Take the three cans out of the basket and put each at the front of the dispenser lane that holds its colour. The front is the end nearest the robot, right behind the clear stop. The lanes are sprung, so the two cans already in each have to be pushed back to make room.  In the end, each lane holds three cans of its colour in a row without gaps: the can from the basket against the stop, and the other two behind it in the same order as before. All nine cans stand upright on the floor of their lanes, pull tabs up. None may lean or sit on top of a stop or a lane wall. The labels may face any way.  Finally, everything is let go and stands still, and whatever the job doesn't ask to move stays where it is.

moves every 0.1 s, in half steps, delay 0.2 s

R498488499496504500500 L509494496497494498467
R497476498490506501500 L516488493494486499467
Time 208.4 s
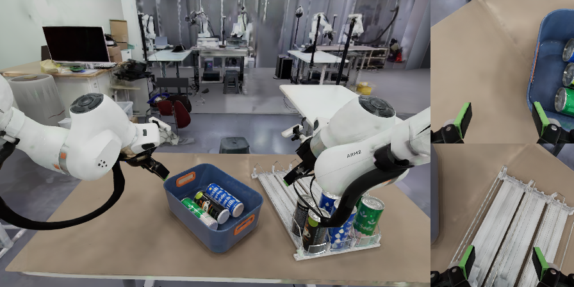C528 R563611405483585550582484555080e606504278 L452611413521584551582513445081e400504288

R495452497481510501500 L530478488489476498470
R493440496477514500500 L535472483485468498480
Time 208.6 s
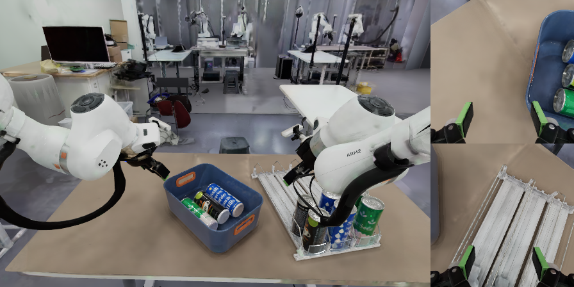C528 R563610405484586549583485554080e606504278 L453611412520584550584511447073e401504288

R490432494472518500500 L546472481481462496490
R485432494468522500500 L550474478481458496500
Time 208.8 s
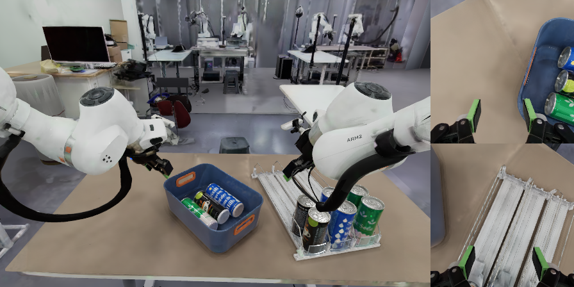C528 R562605404485589544585489551080e606504276 L456609411517586548589508455054e403505286

R483440493465522500500 L552484479481456496500
R480446495465522500500 L552492479481456496500
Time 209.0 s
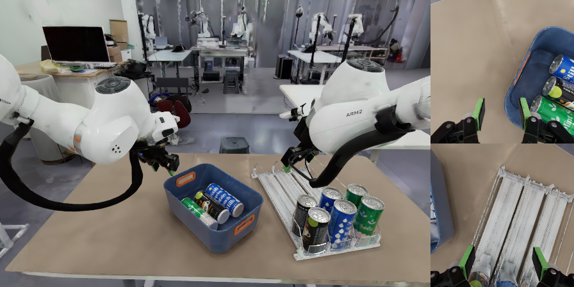C528 R561600404487592538588493547080e606504274 L460607409513588545593504465048e405505284

R478454494465522500500 L552502482480458495500
R479452492465522500500 L552506482480458495500
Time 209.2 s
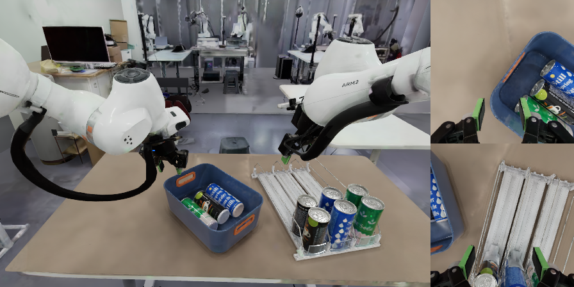C528 R560594402490596527591498540080e605504276 L465605406508591540598500480048e407505284

R477456491464522502500 L553508480480458495500
R476464493464522502500 L553506480480458495500
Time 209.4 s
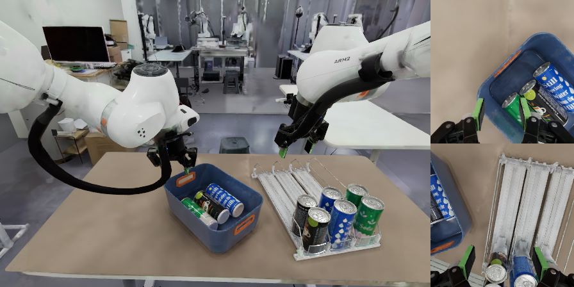C528 R558589402491598516594503533080e604504280 L470605404504594535600497496048e409505286

R474472494465522500500 L554506478480458495500
R472470493465522500500 L554506478480456495500
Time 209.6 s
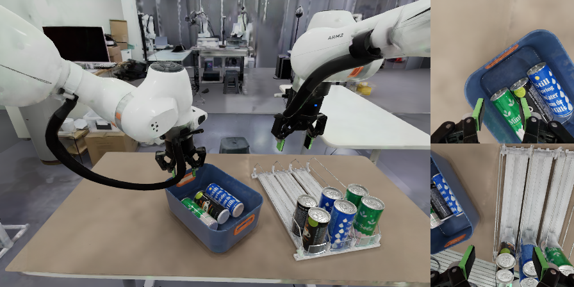C528 R555584400491600501597508522080e602504288 L477606401500596526599495516048e411505292

R474470489467520501500 L554508478480456495500
R476472490467520501500 L554506478480458495500
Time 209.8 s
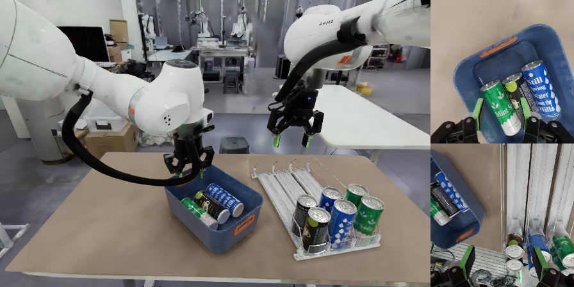C528 R552582399491599489599511512080e600505295 L482607398499598519595495532048e413505297

R479476492471518502500 L550506483482464494500
R480478495476516502500 L545504482484468495500
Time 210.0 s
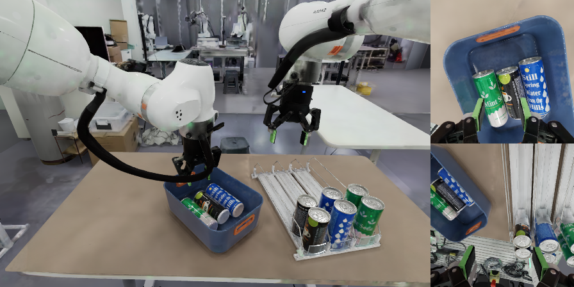C528 R550579398489597478599512503080e599506301 L488608396498599512588496547048e414506302

R488482497483512502500 L533504487488476497500
R490486497488508500500 L525502489492482498500
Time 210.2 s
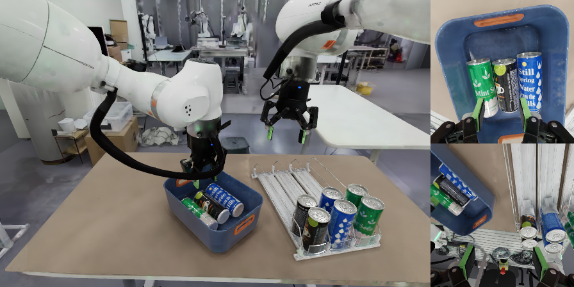C528 R548577397487594469599513496080e598507306 L493609394499600505581498558048e415507306

R496492500494504499500 L512500495497490498500
R497496501 L505498496
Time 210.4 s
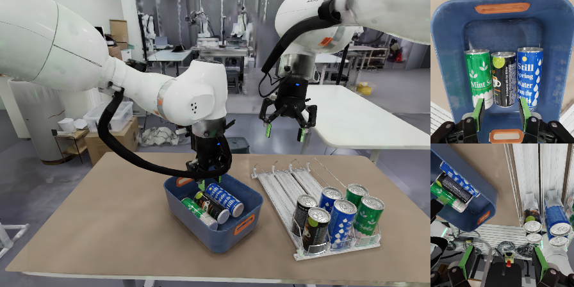C528 R546575396485592464599512491080e597508309 L496609393500600501576499565048e416508309

hold
hold
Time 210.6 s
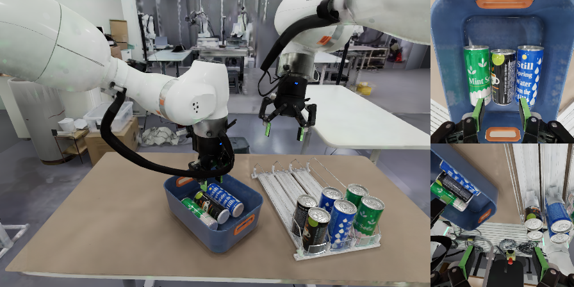C528 R546575396485592463599512490080e597509311 L497609393500600501574500567048e416508310

hold
hold
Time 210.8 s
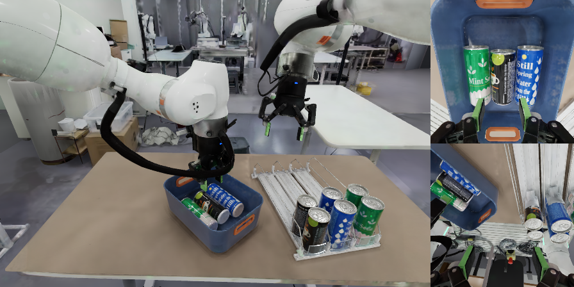C528 R546575396485592463599512490080e597509311 L497609392500600500574500567048e416508310

R497496498497502501491 L498520503
R495496497493504500491 L496540507
R490492497487508502494 L493574512
R489490498486510501500 L494588515
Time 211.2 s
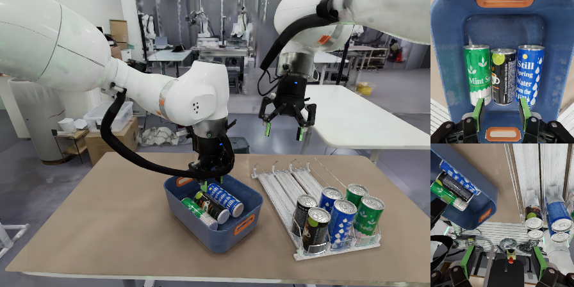C528 R546574396485591462599512489074e597509311 L496611392500600500574500567048e416508311

R488484497483512502500 L497580510
R485480494480512502500 L501562505
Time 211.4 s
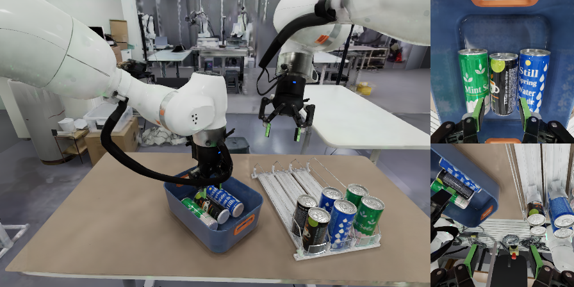C528 R545574395484589458598511485071e596510314 L496619393500600500574500567048e417509314

R482478494476514502500 L504538498502502501508
R482480494474516501500 L507528492502502501508
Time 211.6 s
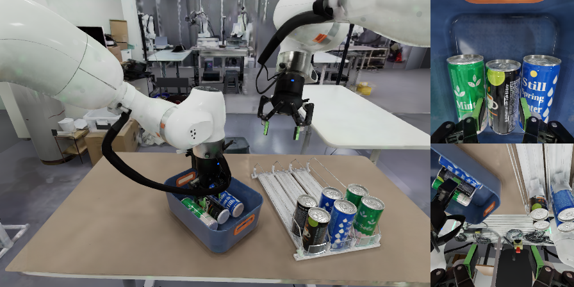C528 R543572395481586453597510480072e596511317 L495627394500600500574500567048e418510318

R480480495474518501500 L510528487500500500506
R481478493476518502500 L509524492
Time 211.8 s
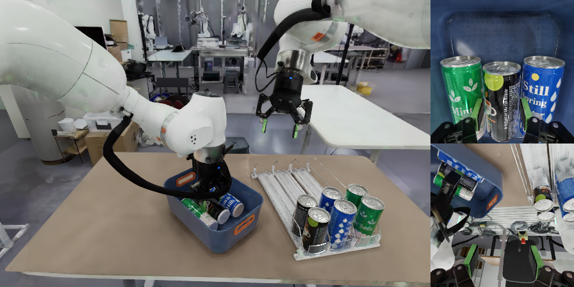C528 R542570394478582447596508474072e596513321 L496630394500600500575500566053e418511320

R482478494477516503500 L500514496499500502460
R482480494477514503500 L500510496499500502460
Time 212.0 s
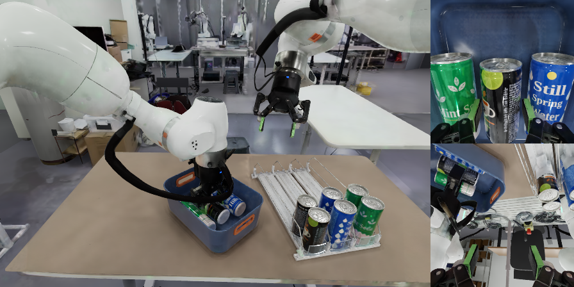C528 R540569393476578442595506469072e595515324 L497632393501600500575499566056e419511320

R484484495481512501500 L499508497500500500460
R489486496486510501500 L499508497500500500460
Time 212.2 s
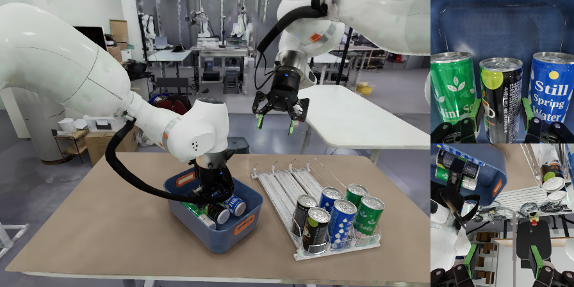C528 R538567392471571436592504462072e595517327 L497632392500600500575500566053e419512321

R492488498490506501500 L499488497500500500460
R494492499492506502500 L499466497
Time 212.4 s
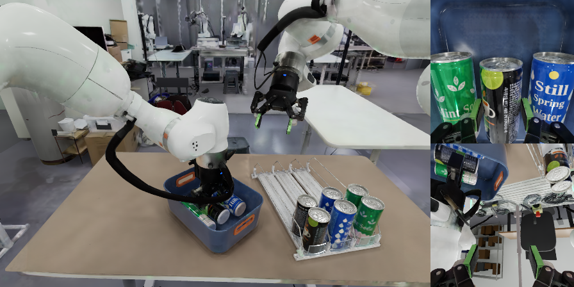C528 R536565392468567433591501458072e595518329 L497632392500600500575500566053e419512321

R497496501 L500424500
L500394500
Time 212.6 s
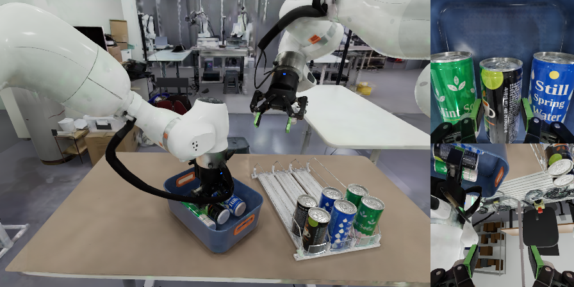C528 R536564392466565432590500456072e596519330 L497631392500600500575500567053e419511320

L506380494504508500490
L513382489509516501490
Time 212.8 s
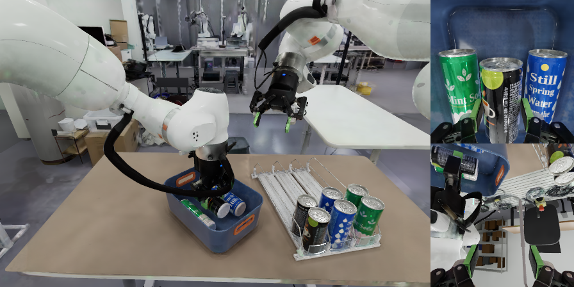C528 R535564392465564431589499455072e596519330 L497623392500600500575500567053e418510316

L526420483518528501490
L532454477523538500490
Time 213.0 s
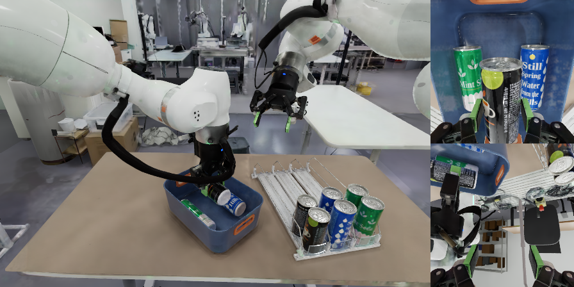C528 R535564392465564431589500455072e596519330 L498613392500600502576499565053e417508311

L535482476528542500490
L533478480528542500490
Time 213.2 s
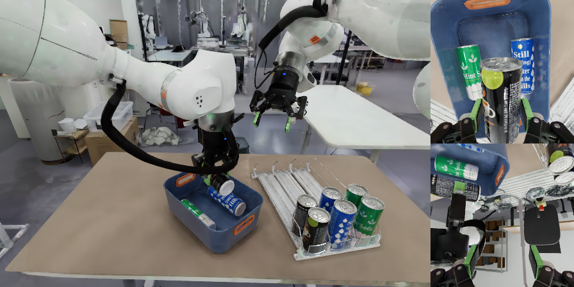C528 R535564392465564431589500455072e596519330 L501602390501600509584494553053e416507304

L533470480528540500490
L535472479528540500490
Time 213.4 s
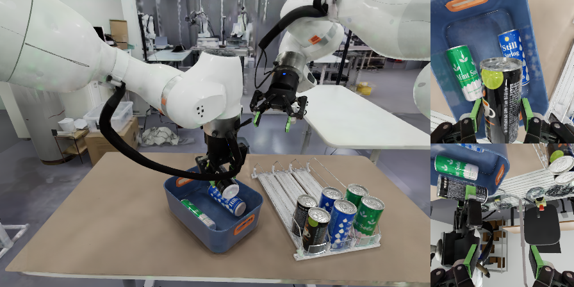C528 R535564392465564431589500455072e596519330 L505600387503598519592490539053e415506299

L533474480528540500490
L534472478528540500490
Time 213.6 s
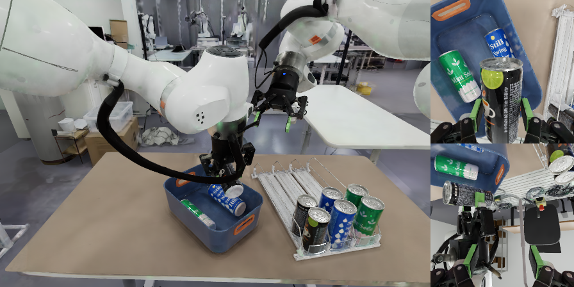C528 R535564392465564431589500455072e596519330 L509597385506596527596487523053e415505294

L534470478528542500490
L534472478528542500490
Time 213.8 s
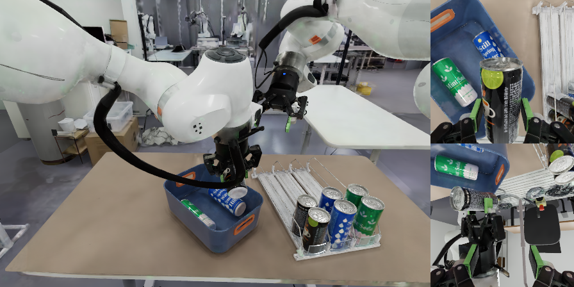C528 R535564392465564431589500455072e596519330 L513594382511593535599486507053e413505289

L535472479526542499490
L534472481527540497490
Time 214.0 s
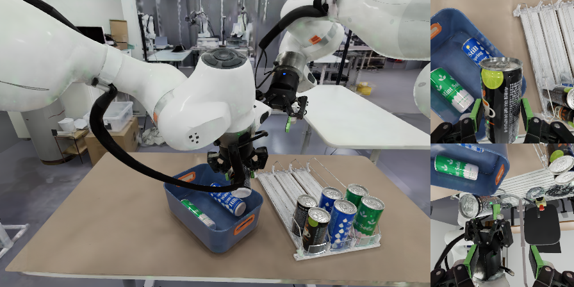C528 R535564392465564431589500455072e596519330 L516592381515590541599486494053e412505286

L532474481524536498490
L527478481523534500490
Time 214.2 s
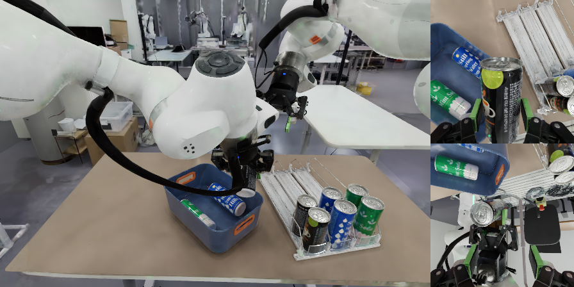C528 R535564392465564431589500455072e596519330 L521588378524585547596488474053e411505282

L521482487516526500490
L513486494513516498490
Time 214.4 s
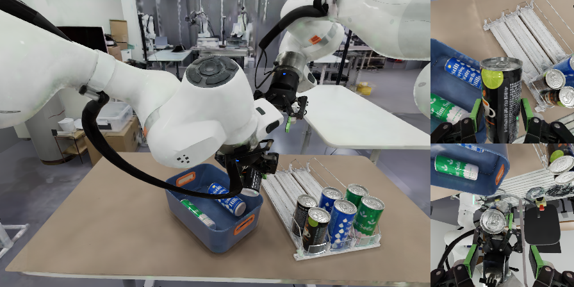C528 R535564392465564431589500455072e596519330 L524586375530581551591490460053e410506280

L503492499507508500490
L503494499
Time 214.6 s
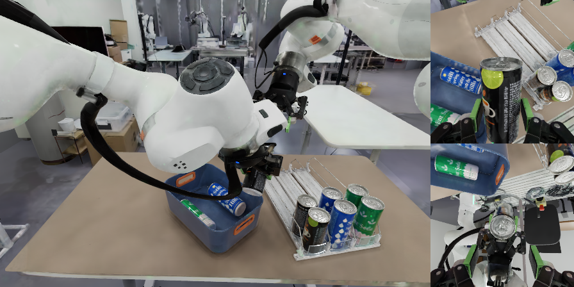C528 R535564392465564431589500455072e596519330 L526585374535578552588492453053e409506279

hold
hold
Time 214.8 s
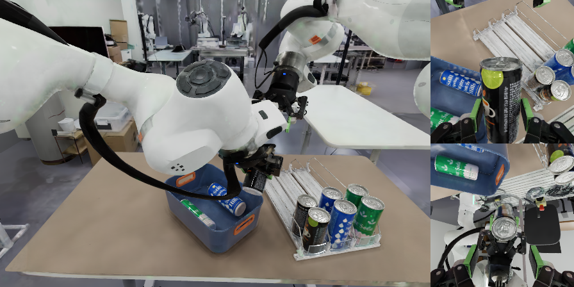C528 R535564392465564431589500455072e596519330 L526584374536577553587493451053e409506279

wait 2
R494512490
R490522481
R482540464
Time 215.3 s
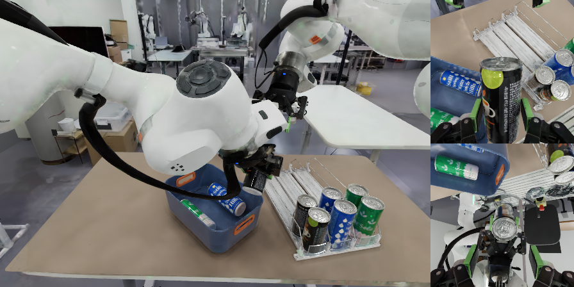C528 R535564392465564431589500455072e596519330 L526584374536577553587493450053e409506279

R479546457
R480548456
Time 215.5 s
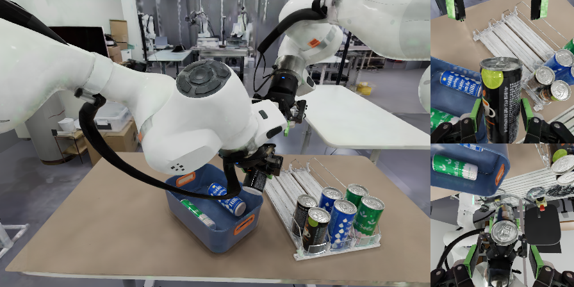C528 R534567389465563431589500455072e596517327 L526584374536577553587494450053e409506279

R480542458
R487532467501500498460
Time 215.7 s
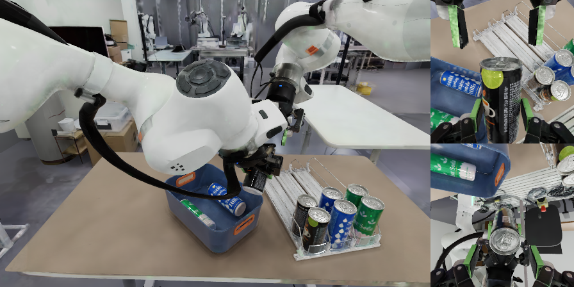C528 R531571384465563431589500455072e595515324 L526584374536577553587494450053e409506279

R487526474500500500460
R494512487500500500460
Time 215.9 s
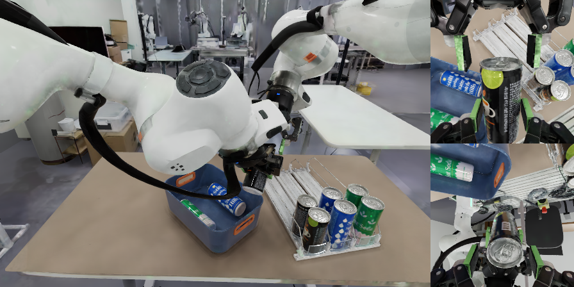C528 R530575380465563431589500455070e595513320 L526584374536577553587493450053e409506279

R498504496500500500460
R499498502500500500460
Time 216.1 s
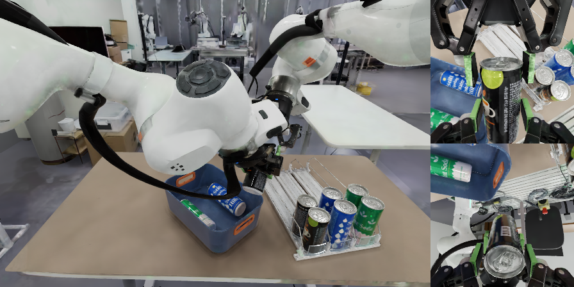C528 R529577378465564431589499455060e595512319 L526584374536577553587493450053e409506279

R497498501500500500460
R497500501500500500460 L500498500498500499514
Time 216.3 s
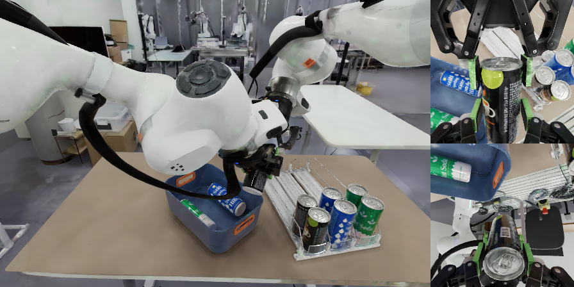C528 R529578378465563431589500455054e595512318 L526584374536577553587494450053e409506279

L498498499498500499514
R509492517 L491482488500500500513
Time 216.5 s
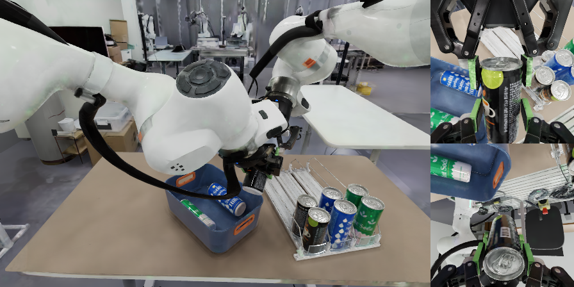C528 R529578378465563431589500455054e595512318 L526584374536577553587494450053e409506279

R523484532501502498490 L482470476501500503508
R542482515509512489490 L464462467493490505500
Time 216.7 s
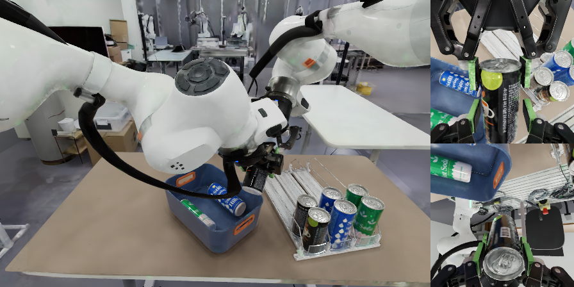C528 R528578378465564431589500454054e595512319 L527583374537576553586493450062e408506278

R549486487515522479490 L450468471487480506500
R548494449522530474490 L448498498480468511500
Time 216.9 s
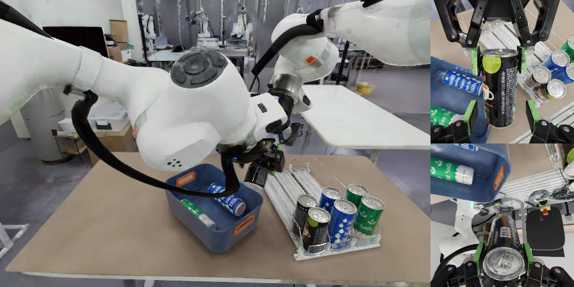C528 R531577382464565433588499452054e596512319 L524579371536577553587493451066e406506275

R548500438523534472490 L454526515474462513500
R550510439522534474490 L460542530471458513500
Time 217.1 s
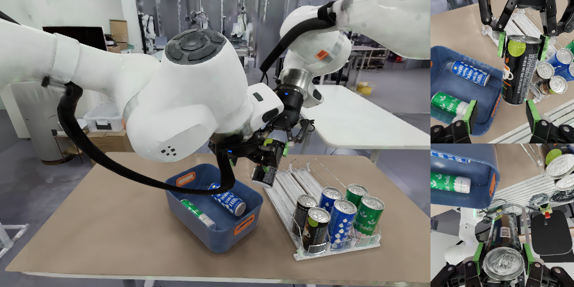C528 R536575380465572440583495444054e598509311 L519576369529580552591493460066e403507272

R549508440522532474490 L463538527473460514500
R546506441523534472490 L458532520475458515500
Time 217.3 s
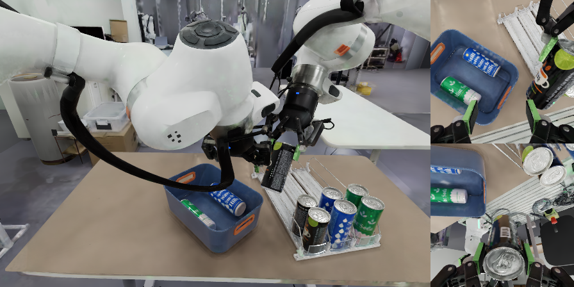C528 R540575375465578448577492436054e601505299 L515578370520585549595494471066e404507272

R549504440523534472490 L460530521475458515500
R549506440523534472490 L459534527473460514500
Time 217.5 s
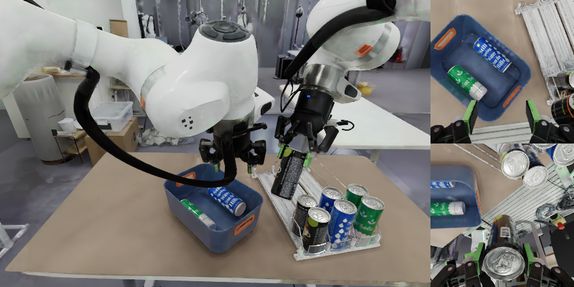C528 R546576368468587461565490425054e604504282 L510583374507591541599497490066e409506279

R552504442523534472490 L460534525473460514500
R549504443523534472490 L459532522474458513500
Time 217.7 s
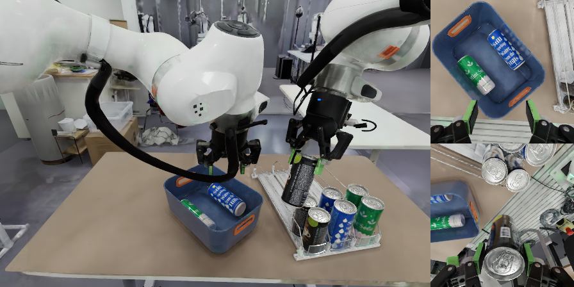C528 R551576362473592473554491416054e606506267 L505586376497595532600501506066e411505284

R549504443523534472490 L460530521474458513500
R546504448522530474490 L459532522473460514500
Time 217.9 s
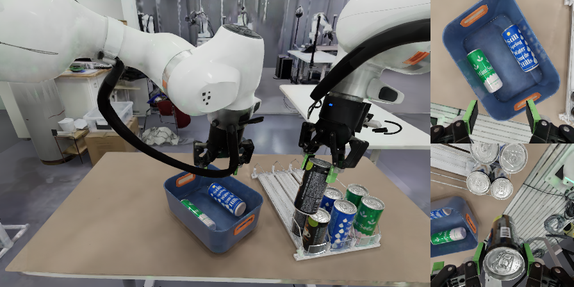C528 R556576356480597483542493410054e607510254 L500590379488597522598507521066e414505292

R542502455520526477490 L461532523471460513500
R530500469515520483490 L462532522473460514500
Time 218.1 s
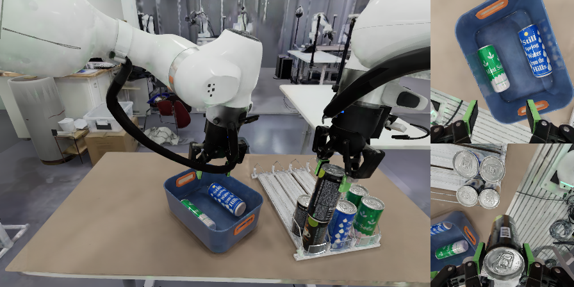C528 R560576351486599491533496406054e607514244 L497592380483598514594512531066e416506298

R523500476509514489490 L460530521474460513500
R512500491503506495490 L468542516475464511500
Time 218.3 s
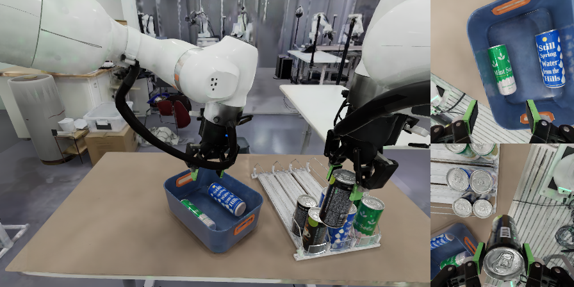C528 R565577346496600501522502403054e606521233 L492597384476597498586522546066e418508309

R506498497 L473552514479470509500
R503498502 L485556505487484506500
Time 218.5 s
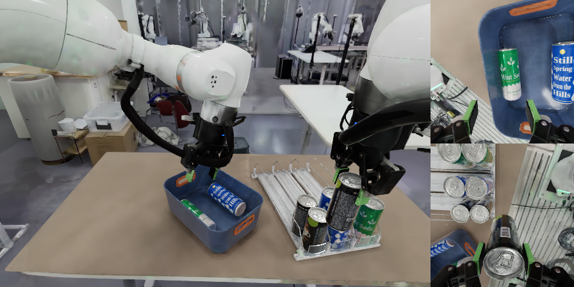C528 R566577344499600503518503402054e606524230 L487600386473595486577530556066e419510317

R502498501 L496550500495494501500
L500524496
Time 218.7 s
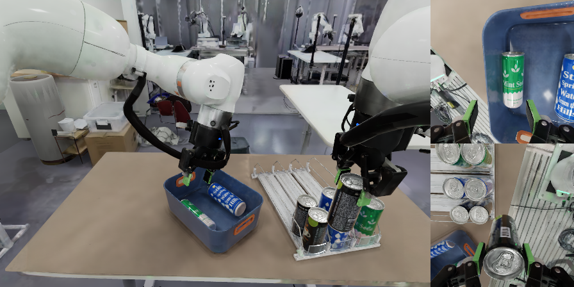C528 R566577344499600503518503402054e606525229 L485605387472593478571535560066e420512322

L499508497
hold
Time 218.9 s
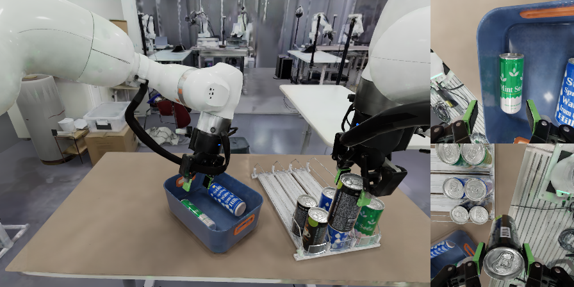C528 R566577344499600503518503402054e606525229 L485610387472593475570537561066e420514325

hold
L499502495
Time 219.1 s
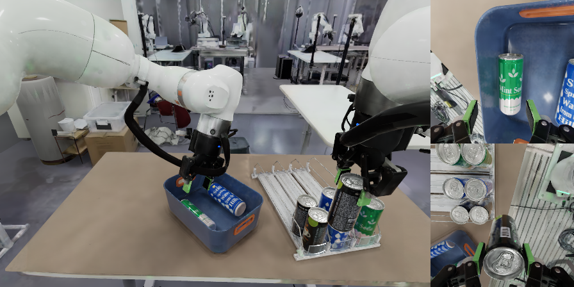C528 R567577344499600503518503402054e606525229 L485611388472593476570537562066e420514325

L499502495
hold
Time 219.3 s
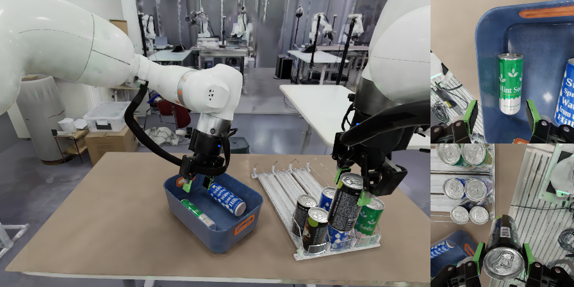C528 R567577344499600503518503402054e606525229 L485611388472593476570537562066e420514325

hold
hold
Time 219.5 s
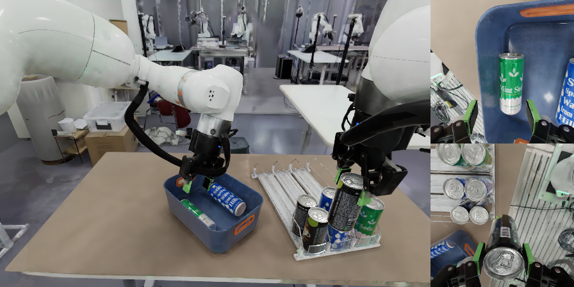C528 R567577344499600503518503402054e605525229 L485611387472593475570537561066e421514325

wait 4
R503520502 L498522499
R510542503498502503490 L498544499
R508580507 L498578499
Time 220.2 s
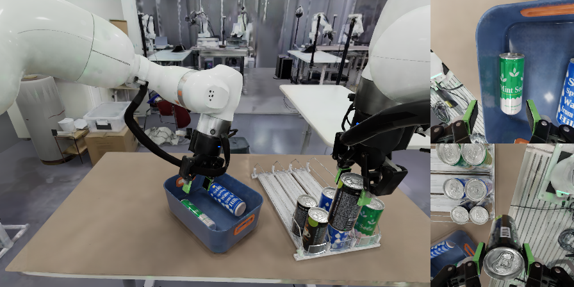C528 R567577344499600503518503402054e606525229 L484611387472593475570537561066e421514325

R501600505 L497592501
R495602509 L499582497
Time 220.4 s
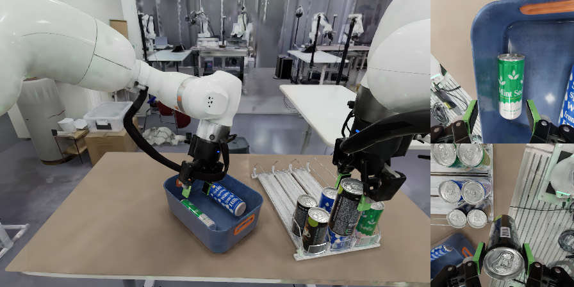C528 R568582344499600502518502402054e606525229 L484617386472593475570538561066e421514326

R493592512 L504564498
R491550536 L511534493
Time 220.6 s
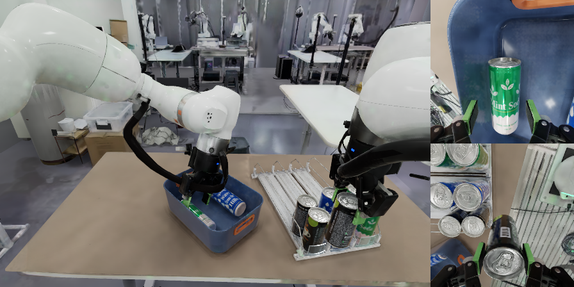C528 R568593345498600501517502402054e606525229 L484626386472593475570538561066e422516328

R486518556 L516524488
R485496565 L520516486
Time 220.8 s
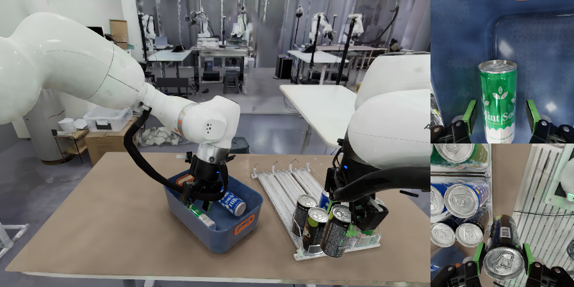C528 R568601346498600502518502402054e605523231 L484632385472593475570537561066e422517330

R489496567 L520518486
R490498557 L514516492500500500460
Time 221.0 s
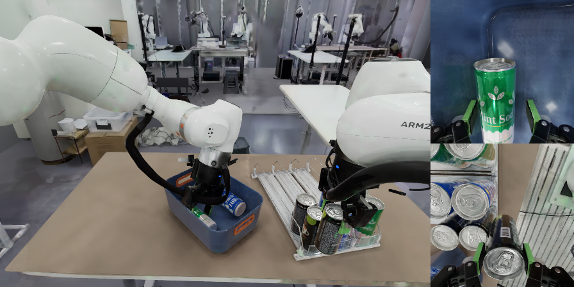C528 R566602351498600501517501402054e603519237 L486633384472593475570537561066e423517330

R492498546 L505512499500500500460
R494504531509500501490 L501504503502500501460
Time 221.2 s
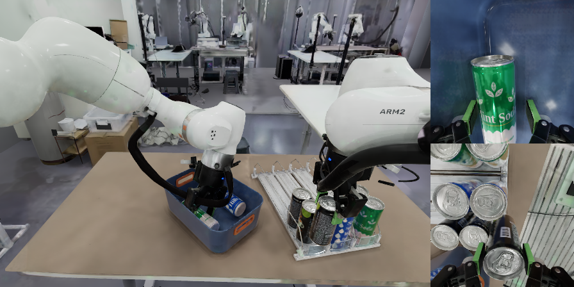C528 R566602356498600501517501402054e601516242 L487634383472593475570537561066e424518330

R497512521513500501490 L502498504502500501460
R500524504519500504490 L502478504502500501460
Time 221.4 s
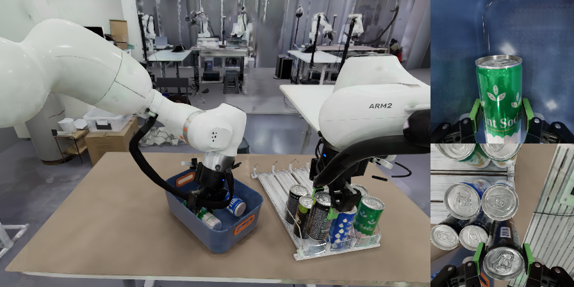C528 R565602360498600501517501402054e600513246 L488635382472593475570538561054e424518331

R500530493520500505490 L503460506500500500460
R500536493514500504490 L505428507
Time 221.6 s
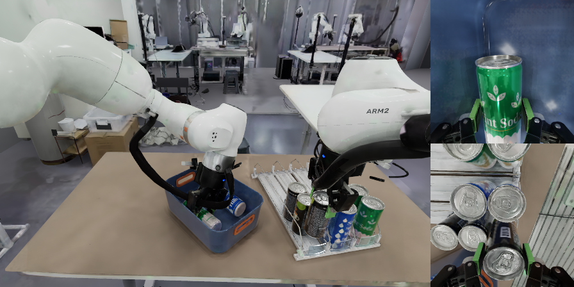C528 R565603362498600504518504402054e600513246 L488635382471593475569538561054e424518331

R497538498506500501490 L509410508
R494538503 L511404509
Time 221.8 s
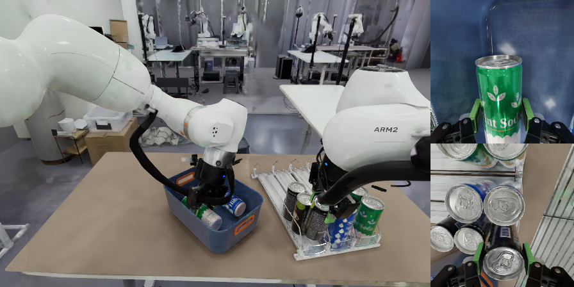C528 R565607361496599511518512402054e601516242 L488630383472593475569538561054e424517329

R494536506 L512406507
R496524502 L509430508
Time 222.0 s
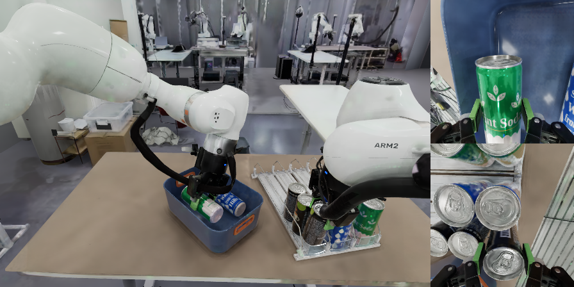C528 R565611360496599512518512402054e601516241 L489620384472593476570537561054e423516327

R498510503 L508450507
R498498503 L503478502
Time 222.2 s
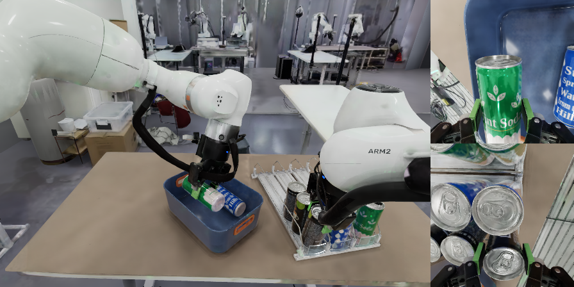C528 R565614361496599512518512402054e601515243 L490611385472593476570537561054e423515326

R498496503 L502492501
R498498503
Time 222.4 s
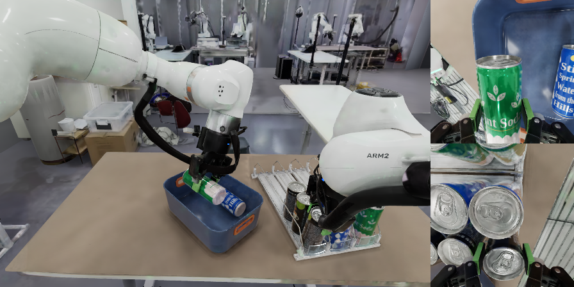C528 R565615360496599512518513402054e601515243 L491607385472593475570538561054e423515325

R498498503
R498498503
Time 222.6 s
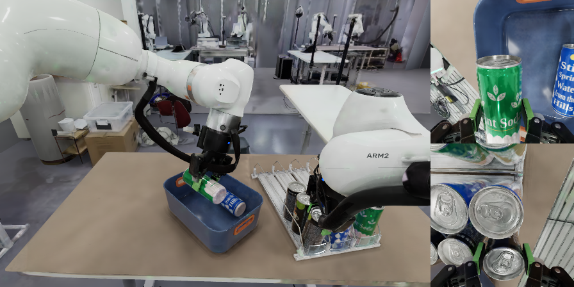C528 R564615360496599512518513402054e601515243 L491607385471593475569538561054e423515325

R498498503
hold
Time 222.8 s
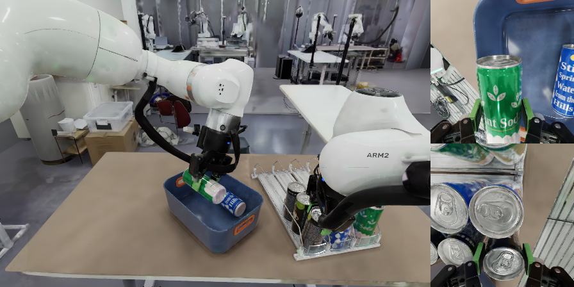C528 R564615361496599512518513402054e601515243 L490607385471593475569538561054e423515325

hold
hold
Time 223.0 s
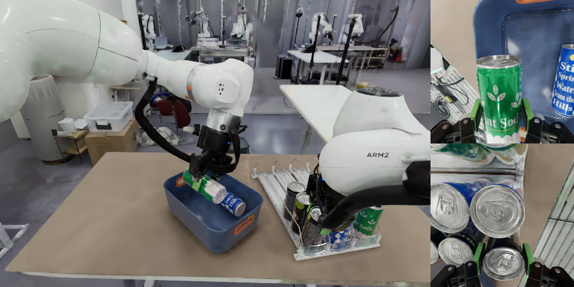C528 R564614361496599512518513402054e601515243 L491607385472593475570538561054e423515325

R500500500500500500514 L505498499504504498490
R502500501500502500510 L511494497506510497490
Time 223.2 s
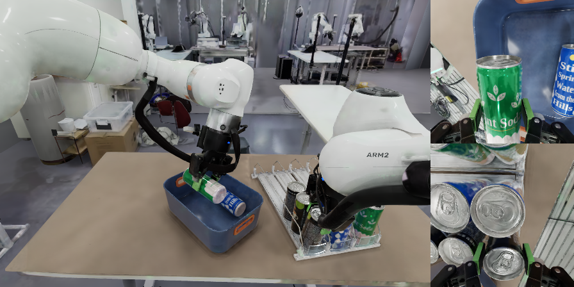C528 R564614361496599513518513402054e601515243 L491607385471593475569538561054e423515325

R502482501500502500510 L516488493513518494490
R502466497500500500505 L517484491517522494490
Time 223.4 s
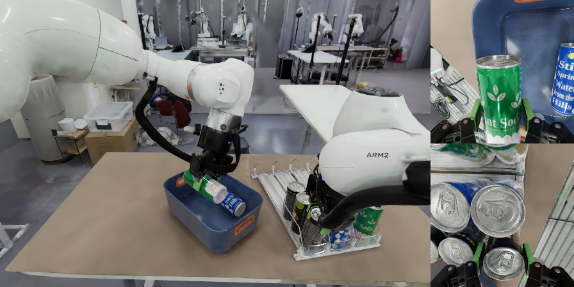C528 R564614361495599513518513402054e601515243 L491607385472593476570537561054e423515325

R501452494 L522482490521528491490
R504450493 L527482490521534491490
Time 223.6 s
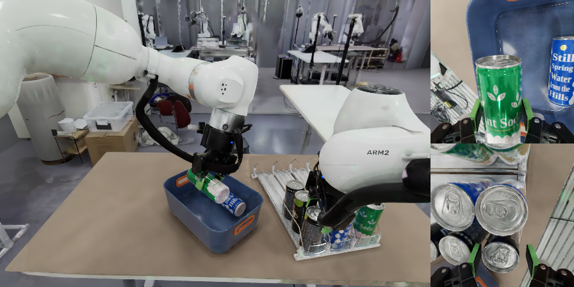C528 R564612362495599514517514403064e601515242 L494605385473595483576532556054e423513322

R503434495496498500508 L531482490522534490490
R499412497493496500508 L528482491522534490490
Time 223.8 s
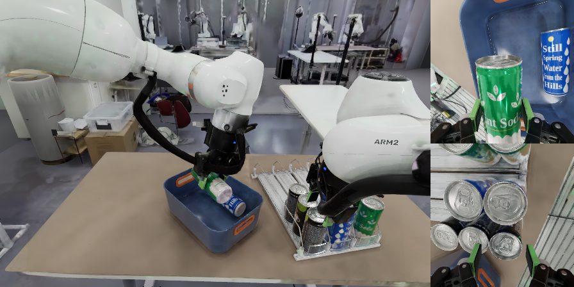C528 R564608362495599515517515403064e601517240 L496603384474596490581528552054e422511318

R484418512483482509506 L528480491523534488490
R472442528476470518500 L527480490523534488490
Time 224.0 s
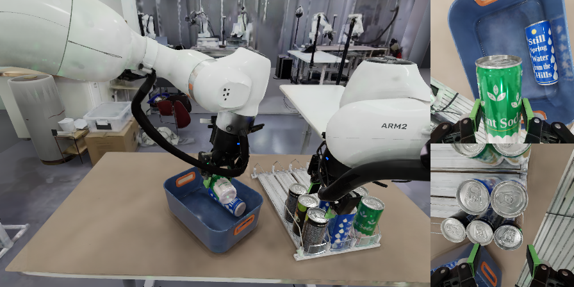C528 R563599362494599514518515403069e601517239 L500601382478597503590519540054e421509311

R463466543469466526500 L527480490522534490490
R462466541470466524500 L528482491522534490490
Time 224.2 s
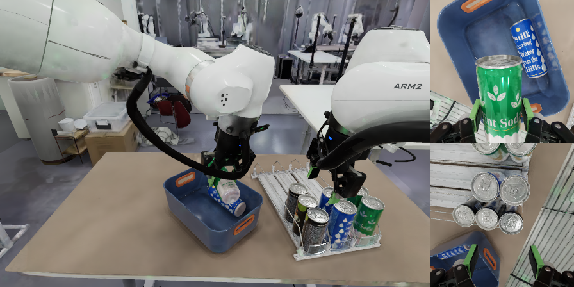C528 R561590364489599509526511404072e602515243 L504598381483598513595512530054e419507306

R459460531473464523500 L531480490523534488490
R460462532473464523500 L529480489523534488490
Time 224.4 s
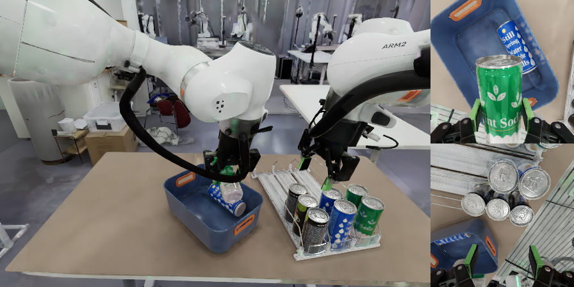C528 R558588368482598500534506406071e603510253 L506597380487597520597508521054e417506301

R463466536471466522500 L528480488524534491490
R462464538471466522500 L531480490522534490490
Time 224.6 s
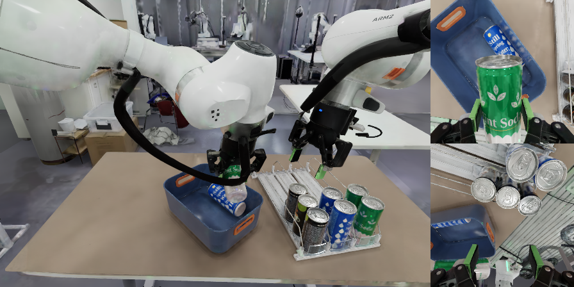C528 R553582373472595486549501413071e604506268 L511594379496595531600502506054e415506295

R461460535473464523500 L531480490523534488490
R464460534473464523500 L528478491523536488490
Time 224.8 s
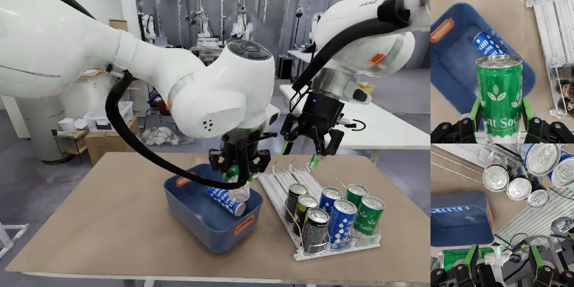C528 R549579377467590473559498419071e603504281 L515591378504592538600499493054e413505290

R464462537472464521500 L527478490522534490490
R463462539472464521500 L529480489520534489490
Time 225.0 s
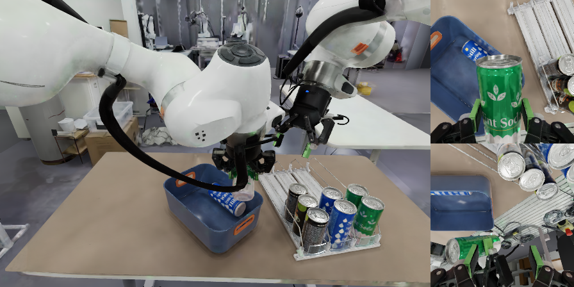C528 R545574381463584461569497428071e602505294 L518589377513589544598495480054e412505286

R468464535476468518500 L526482495519530490490
R473466531477472516500 L520486493517526491490
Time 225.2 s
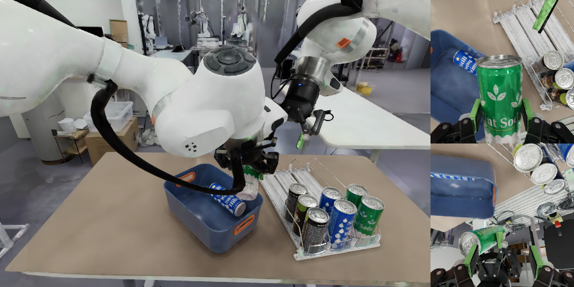C528 R542572384462579452576497435071e600506304 L521587376520586548595494471054e410505283

R482474519484478512500 L512488495513518494490
R486482515486484508500 L509490496510512494490
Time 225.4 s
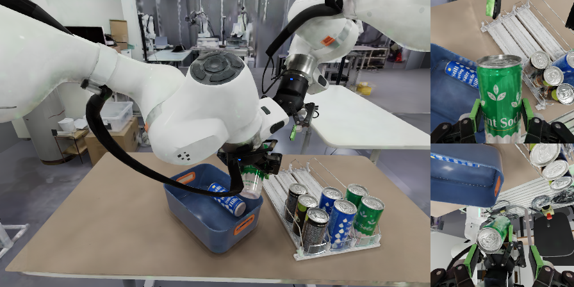C528 R538567389463570439585499447071e598513320 L525585375530581551590493458054e409505282

R495492504494492503500 L504496498505506499490
hold
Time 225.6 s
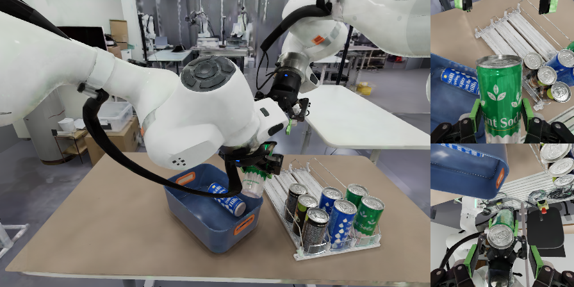C528 R536565391464566434588500452071e597516327 L526584374534578552588493453054e408505281

R501502494
R502504492
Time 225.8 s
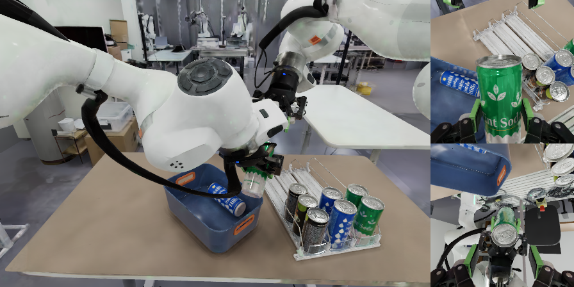C528 R535564393465564432589501455071e596519331 L527583374536577553587494451054e408505281

R501508494
R500504496
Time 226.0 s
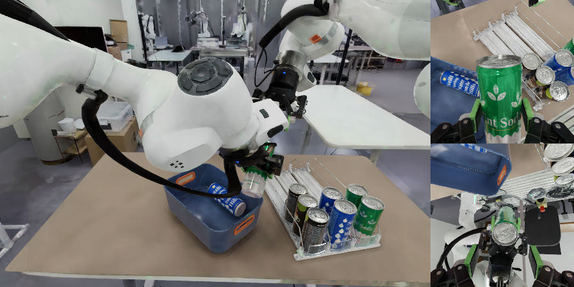C528 R535564392465564432589501455071e596519330 L527583374536577553587494451054e408505281

hold
hold
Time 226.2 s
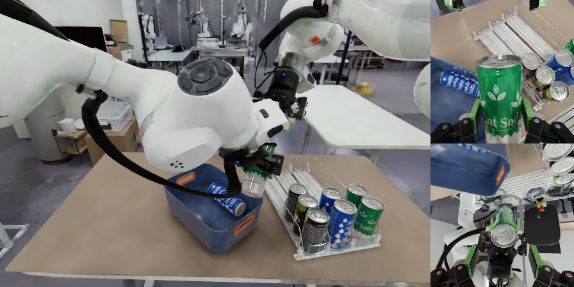C528 R535564392465563431589500455071e596519330 L527583374536577553587494451054e408505281

hold
R493510484498498499500
R484522468497498498500
R474538450498496496500
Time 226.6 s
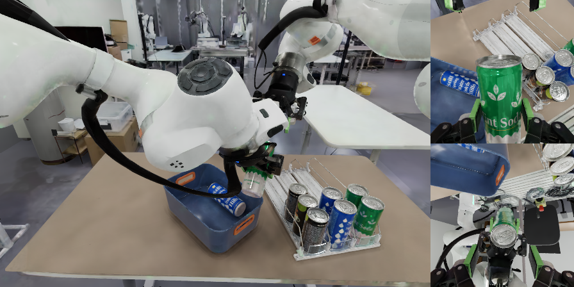C528 R535564392465564431589500455071e596519330 L527583374536577553587494450054e408505281

R471546446
R477542452500498500460
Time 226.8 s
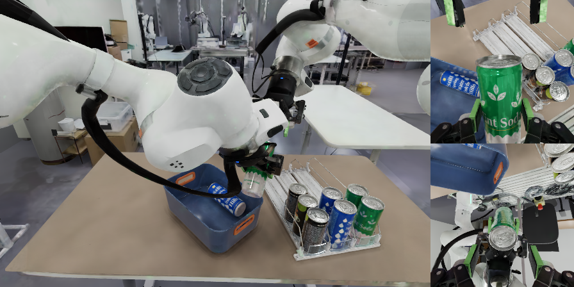C528 R533567387467563429590498457071e595518328 L527583374536577553587494450054e408505281

R485536461500500500460
R492518482499502502460
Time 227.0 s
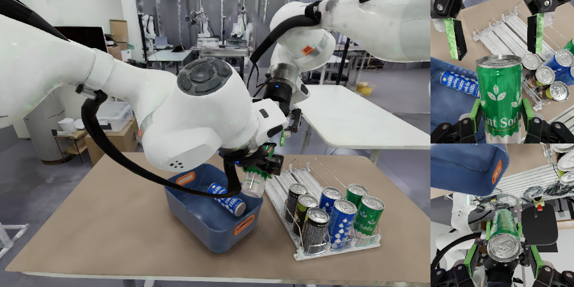C528 R530571382469563429591497458070e595515324 L527583374536577553587494450054e408505280

R496506495500502500460
R498498499499500502460
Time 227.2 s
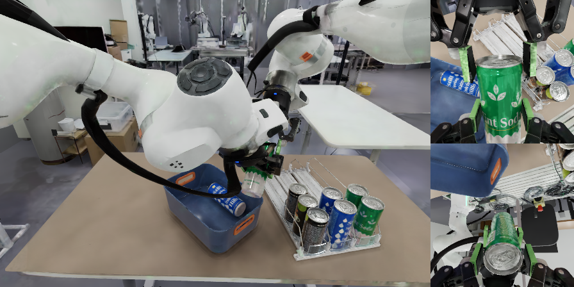C528 R529574379469563429591497458059e595514322 L527583374536577553587494450054e408505280

R498500499499500502460
R498500499499500502460 L499498502498498499514
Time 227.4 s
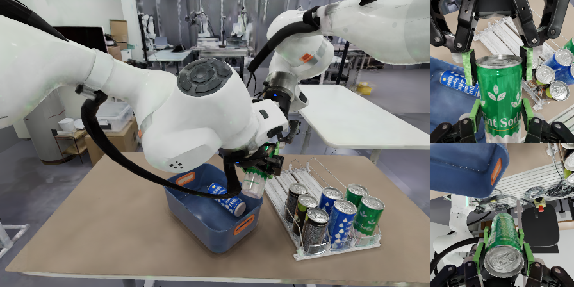C528 R529575379469563429590497457054e595514321 L527583374536577553586494450054e408505280

L499498502498498499512
R512492516500502500490 L492482491500500500512
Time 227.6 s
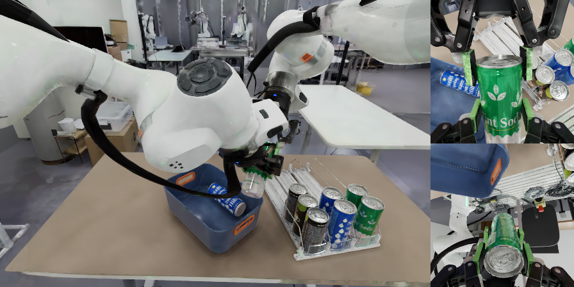C528 R529575379469563429590497457054e595514321 L527583374536577553586494450054e408505280

R523484532 L485470475502502501506
R557480522509514489490 L470464468493492496500
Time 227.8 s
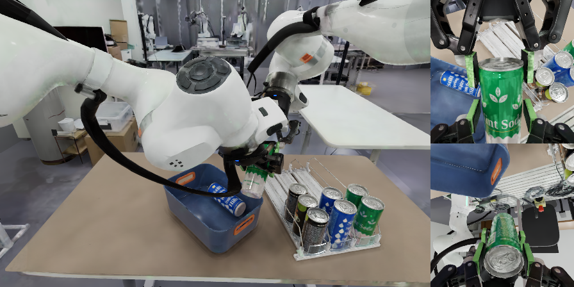C528 R529575378468563429590497458054e595514321 L526583374536577553587493451059e408505280

R579486495516522481490 L459468479487484495500
R595494460524530475490 L465504512479474492500
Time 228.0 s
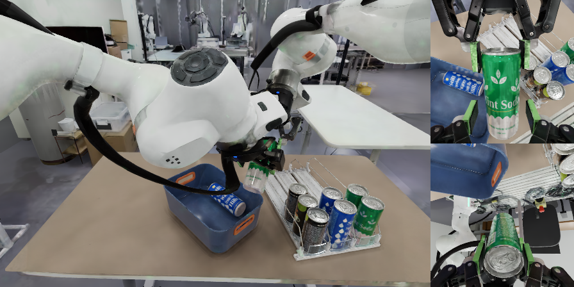C528 R532573382467564430589496455054e596513321 L525578372536576553587492452066e405506277

R596498443525534473490 L475532534475466488500
R597508445525534473490 L481548552473462487500
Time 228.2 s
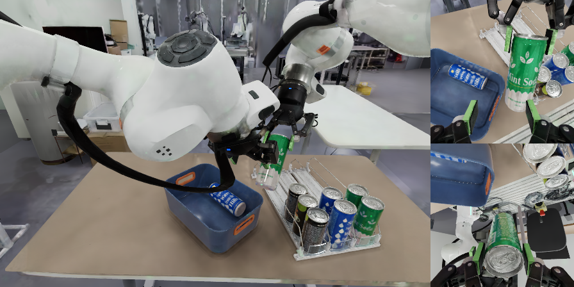C528 R539572383467568435586494449054e598511317 L521575371535577553589489456066e402506274

R597508448525534473490 L481542552474464485500
R598504451525534473490 L481538544476464486500
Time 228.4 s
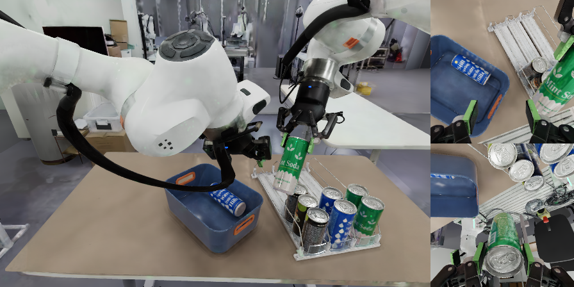C528 R549571377467577446578490438054e601506302 L518578374532581550594482470066e402506275

R597502448525534473490 L479540543473464487500
R600502447525536473490 L480542546473464487500
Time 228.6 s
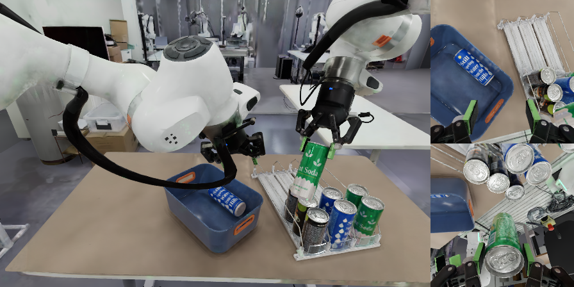C528 R562572371470586459566488426054e605504283 L515583381530584546595472489066e406505280

R599504449525534473490 L482540547473464487500
R598504451526534471490 L480540546473462487500
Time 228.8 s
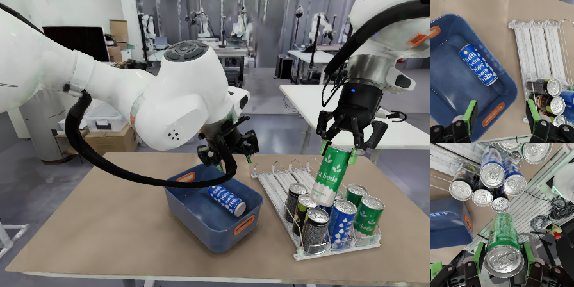C528 R572572366474592471555489417054e606506268 L512587386528586542594467505066e407505283

R598504451526534471490 L481540544473462487500
R591502456524530475490 L480540546474464485500
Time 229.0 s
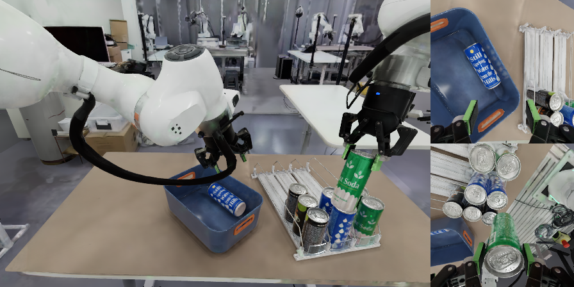C528 R582572360480596482543492410054e605510254 L510591391527589537590463522066e409505288

R581502460520528477490 L481542544474464485500
R559502474515520483490 L485552538478470487500
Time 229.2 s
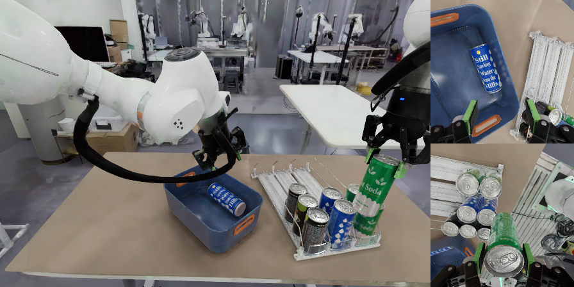C528 R590572357487599490534495406054e604514245 L508593395527590534586462534066e411505292

R542500483510514487490 L488562532482476492500
R520498493506508494490 L496562514490486494500
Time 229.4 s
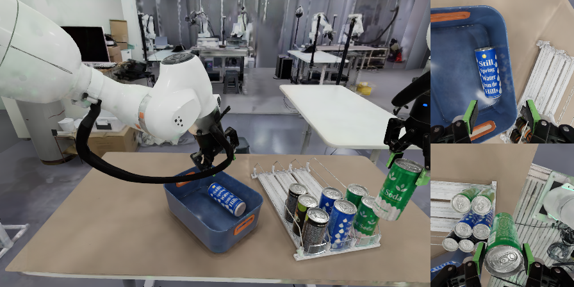C528 R598572352494600498523500403054e601520235 L506597400527592529578461549066e412505297

R510498499 L501552505497496498500
L503526495
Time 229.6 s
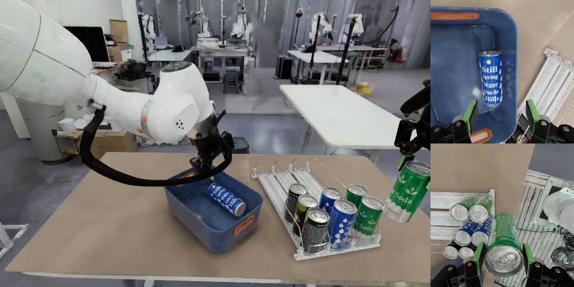C528 R603573350499600502518502402054e599524231 L504605404528593525571462560066e414506302

L503510495
R501498503 L502502497
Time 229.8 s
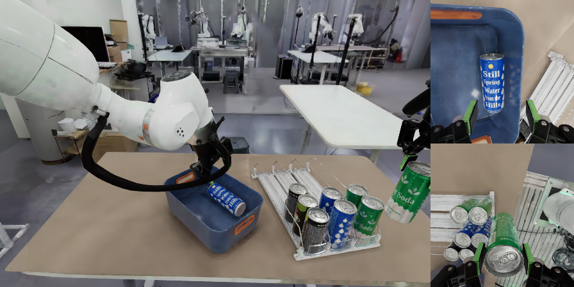C528 R603573350499600503517503402054e599524230 L504609404528593525570462561066e414506305

R501496503 L502504497
L500504496
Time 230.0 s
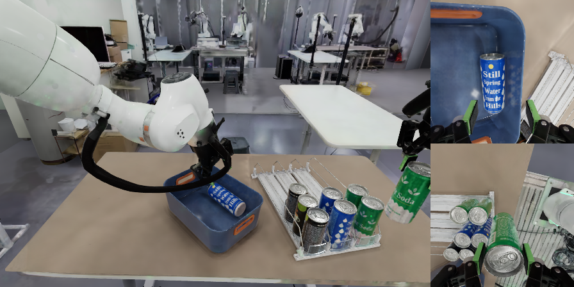C528 R603573350499600503517503402054e599524230 L504609404528593525570462561066e415507305

L500504496
L502504497
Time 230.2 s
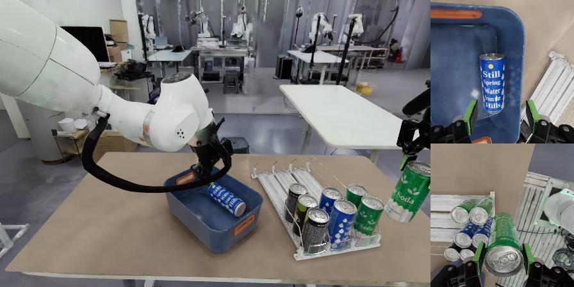C528 R603573350499600503517503402054e599524230 L504609404528593525570462561066e415507305

hold
hold
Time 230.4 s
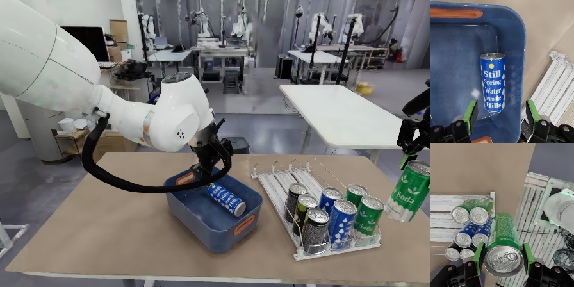C528 R603572350499600503517503402054e599524230 L504610404528593525570462561066e415507305

hold
hold
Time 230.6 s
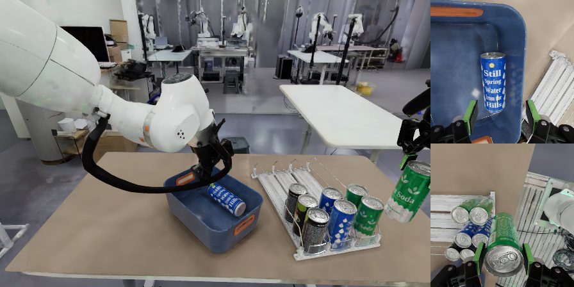C528 R603572350499600503517503402054e599524230 L504610404528593525570463561066e415507305

R502522501 L502522504
R502544504498500503490 L506544506
R501582505 L505578507
R500600507 L504592505
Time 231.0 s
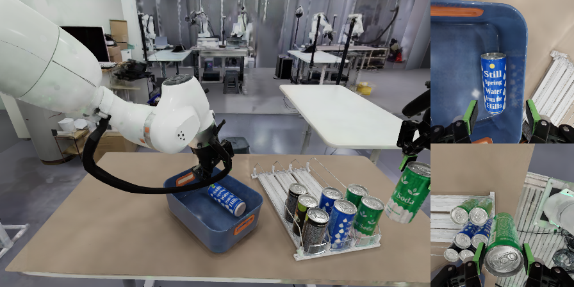C528 R604575350499600503517503401054e599525230 L504612404528593525570463561066e415507307

R498602511 L503582502
R495592516 L505564499
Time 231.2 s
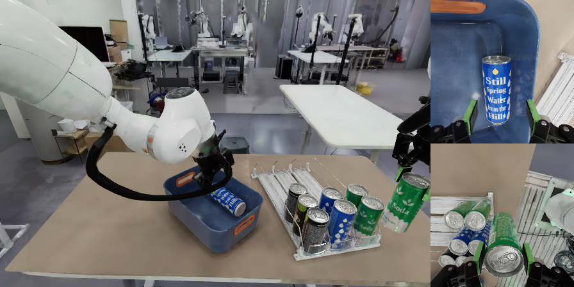C528 R604583350498600502517502401054e599525230 L505621405528593524570463561066e417508312

R491550536 L509534492
R488520556 L512522484
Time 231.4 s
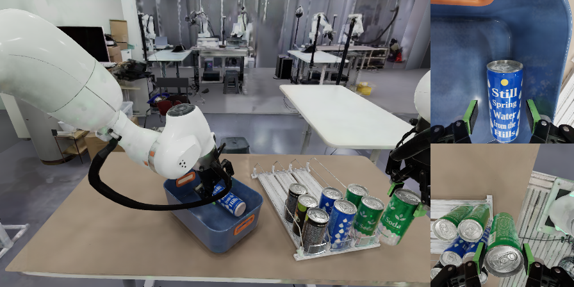C528 R604591351499600502517502401054e598525230 L505628405528593524570463561066e419510316

R485496565 L511518477
R485494570 L511520477
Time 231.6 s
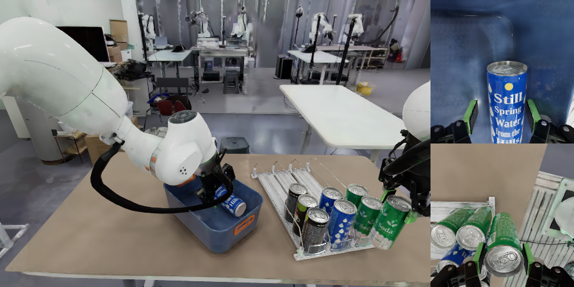C528 R603598354499600502517502402054e599522234 L506632404528593525570462561066e420511319

R488498560 L505514487500498500460
R491498548 L502506497500498500460
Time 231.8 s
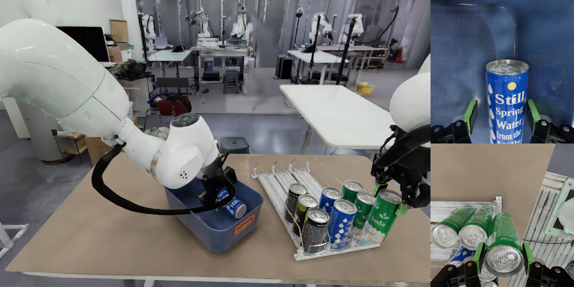C528 R603598359499600501517501402054e599518239 L507633402528593525570462561066e421511319

R494504531508500502490 L497502501500500500460
R495510520512500503490 L497502498499500502460
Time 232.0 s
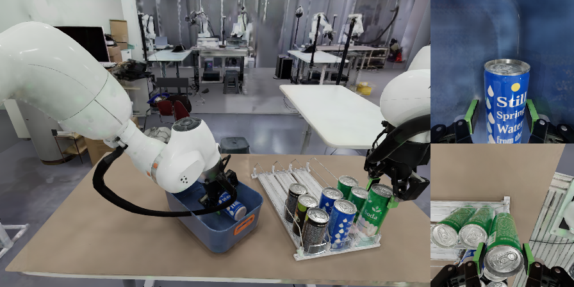C528 R601598365499600501517501402054e599514245 L508635400528592525570462561058e421512319

R498524503517500503490 L495484497499500502460
R500532493519500504490 L495464497499500502460
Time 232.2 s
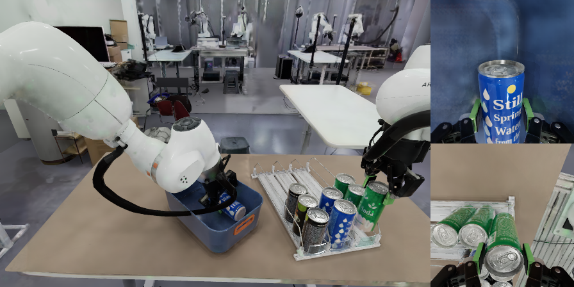C528 R601599368498600503517503402054e599513247 L508635401529592525569462561054e421512319

R499536495514500504490 L493428496
R498538499508500502490 L491406492
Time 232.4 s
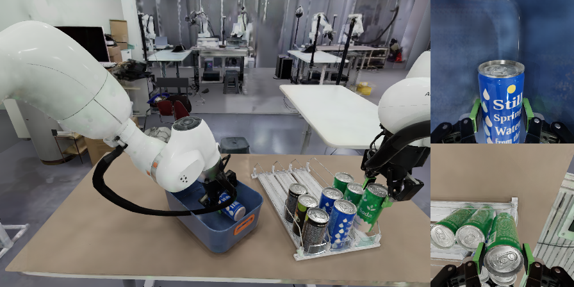C528 R601600368498600507517507402054e599514245 L508635400528593525570462561054e421511319

R497538505 L488402488
R496538507 L490406489
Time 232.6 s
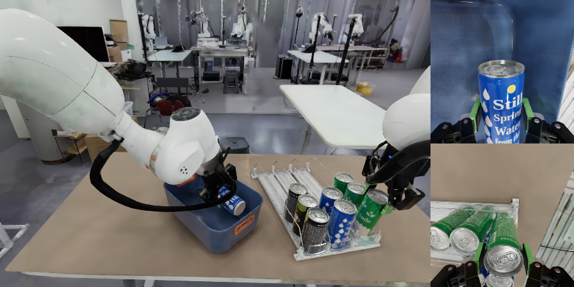C528 R601605366497599512517513402054e599517240 L507626400528593525570463561054e419509313

R497522505 L494430494
R497506505 L496446495
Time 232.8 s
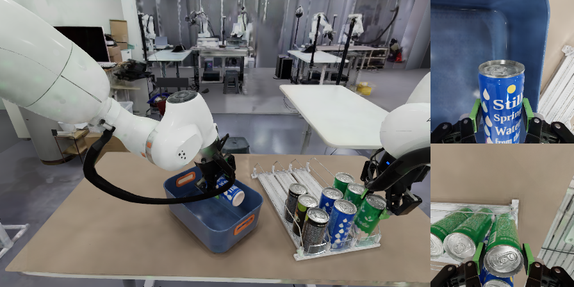C528 R601608366497599512517513402054e599516241 L506618399528593525570463561054e416507307

R497498505 L497476498
R497498505 L500490500
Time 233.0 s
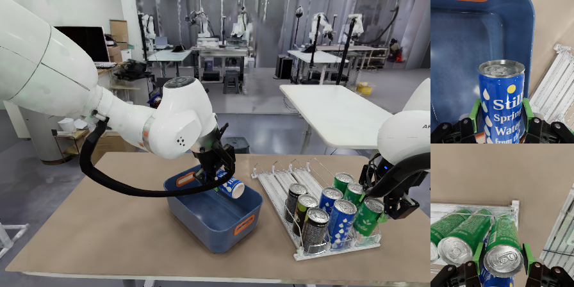C528 R601611366497599513517513402054e599516242 L506610398528593525570463561054e414506302

R497498505
R497498505 L502496501
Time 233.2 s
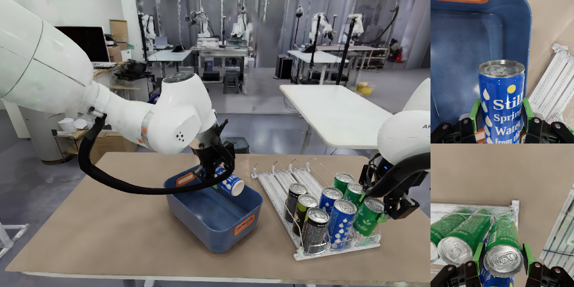C528 R601611366497599513517513402054e599516242 L505608398527593525570463561054e413506301

R498498503 L502494501
R500498504 L502494501
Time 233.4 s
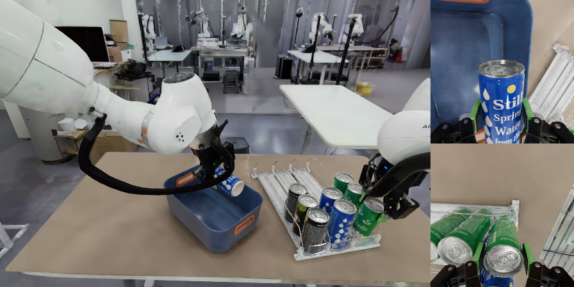C528 R601611366497599513517513402054e599516242 L505608398527593525570463561054e413506301

L500496500
hold
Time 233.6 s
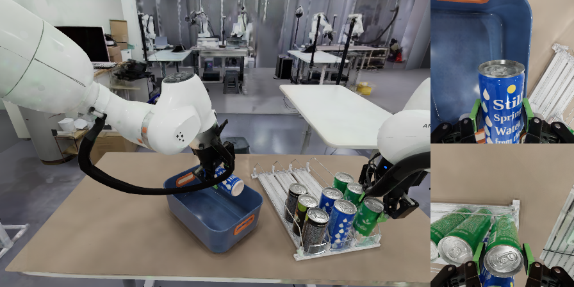C528 R601611366496599513517513402054e599516242 L505608398528593525570463561054e413506301

hold
hold
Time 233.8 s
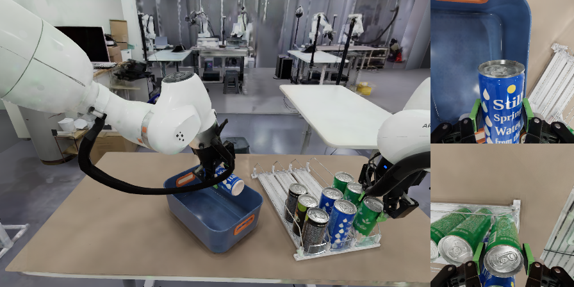C528 R601610367496599513517514402054e599516242 L505608398528593525570463561054e413506301

R500500500500500500514 L503494495503506502490
R500500500500500500510 L508490491507510504490
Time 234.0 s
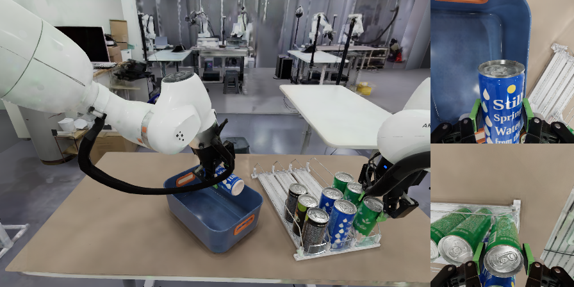C528 R601610367496599513517514402054e599516242 L505608398528593525570463561054e413506301

R500482500499500502510 L514484485512518507490
R500468496497500501505 L517482480516522509490
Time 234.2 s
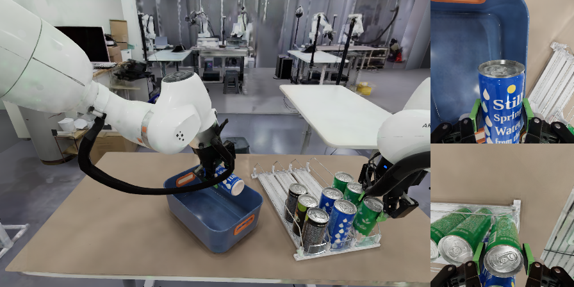C528 R601610367496599513517514402054e599516242 L505607398528593525571462560054e413506301

R500452493 L521478475519528511490
R502450489 L521476473522532513490
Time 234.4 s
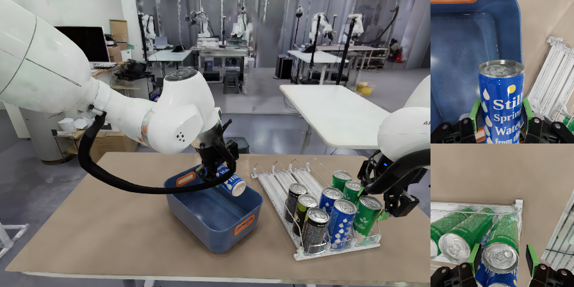C528 R600608368496599514517515403064e599516242 L507605396527592528577462551054e413505298

R499434490496498500508 L523472472522534513490
R494414494495496501508 L523472472523532511490
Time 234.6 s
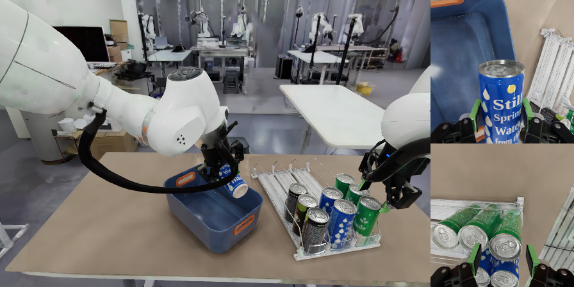C528 R600604368495599514517515403064e599516241 L509603394527591530582462543054e412505297

R459422506484482512506 L525472473523532511490
R430446517475470520500 L523474472522534513490
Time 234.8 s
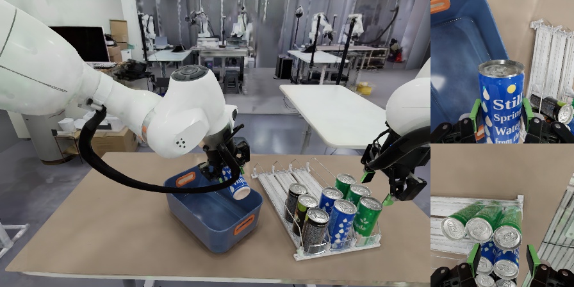C528 R600598368495599514517515403065e599517240 L511600391526590534588463529054e412505294

R409470533470466524500 L523474472522534513490
R415470534471466522500 L525472473523534511490
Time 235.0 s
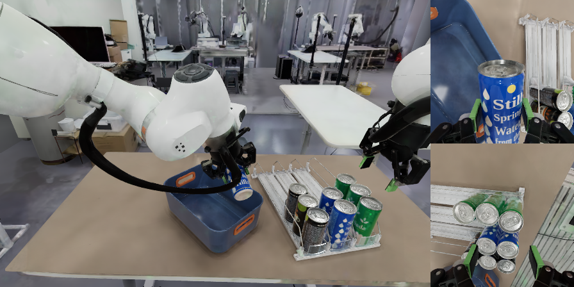C528 R594587369489599509525511404072e601515244 L515597387527588540593466511054e411505291

R415466522473464523500 L526474471523532511490
R415464522473464523500 L524474470522532513490
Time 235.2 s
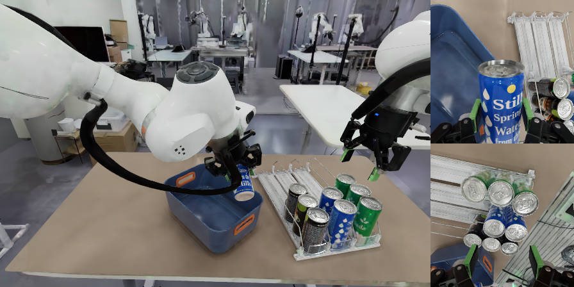C528 R587585373482598500534506406072e604510254 L517594385528586542595469500054e410505289

R417466528473466523500 L525472473522534513490
R415466527471466522500 L525472473523534511490
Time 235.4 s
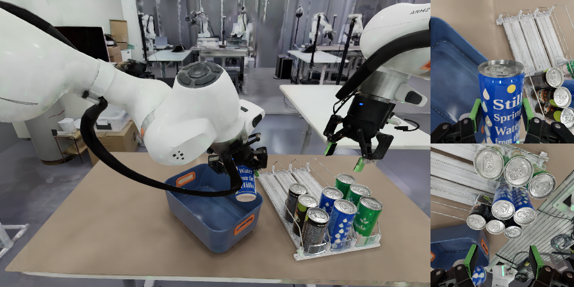C528 R578581376475596488546501411072e605506265 L519592382530584546595474485054e409505287

R417464528473466523500 L520478477520528509490
R419464527473464523500 L517482480516524509490
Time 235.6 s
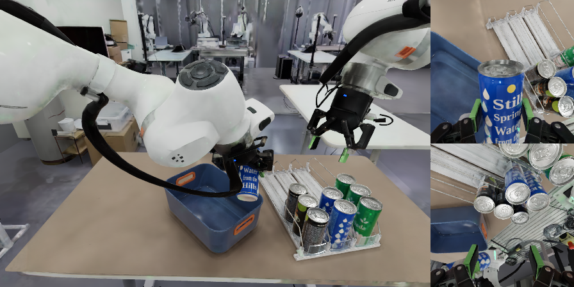C528 R566577380467591473559498419072e605504281 L523588378532581549593482468054e408505284

R418462529473464523500 L514484485512518507490
R419462527472464521500 L511486490510514503490
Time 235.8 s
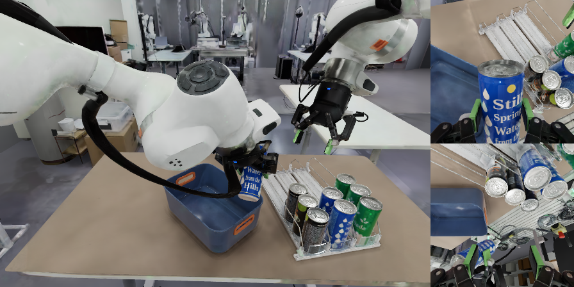C528 R560575382464586464567497426072e604504291 L524586376534579551591487460054e408505283

R427464527476468518500 L506494497506506501490
R436468523477472516500
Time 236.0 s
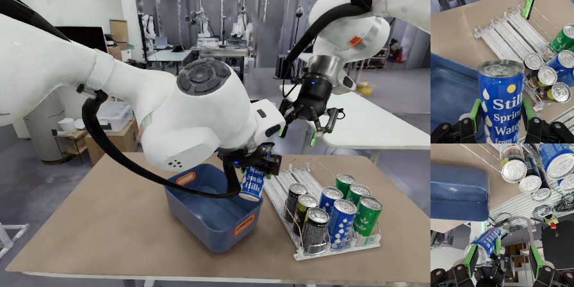C528 R549570387462577449578497438072e601508307 L526584374536577552587492452054e407505282

R455474513483480513500
R472480509488484509500
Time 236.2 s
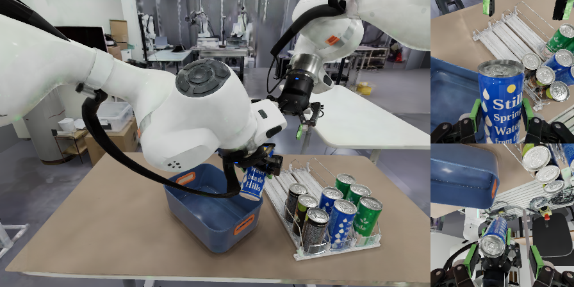C528 R541567390463570439585498447072e598513320 L526584374536577553587493450054e407505282

R488486500495492501500
R499492495
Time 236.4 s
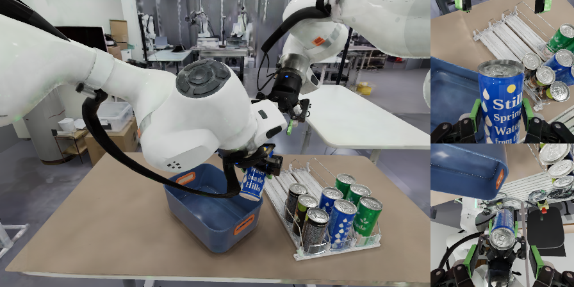C528 R536566392464565433588500453072e596517328 L526584374536577553587493451054e407505282

R504498493
R507500492
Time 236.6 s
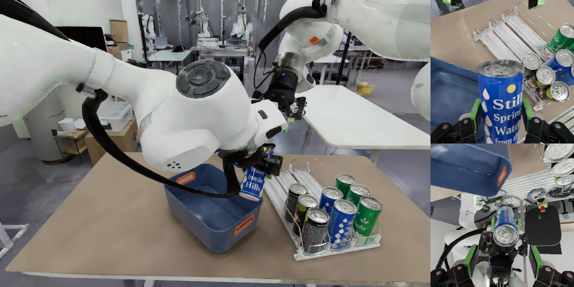C528 R535564393465564432589501455072e595519330 L526584374536577553587493451054e407505282

R507500492
R505500491
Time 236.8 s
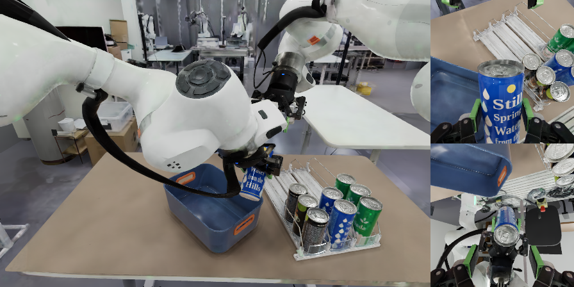C528 R534564393465564432589501454072e595519331 L526584374536577553587493451054e407505282

R504498493
R503498495
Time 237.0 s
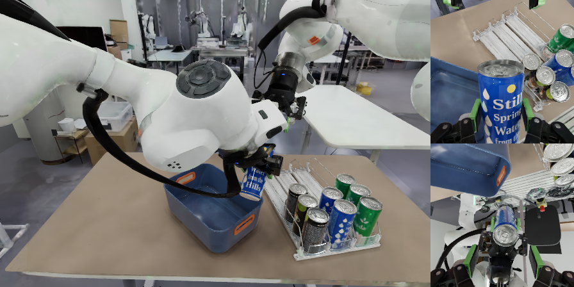C528 R535564392465564431589500455072e595519330 L526584374536577553587493451054e407505282

hold
hold
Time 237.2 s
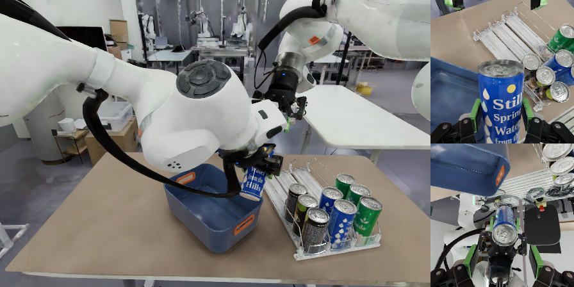C528 R535564392465564431589500455072e595519330 L526584374536577553587493451054e407505282

hold
hold
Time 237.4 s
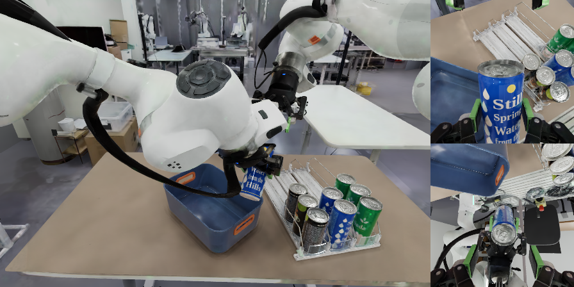C528 R535564392466564431589499455072e595519330 L526584374536577553587493451054e407505282

hold
R493508489
R488516477
R479528460
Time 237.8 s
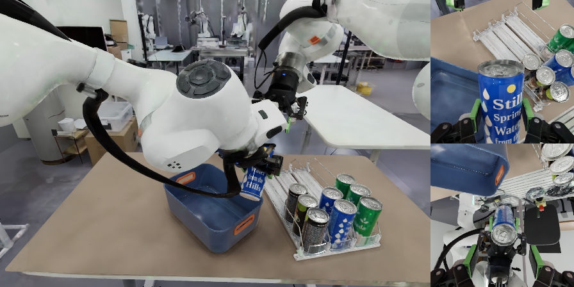C528 R535564392466564431589499455072e595519330 L526584374536577553587493451054e407505282

R475534451
R477538452
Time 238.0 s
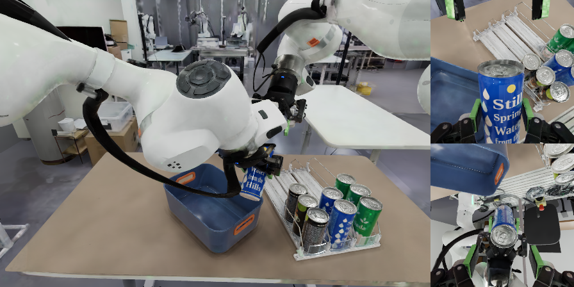C528 R534565390466563431589499455072e595518329 L526584374536577553587493451054e407505282

R479538457
R485532470502500501460
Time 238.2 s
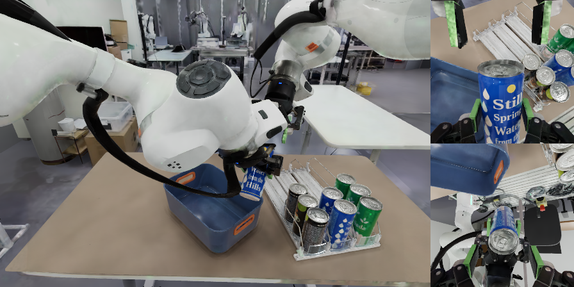C528 R531569383466564431589499455072e595515323 L526584374536577553587493451054e407505282

R486526476502500501460
R491512488502500501460
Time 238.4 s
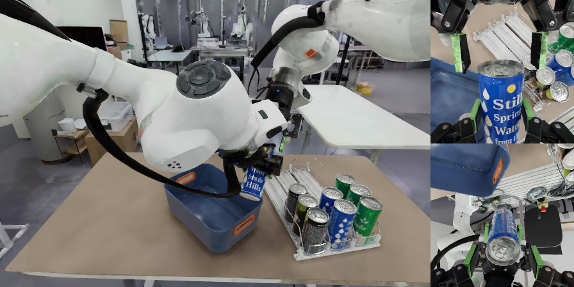C528 R530572380466564431589499455072e595513320 L526584374536577553587493451054e407505282

R498504496502502501460
R500500500500502500460
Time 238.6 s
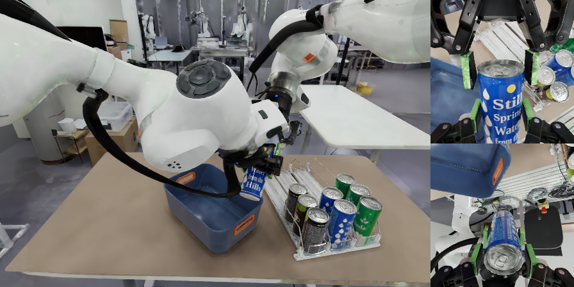C528 R528575378466564431590499455060e595512318 L526584374536577553587493451054e407505282

R500500500500500500460
R499500502500500500460 L498500499498500499514
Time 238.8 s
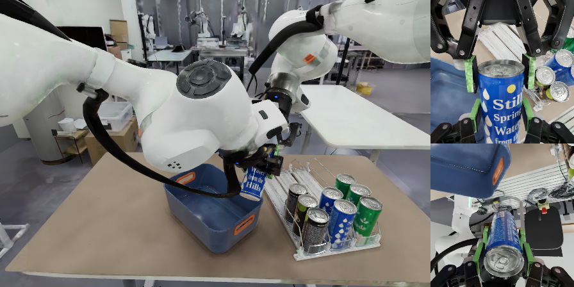C528 R528575377466564431589499455054e595512317 L527584374536576553587493450054e407505282

L498498499500500500513
R509492517 L490484489500500500513
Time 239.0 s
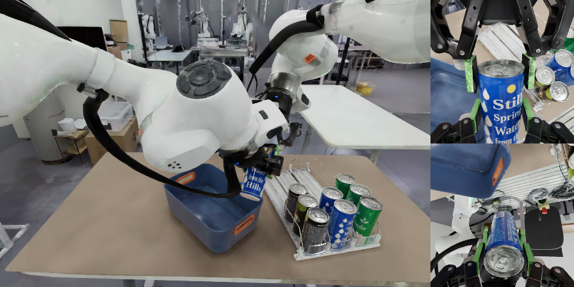C528 R528575377466564431589499455054e595512317 L527584374536576553587493450054e407505282

R521484531501502498490 L484474479499500502507
R548480517508514491490 L467456462499500502514
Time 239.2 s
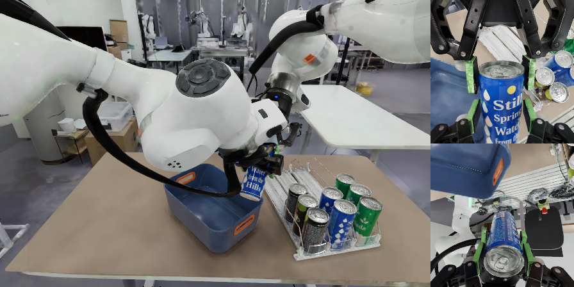C528 R528575377466565432589499455054e595512318 L527583374537576553587493451063e407505281

R565484492515524483490 L454446455499500502514
R574490457521530475490 L436452458499502502514
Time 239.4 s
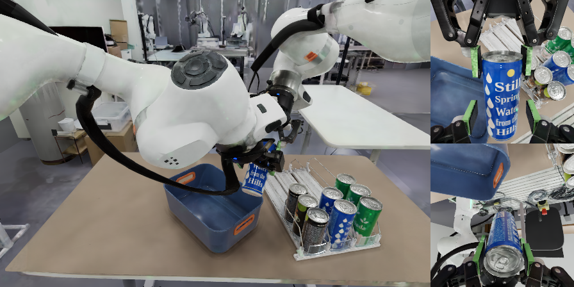C528 R531574381466566433588498453054e596512317 L525579372536576553587493451067e404506278

R571496442523532472490 L430462466499502502508
R571504442522534474490 L442480480
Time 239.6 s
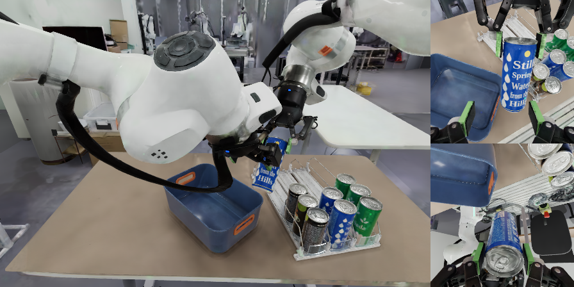C528 R539573379465572441583495444054e599508309 L520573368536576554587493451077e398507272

R573504446522536474490 L458488485
R575502447522534474490 L481498489
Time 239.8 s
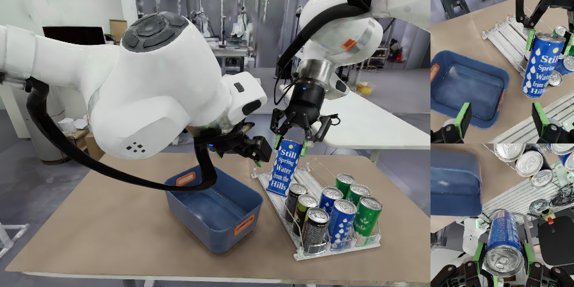C528 R544572375466579448577492437054e601505298 L514570366536576554587493451081e393508268

R572500447523534472490 L492502493
R571502446523534472490 L500506496
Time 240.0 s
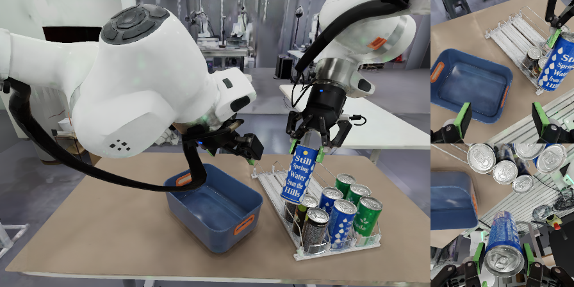C528 R552573370468585459567490427054e604504284 L510568364536576554587493451081e388510265

R573502446525534473490 L500506496
R573502446523534472490 L500504496
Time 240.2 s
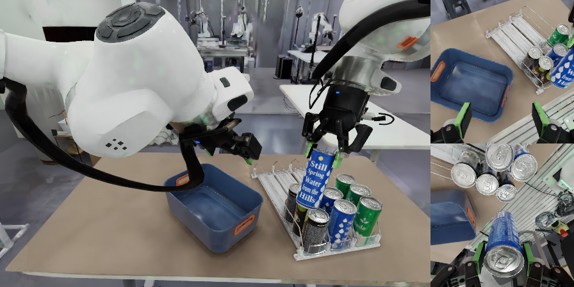C528 R561572363474593473554490416054e607506266 L509567364536576554587493451081e388510265

R575500447523534472490
R567500453521530475490
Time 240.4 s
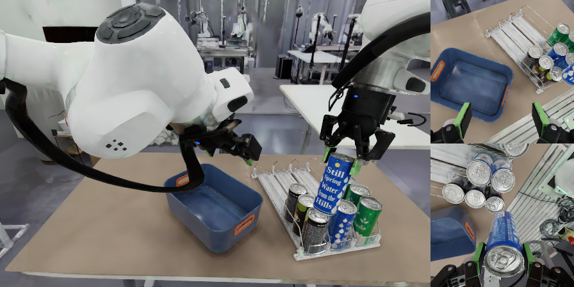C528 R569572358481597484542493410054e607510252 L509568364536576553587493451081e388510265

R561500459519526479490
R545502471514520485490
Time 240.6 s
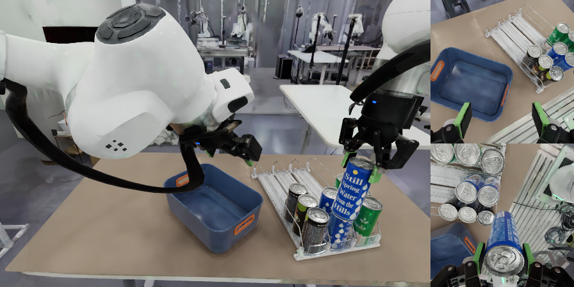C528 R576572352489599493530497405054e606516241 L509568364536577553587493450081e387510265

R532500481510514487490
R514498492504508493490
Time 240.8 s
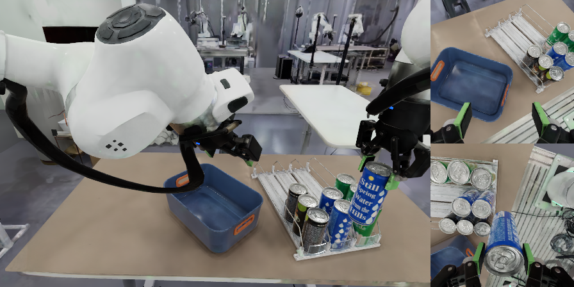C528 R582573348496600500522501402054e604522232 L509568364536577553587494450081e387510265

R504498498
hold
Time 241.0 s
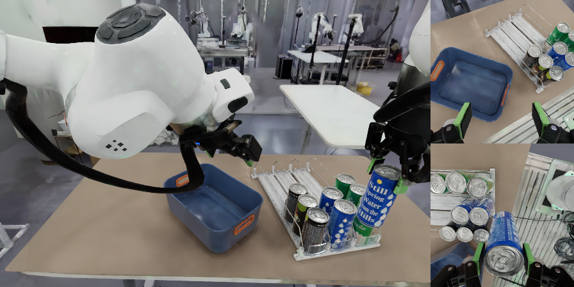C528 R584573347498600503518503402054e603525229 L509568364536577553587494450081e387510265

hold
R499496502
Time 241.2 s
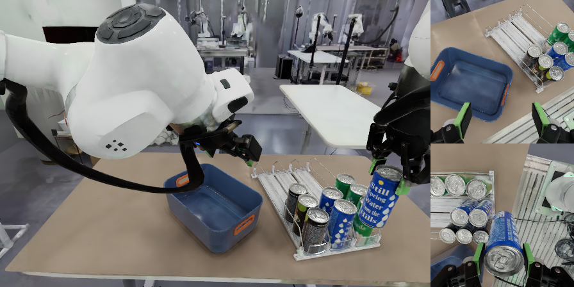C528 R585573346500600503517503402054e603526228 L509568364536577553587494450081e387510265

hold
hold
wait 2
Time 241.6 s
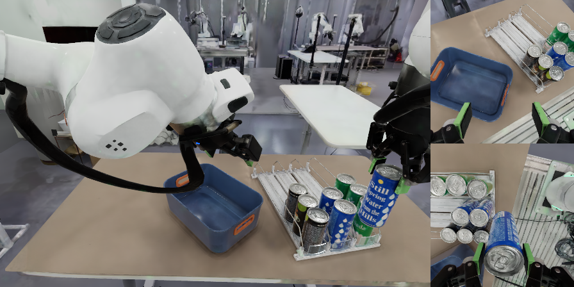C528 R585572347500600503517503402054e603526228 L509568364536577553587494450081e387510265

hold
R499520502501500503490
R496542502500500504490
R497582505
R500602504
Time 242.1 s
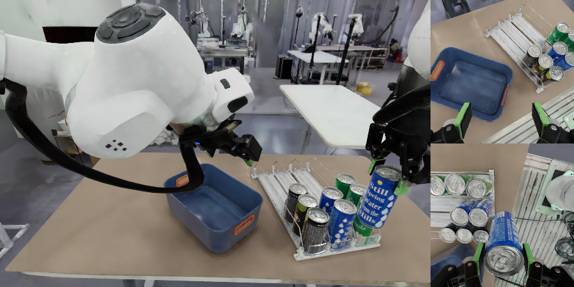C528 R585573346499600503517503401054e603526228 L509568364536577553587494450081e387510265

R497602510
R496590514
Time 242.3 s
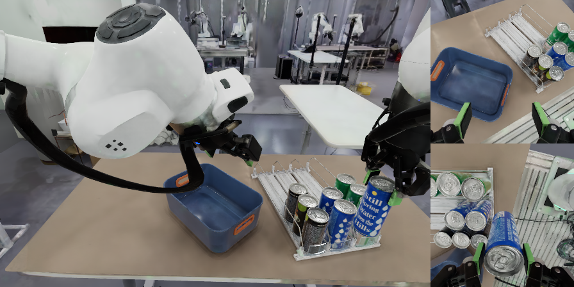C528 R584580347498600502517502401054e603526228 L509568364536577553587494450081e387510265

R492548534
R489520554
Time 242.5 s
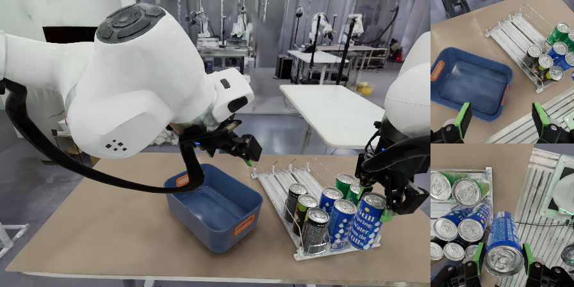C528 R584593348498600503517503401054e602526228 L509568364536577553587494450081e387510265

R487498566
R489496570
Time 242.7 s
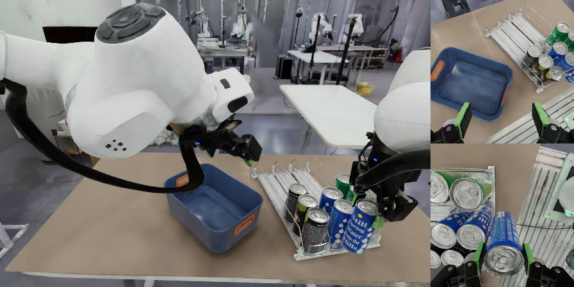C528 R584598351498600502517503401054e602524231 L509568364536577553587494450081e387510265

R492496558
R494496545
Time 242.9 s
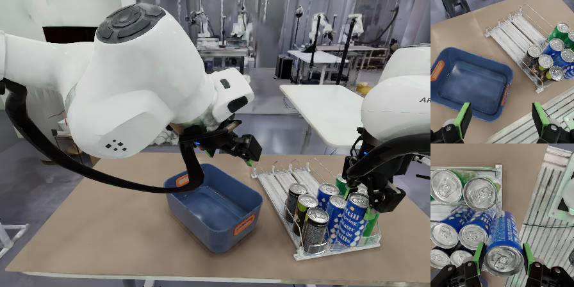C528 R582598357498600501517502401054e601518238 L509568364536577553587494450081e387510265

R496502530507500500490
R499512522511500502490
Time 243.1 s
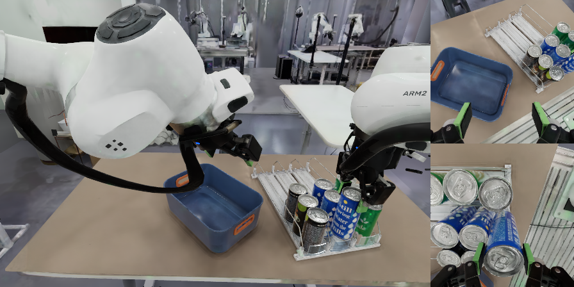C528 R582598361498600501517502401054e600515242 L509568364536577553587494450081e387510265

R502524504517500503490
R502530492521500503490
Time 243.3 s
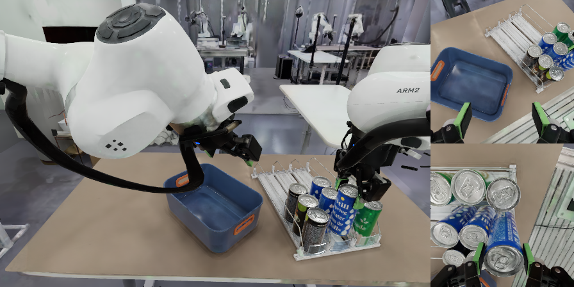C528 R581598364498600502517502401054e600514245 L509568364536577553587494450081e387510265

R501536491517500503490
R498538496509500501490
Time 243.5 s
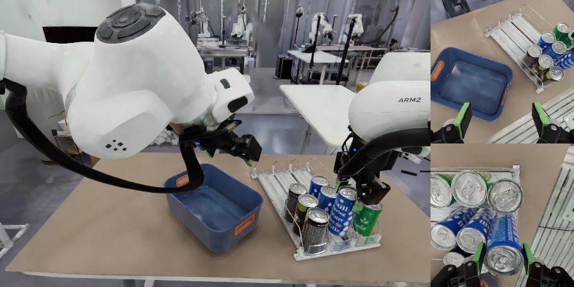C528 R581600365497600506516506402054e600515243 L509568364536577553587494450081e387510265

R497538505
R498536508
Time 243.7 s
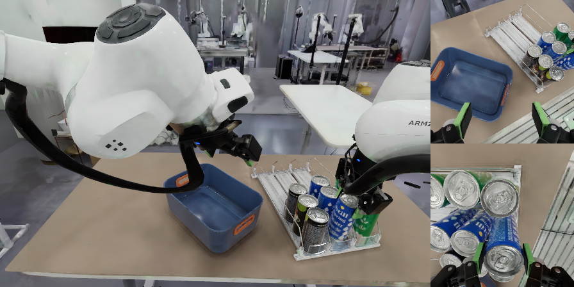C528 R582605363496599513516513402054e601519237 L509568364536577553587494450081e387510265

R499520506
R498508503
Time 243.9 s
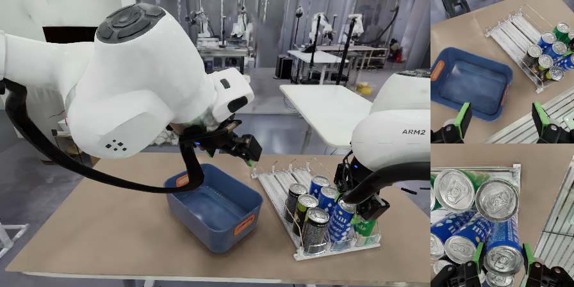C528 R582609363496599512516513402054e600518239 L509568364536577553587494450081e387510265

R496496502
R498496503
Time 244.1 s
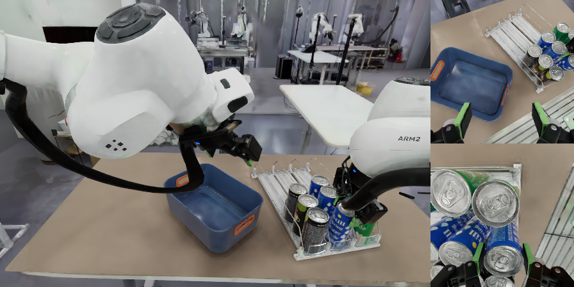C528 R582611363497599513516513402054e600517239 L509568364536577553587494450081e387510265

R498496503
R498496503
R498496503
hold
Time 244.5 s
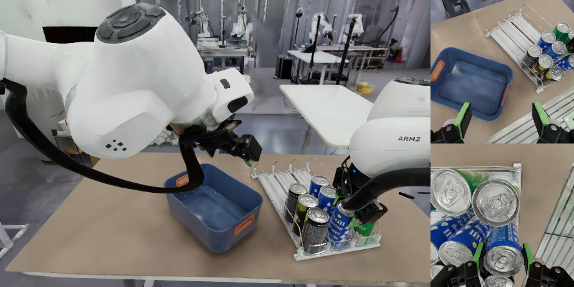C528 R582611363497599513516513402054e600517239 L509568364536577553587494450081e387510265

hold
hold
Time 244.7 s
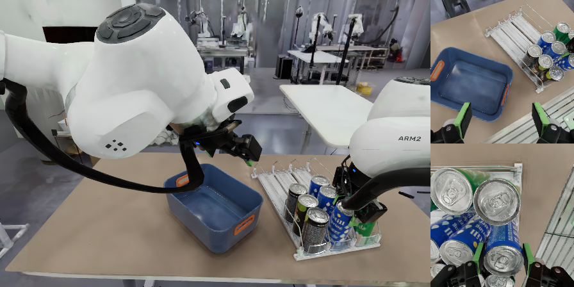C528 R581610363496599513516514402054e601517239 L509568364536577553587494450081e387510265

R499500502500500500514
R500500500500500500510
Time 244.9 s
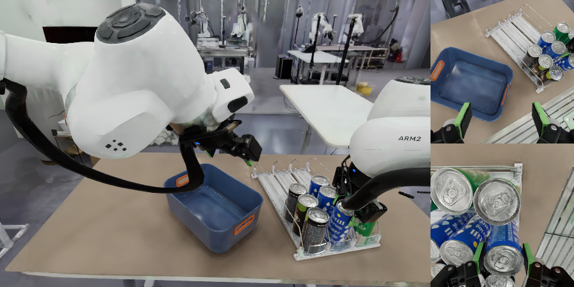C528 R581610363496599513516514402054e601517239 L509568364536577553587494450081e387510265

R500484500500500500510
R500470496497500501505
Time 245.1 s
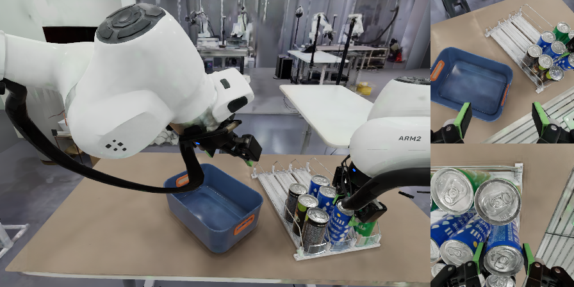C528 R581610364496599514516514402056e601517239 L509568364536577553587494450081e387510265

R501456494
R506454494
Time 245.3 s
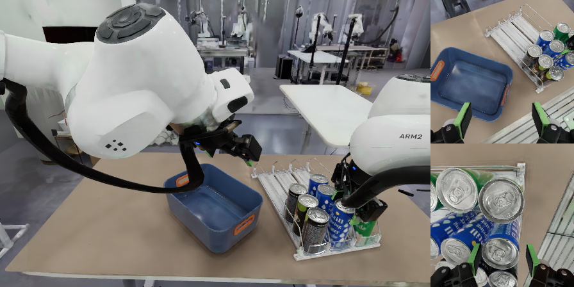C528 R581608364496599515516515402064e601518239 L509568364536577553587494450081e387510265

R507440492497500498516
R505422491497500498516
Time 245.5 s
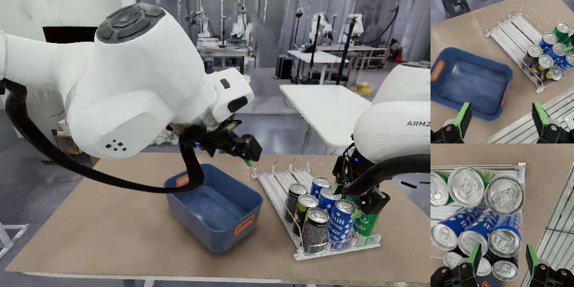C528 R581603364495599515516515402064e601519237 L509568364536577553587494450081e387510265

R503408490497500498514
R505412491495500497506
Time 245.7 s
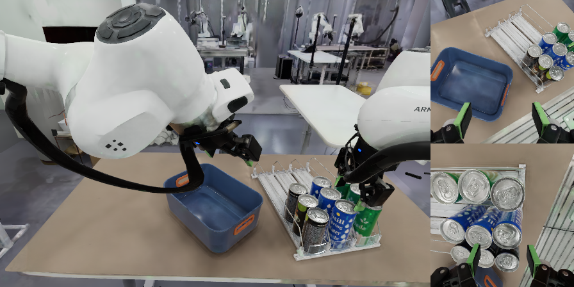C528 R581596365495599515516516403070e601519236 L509568364536577553587494450081e387510265

R506438494
R506456494
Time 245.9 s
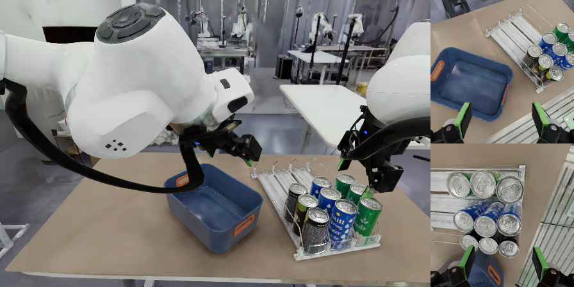C528 R581586364495599515516516403080e601520235 L509568364536577553587494450081e387510265

R505486496
R503500495
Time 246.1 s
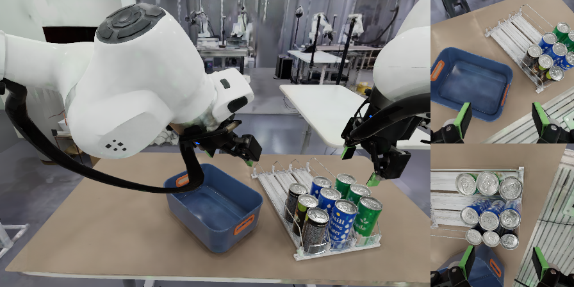C528 R581579364495599515517515403080e600520236 L509568364536577553587494450081e387510265

R503508495
R503508495
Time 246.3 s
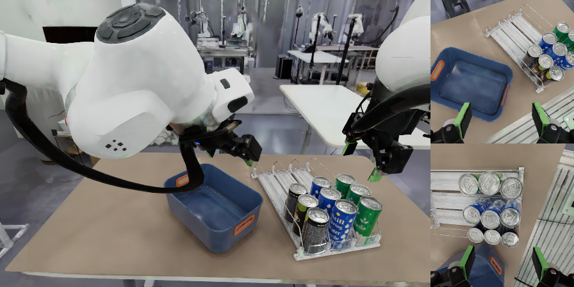C528 R581577364495599514517515403080e600520236 L509568364536577553587494450081e387510265

R503506495
R503506495
R502504497
hold
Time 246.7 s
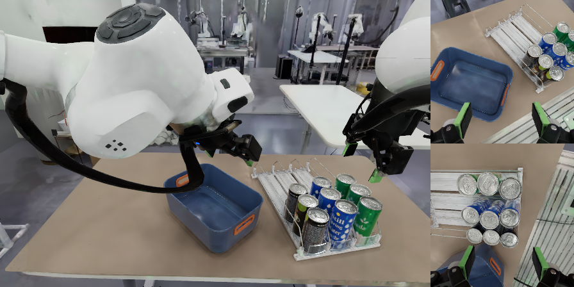C528 R581577364496599514517514402080e600520236 L509568364536577553587494450081e387510265

hold
hold
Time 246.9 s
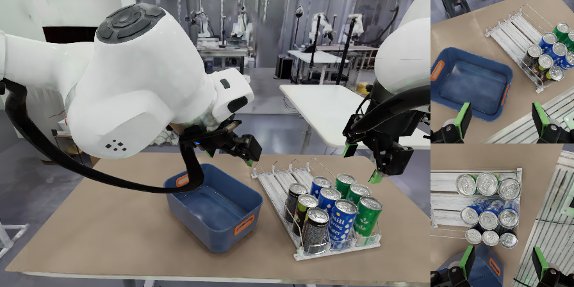C528 R581578364496599513517514402080e600519236 L509568364536577553587494450081e387510265

hold
hold
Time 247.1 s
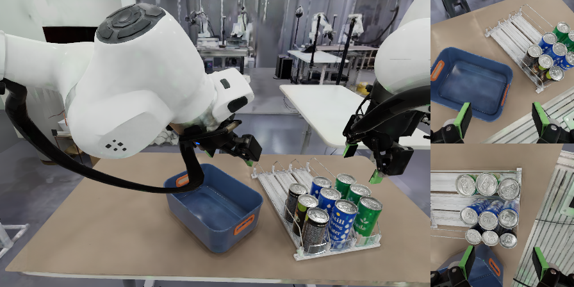C528 R581578363496599513517513402080e600519236 L509568364536577553587494450081e387510265

hold
hold
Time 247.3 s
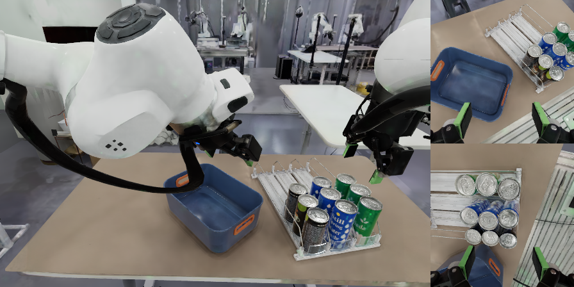C528 R581578363496599513516513402080e600519236 L509568364536577553587494450081e387510265

hold
hold
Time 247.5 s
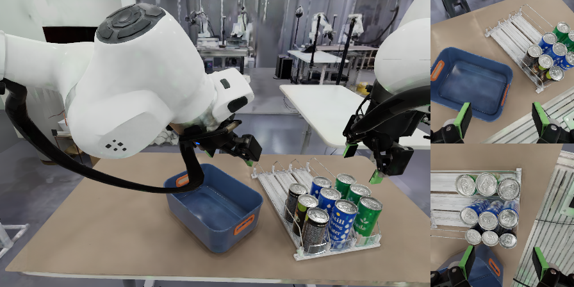C528 R582578363496599513516513402080e600519236 L509568364536577553587494450081e387510265

hold
hold
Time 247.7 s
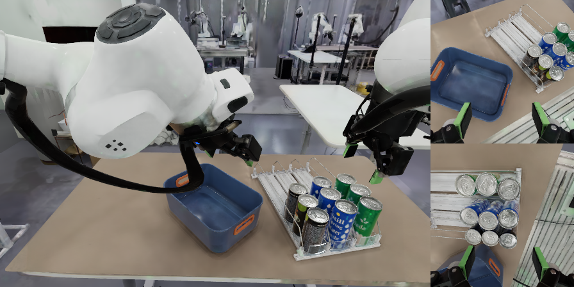C528 R582578363496599513516513402080e600519236 L509568364536577553587494450081e387510265

hold
hold
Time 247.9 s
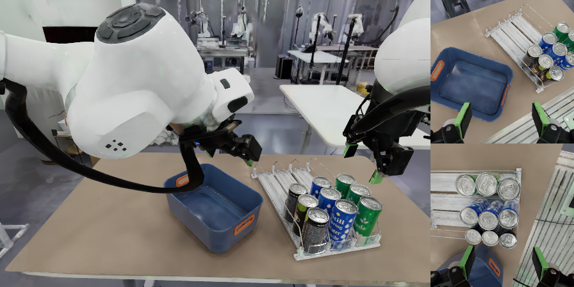C528 R582578363496599513516513402080e600519236 L509568364536577553587494450081e387510265

done
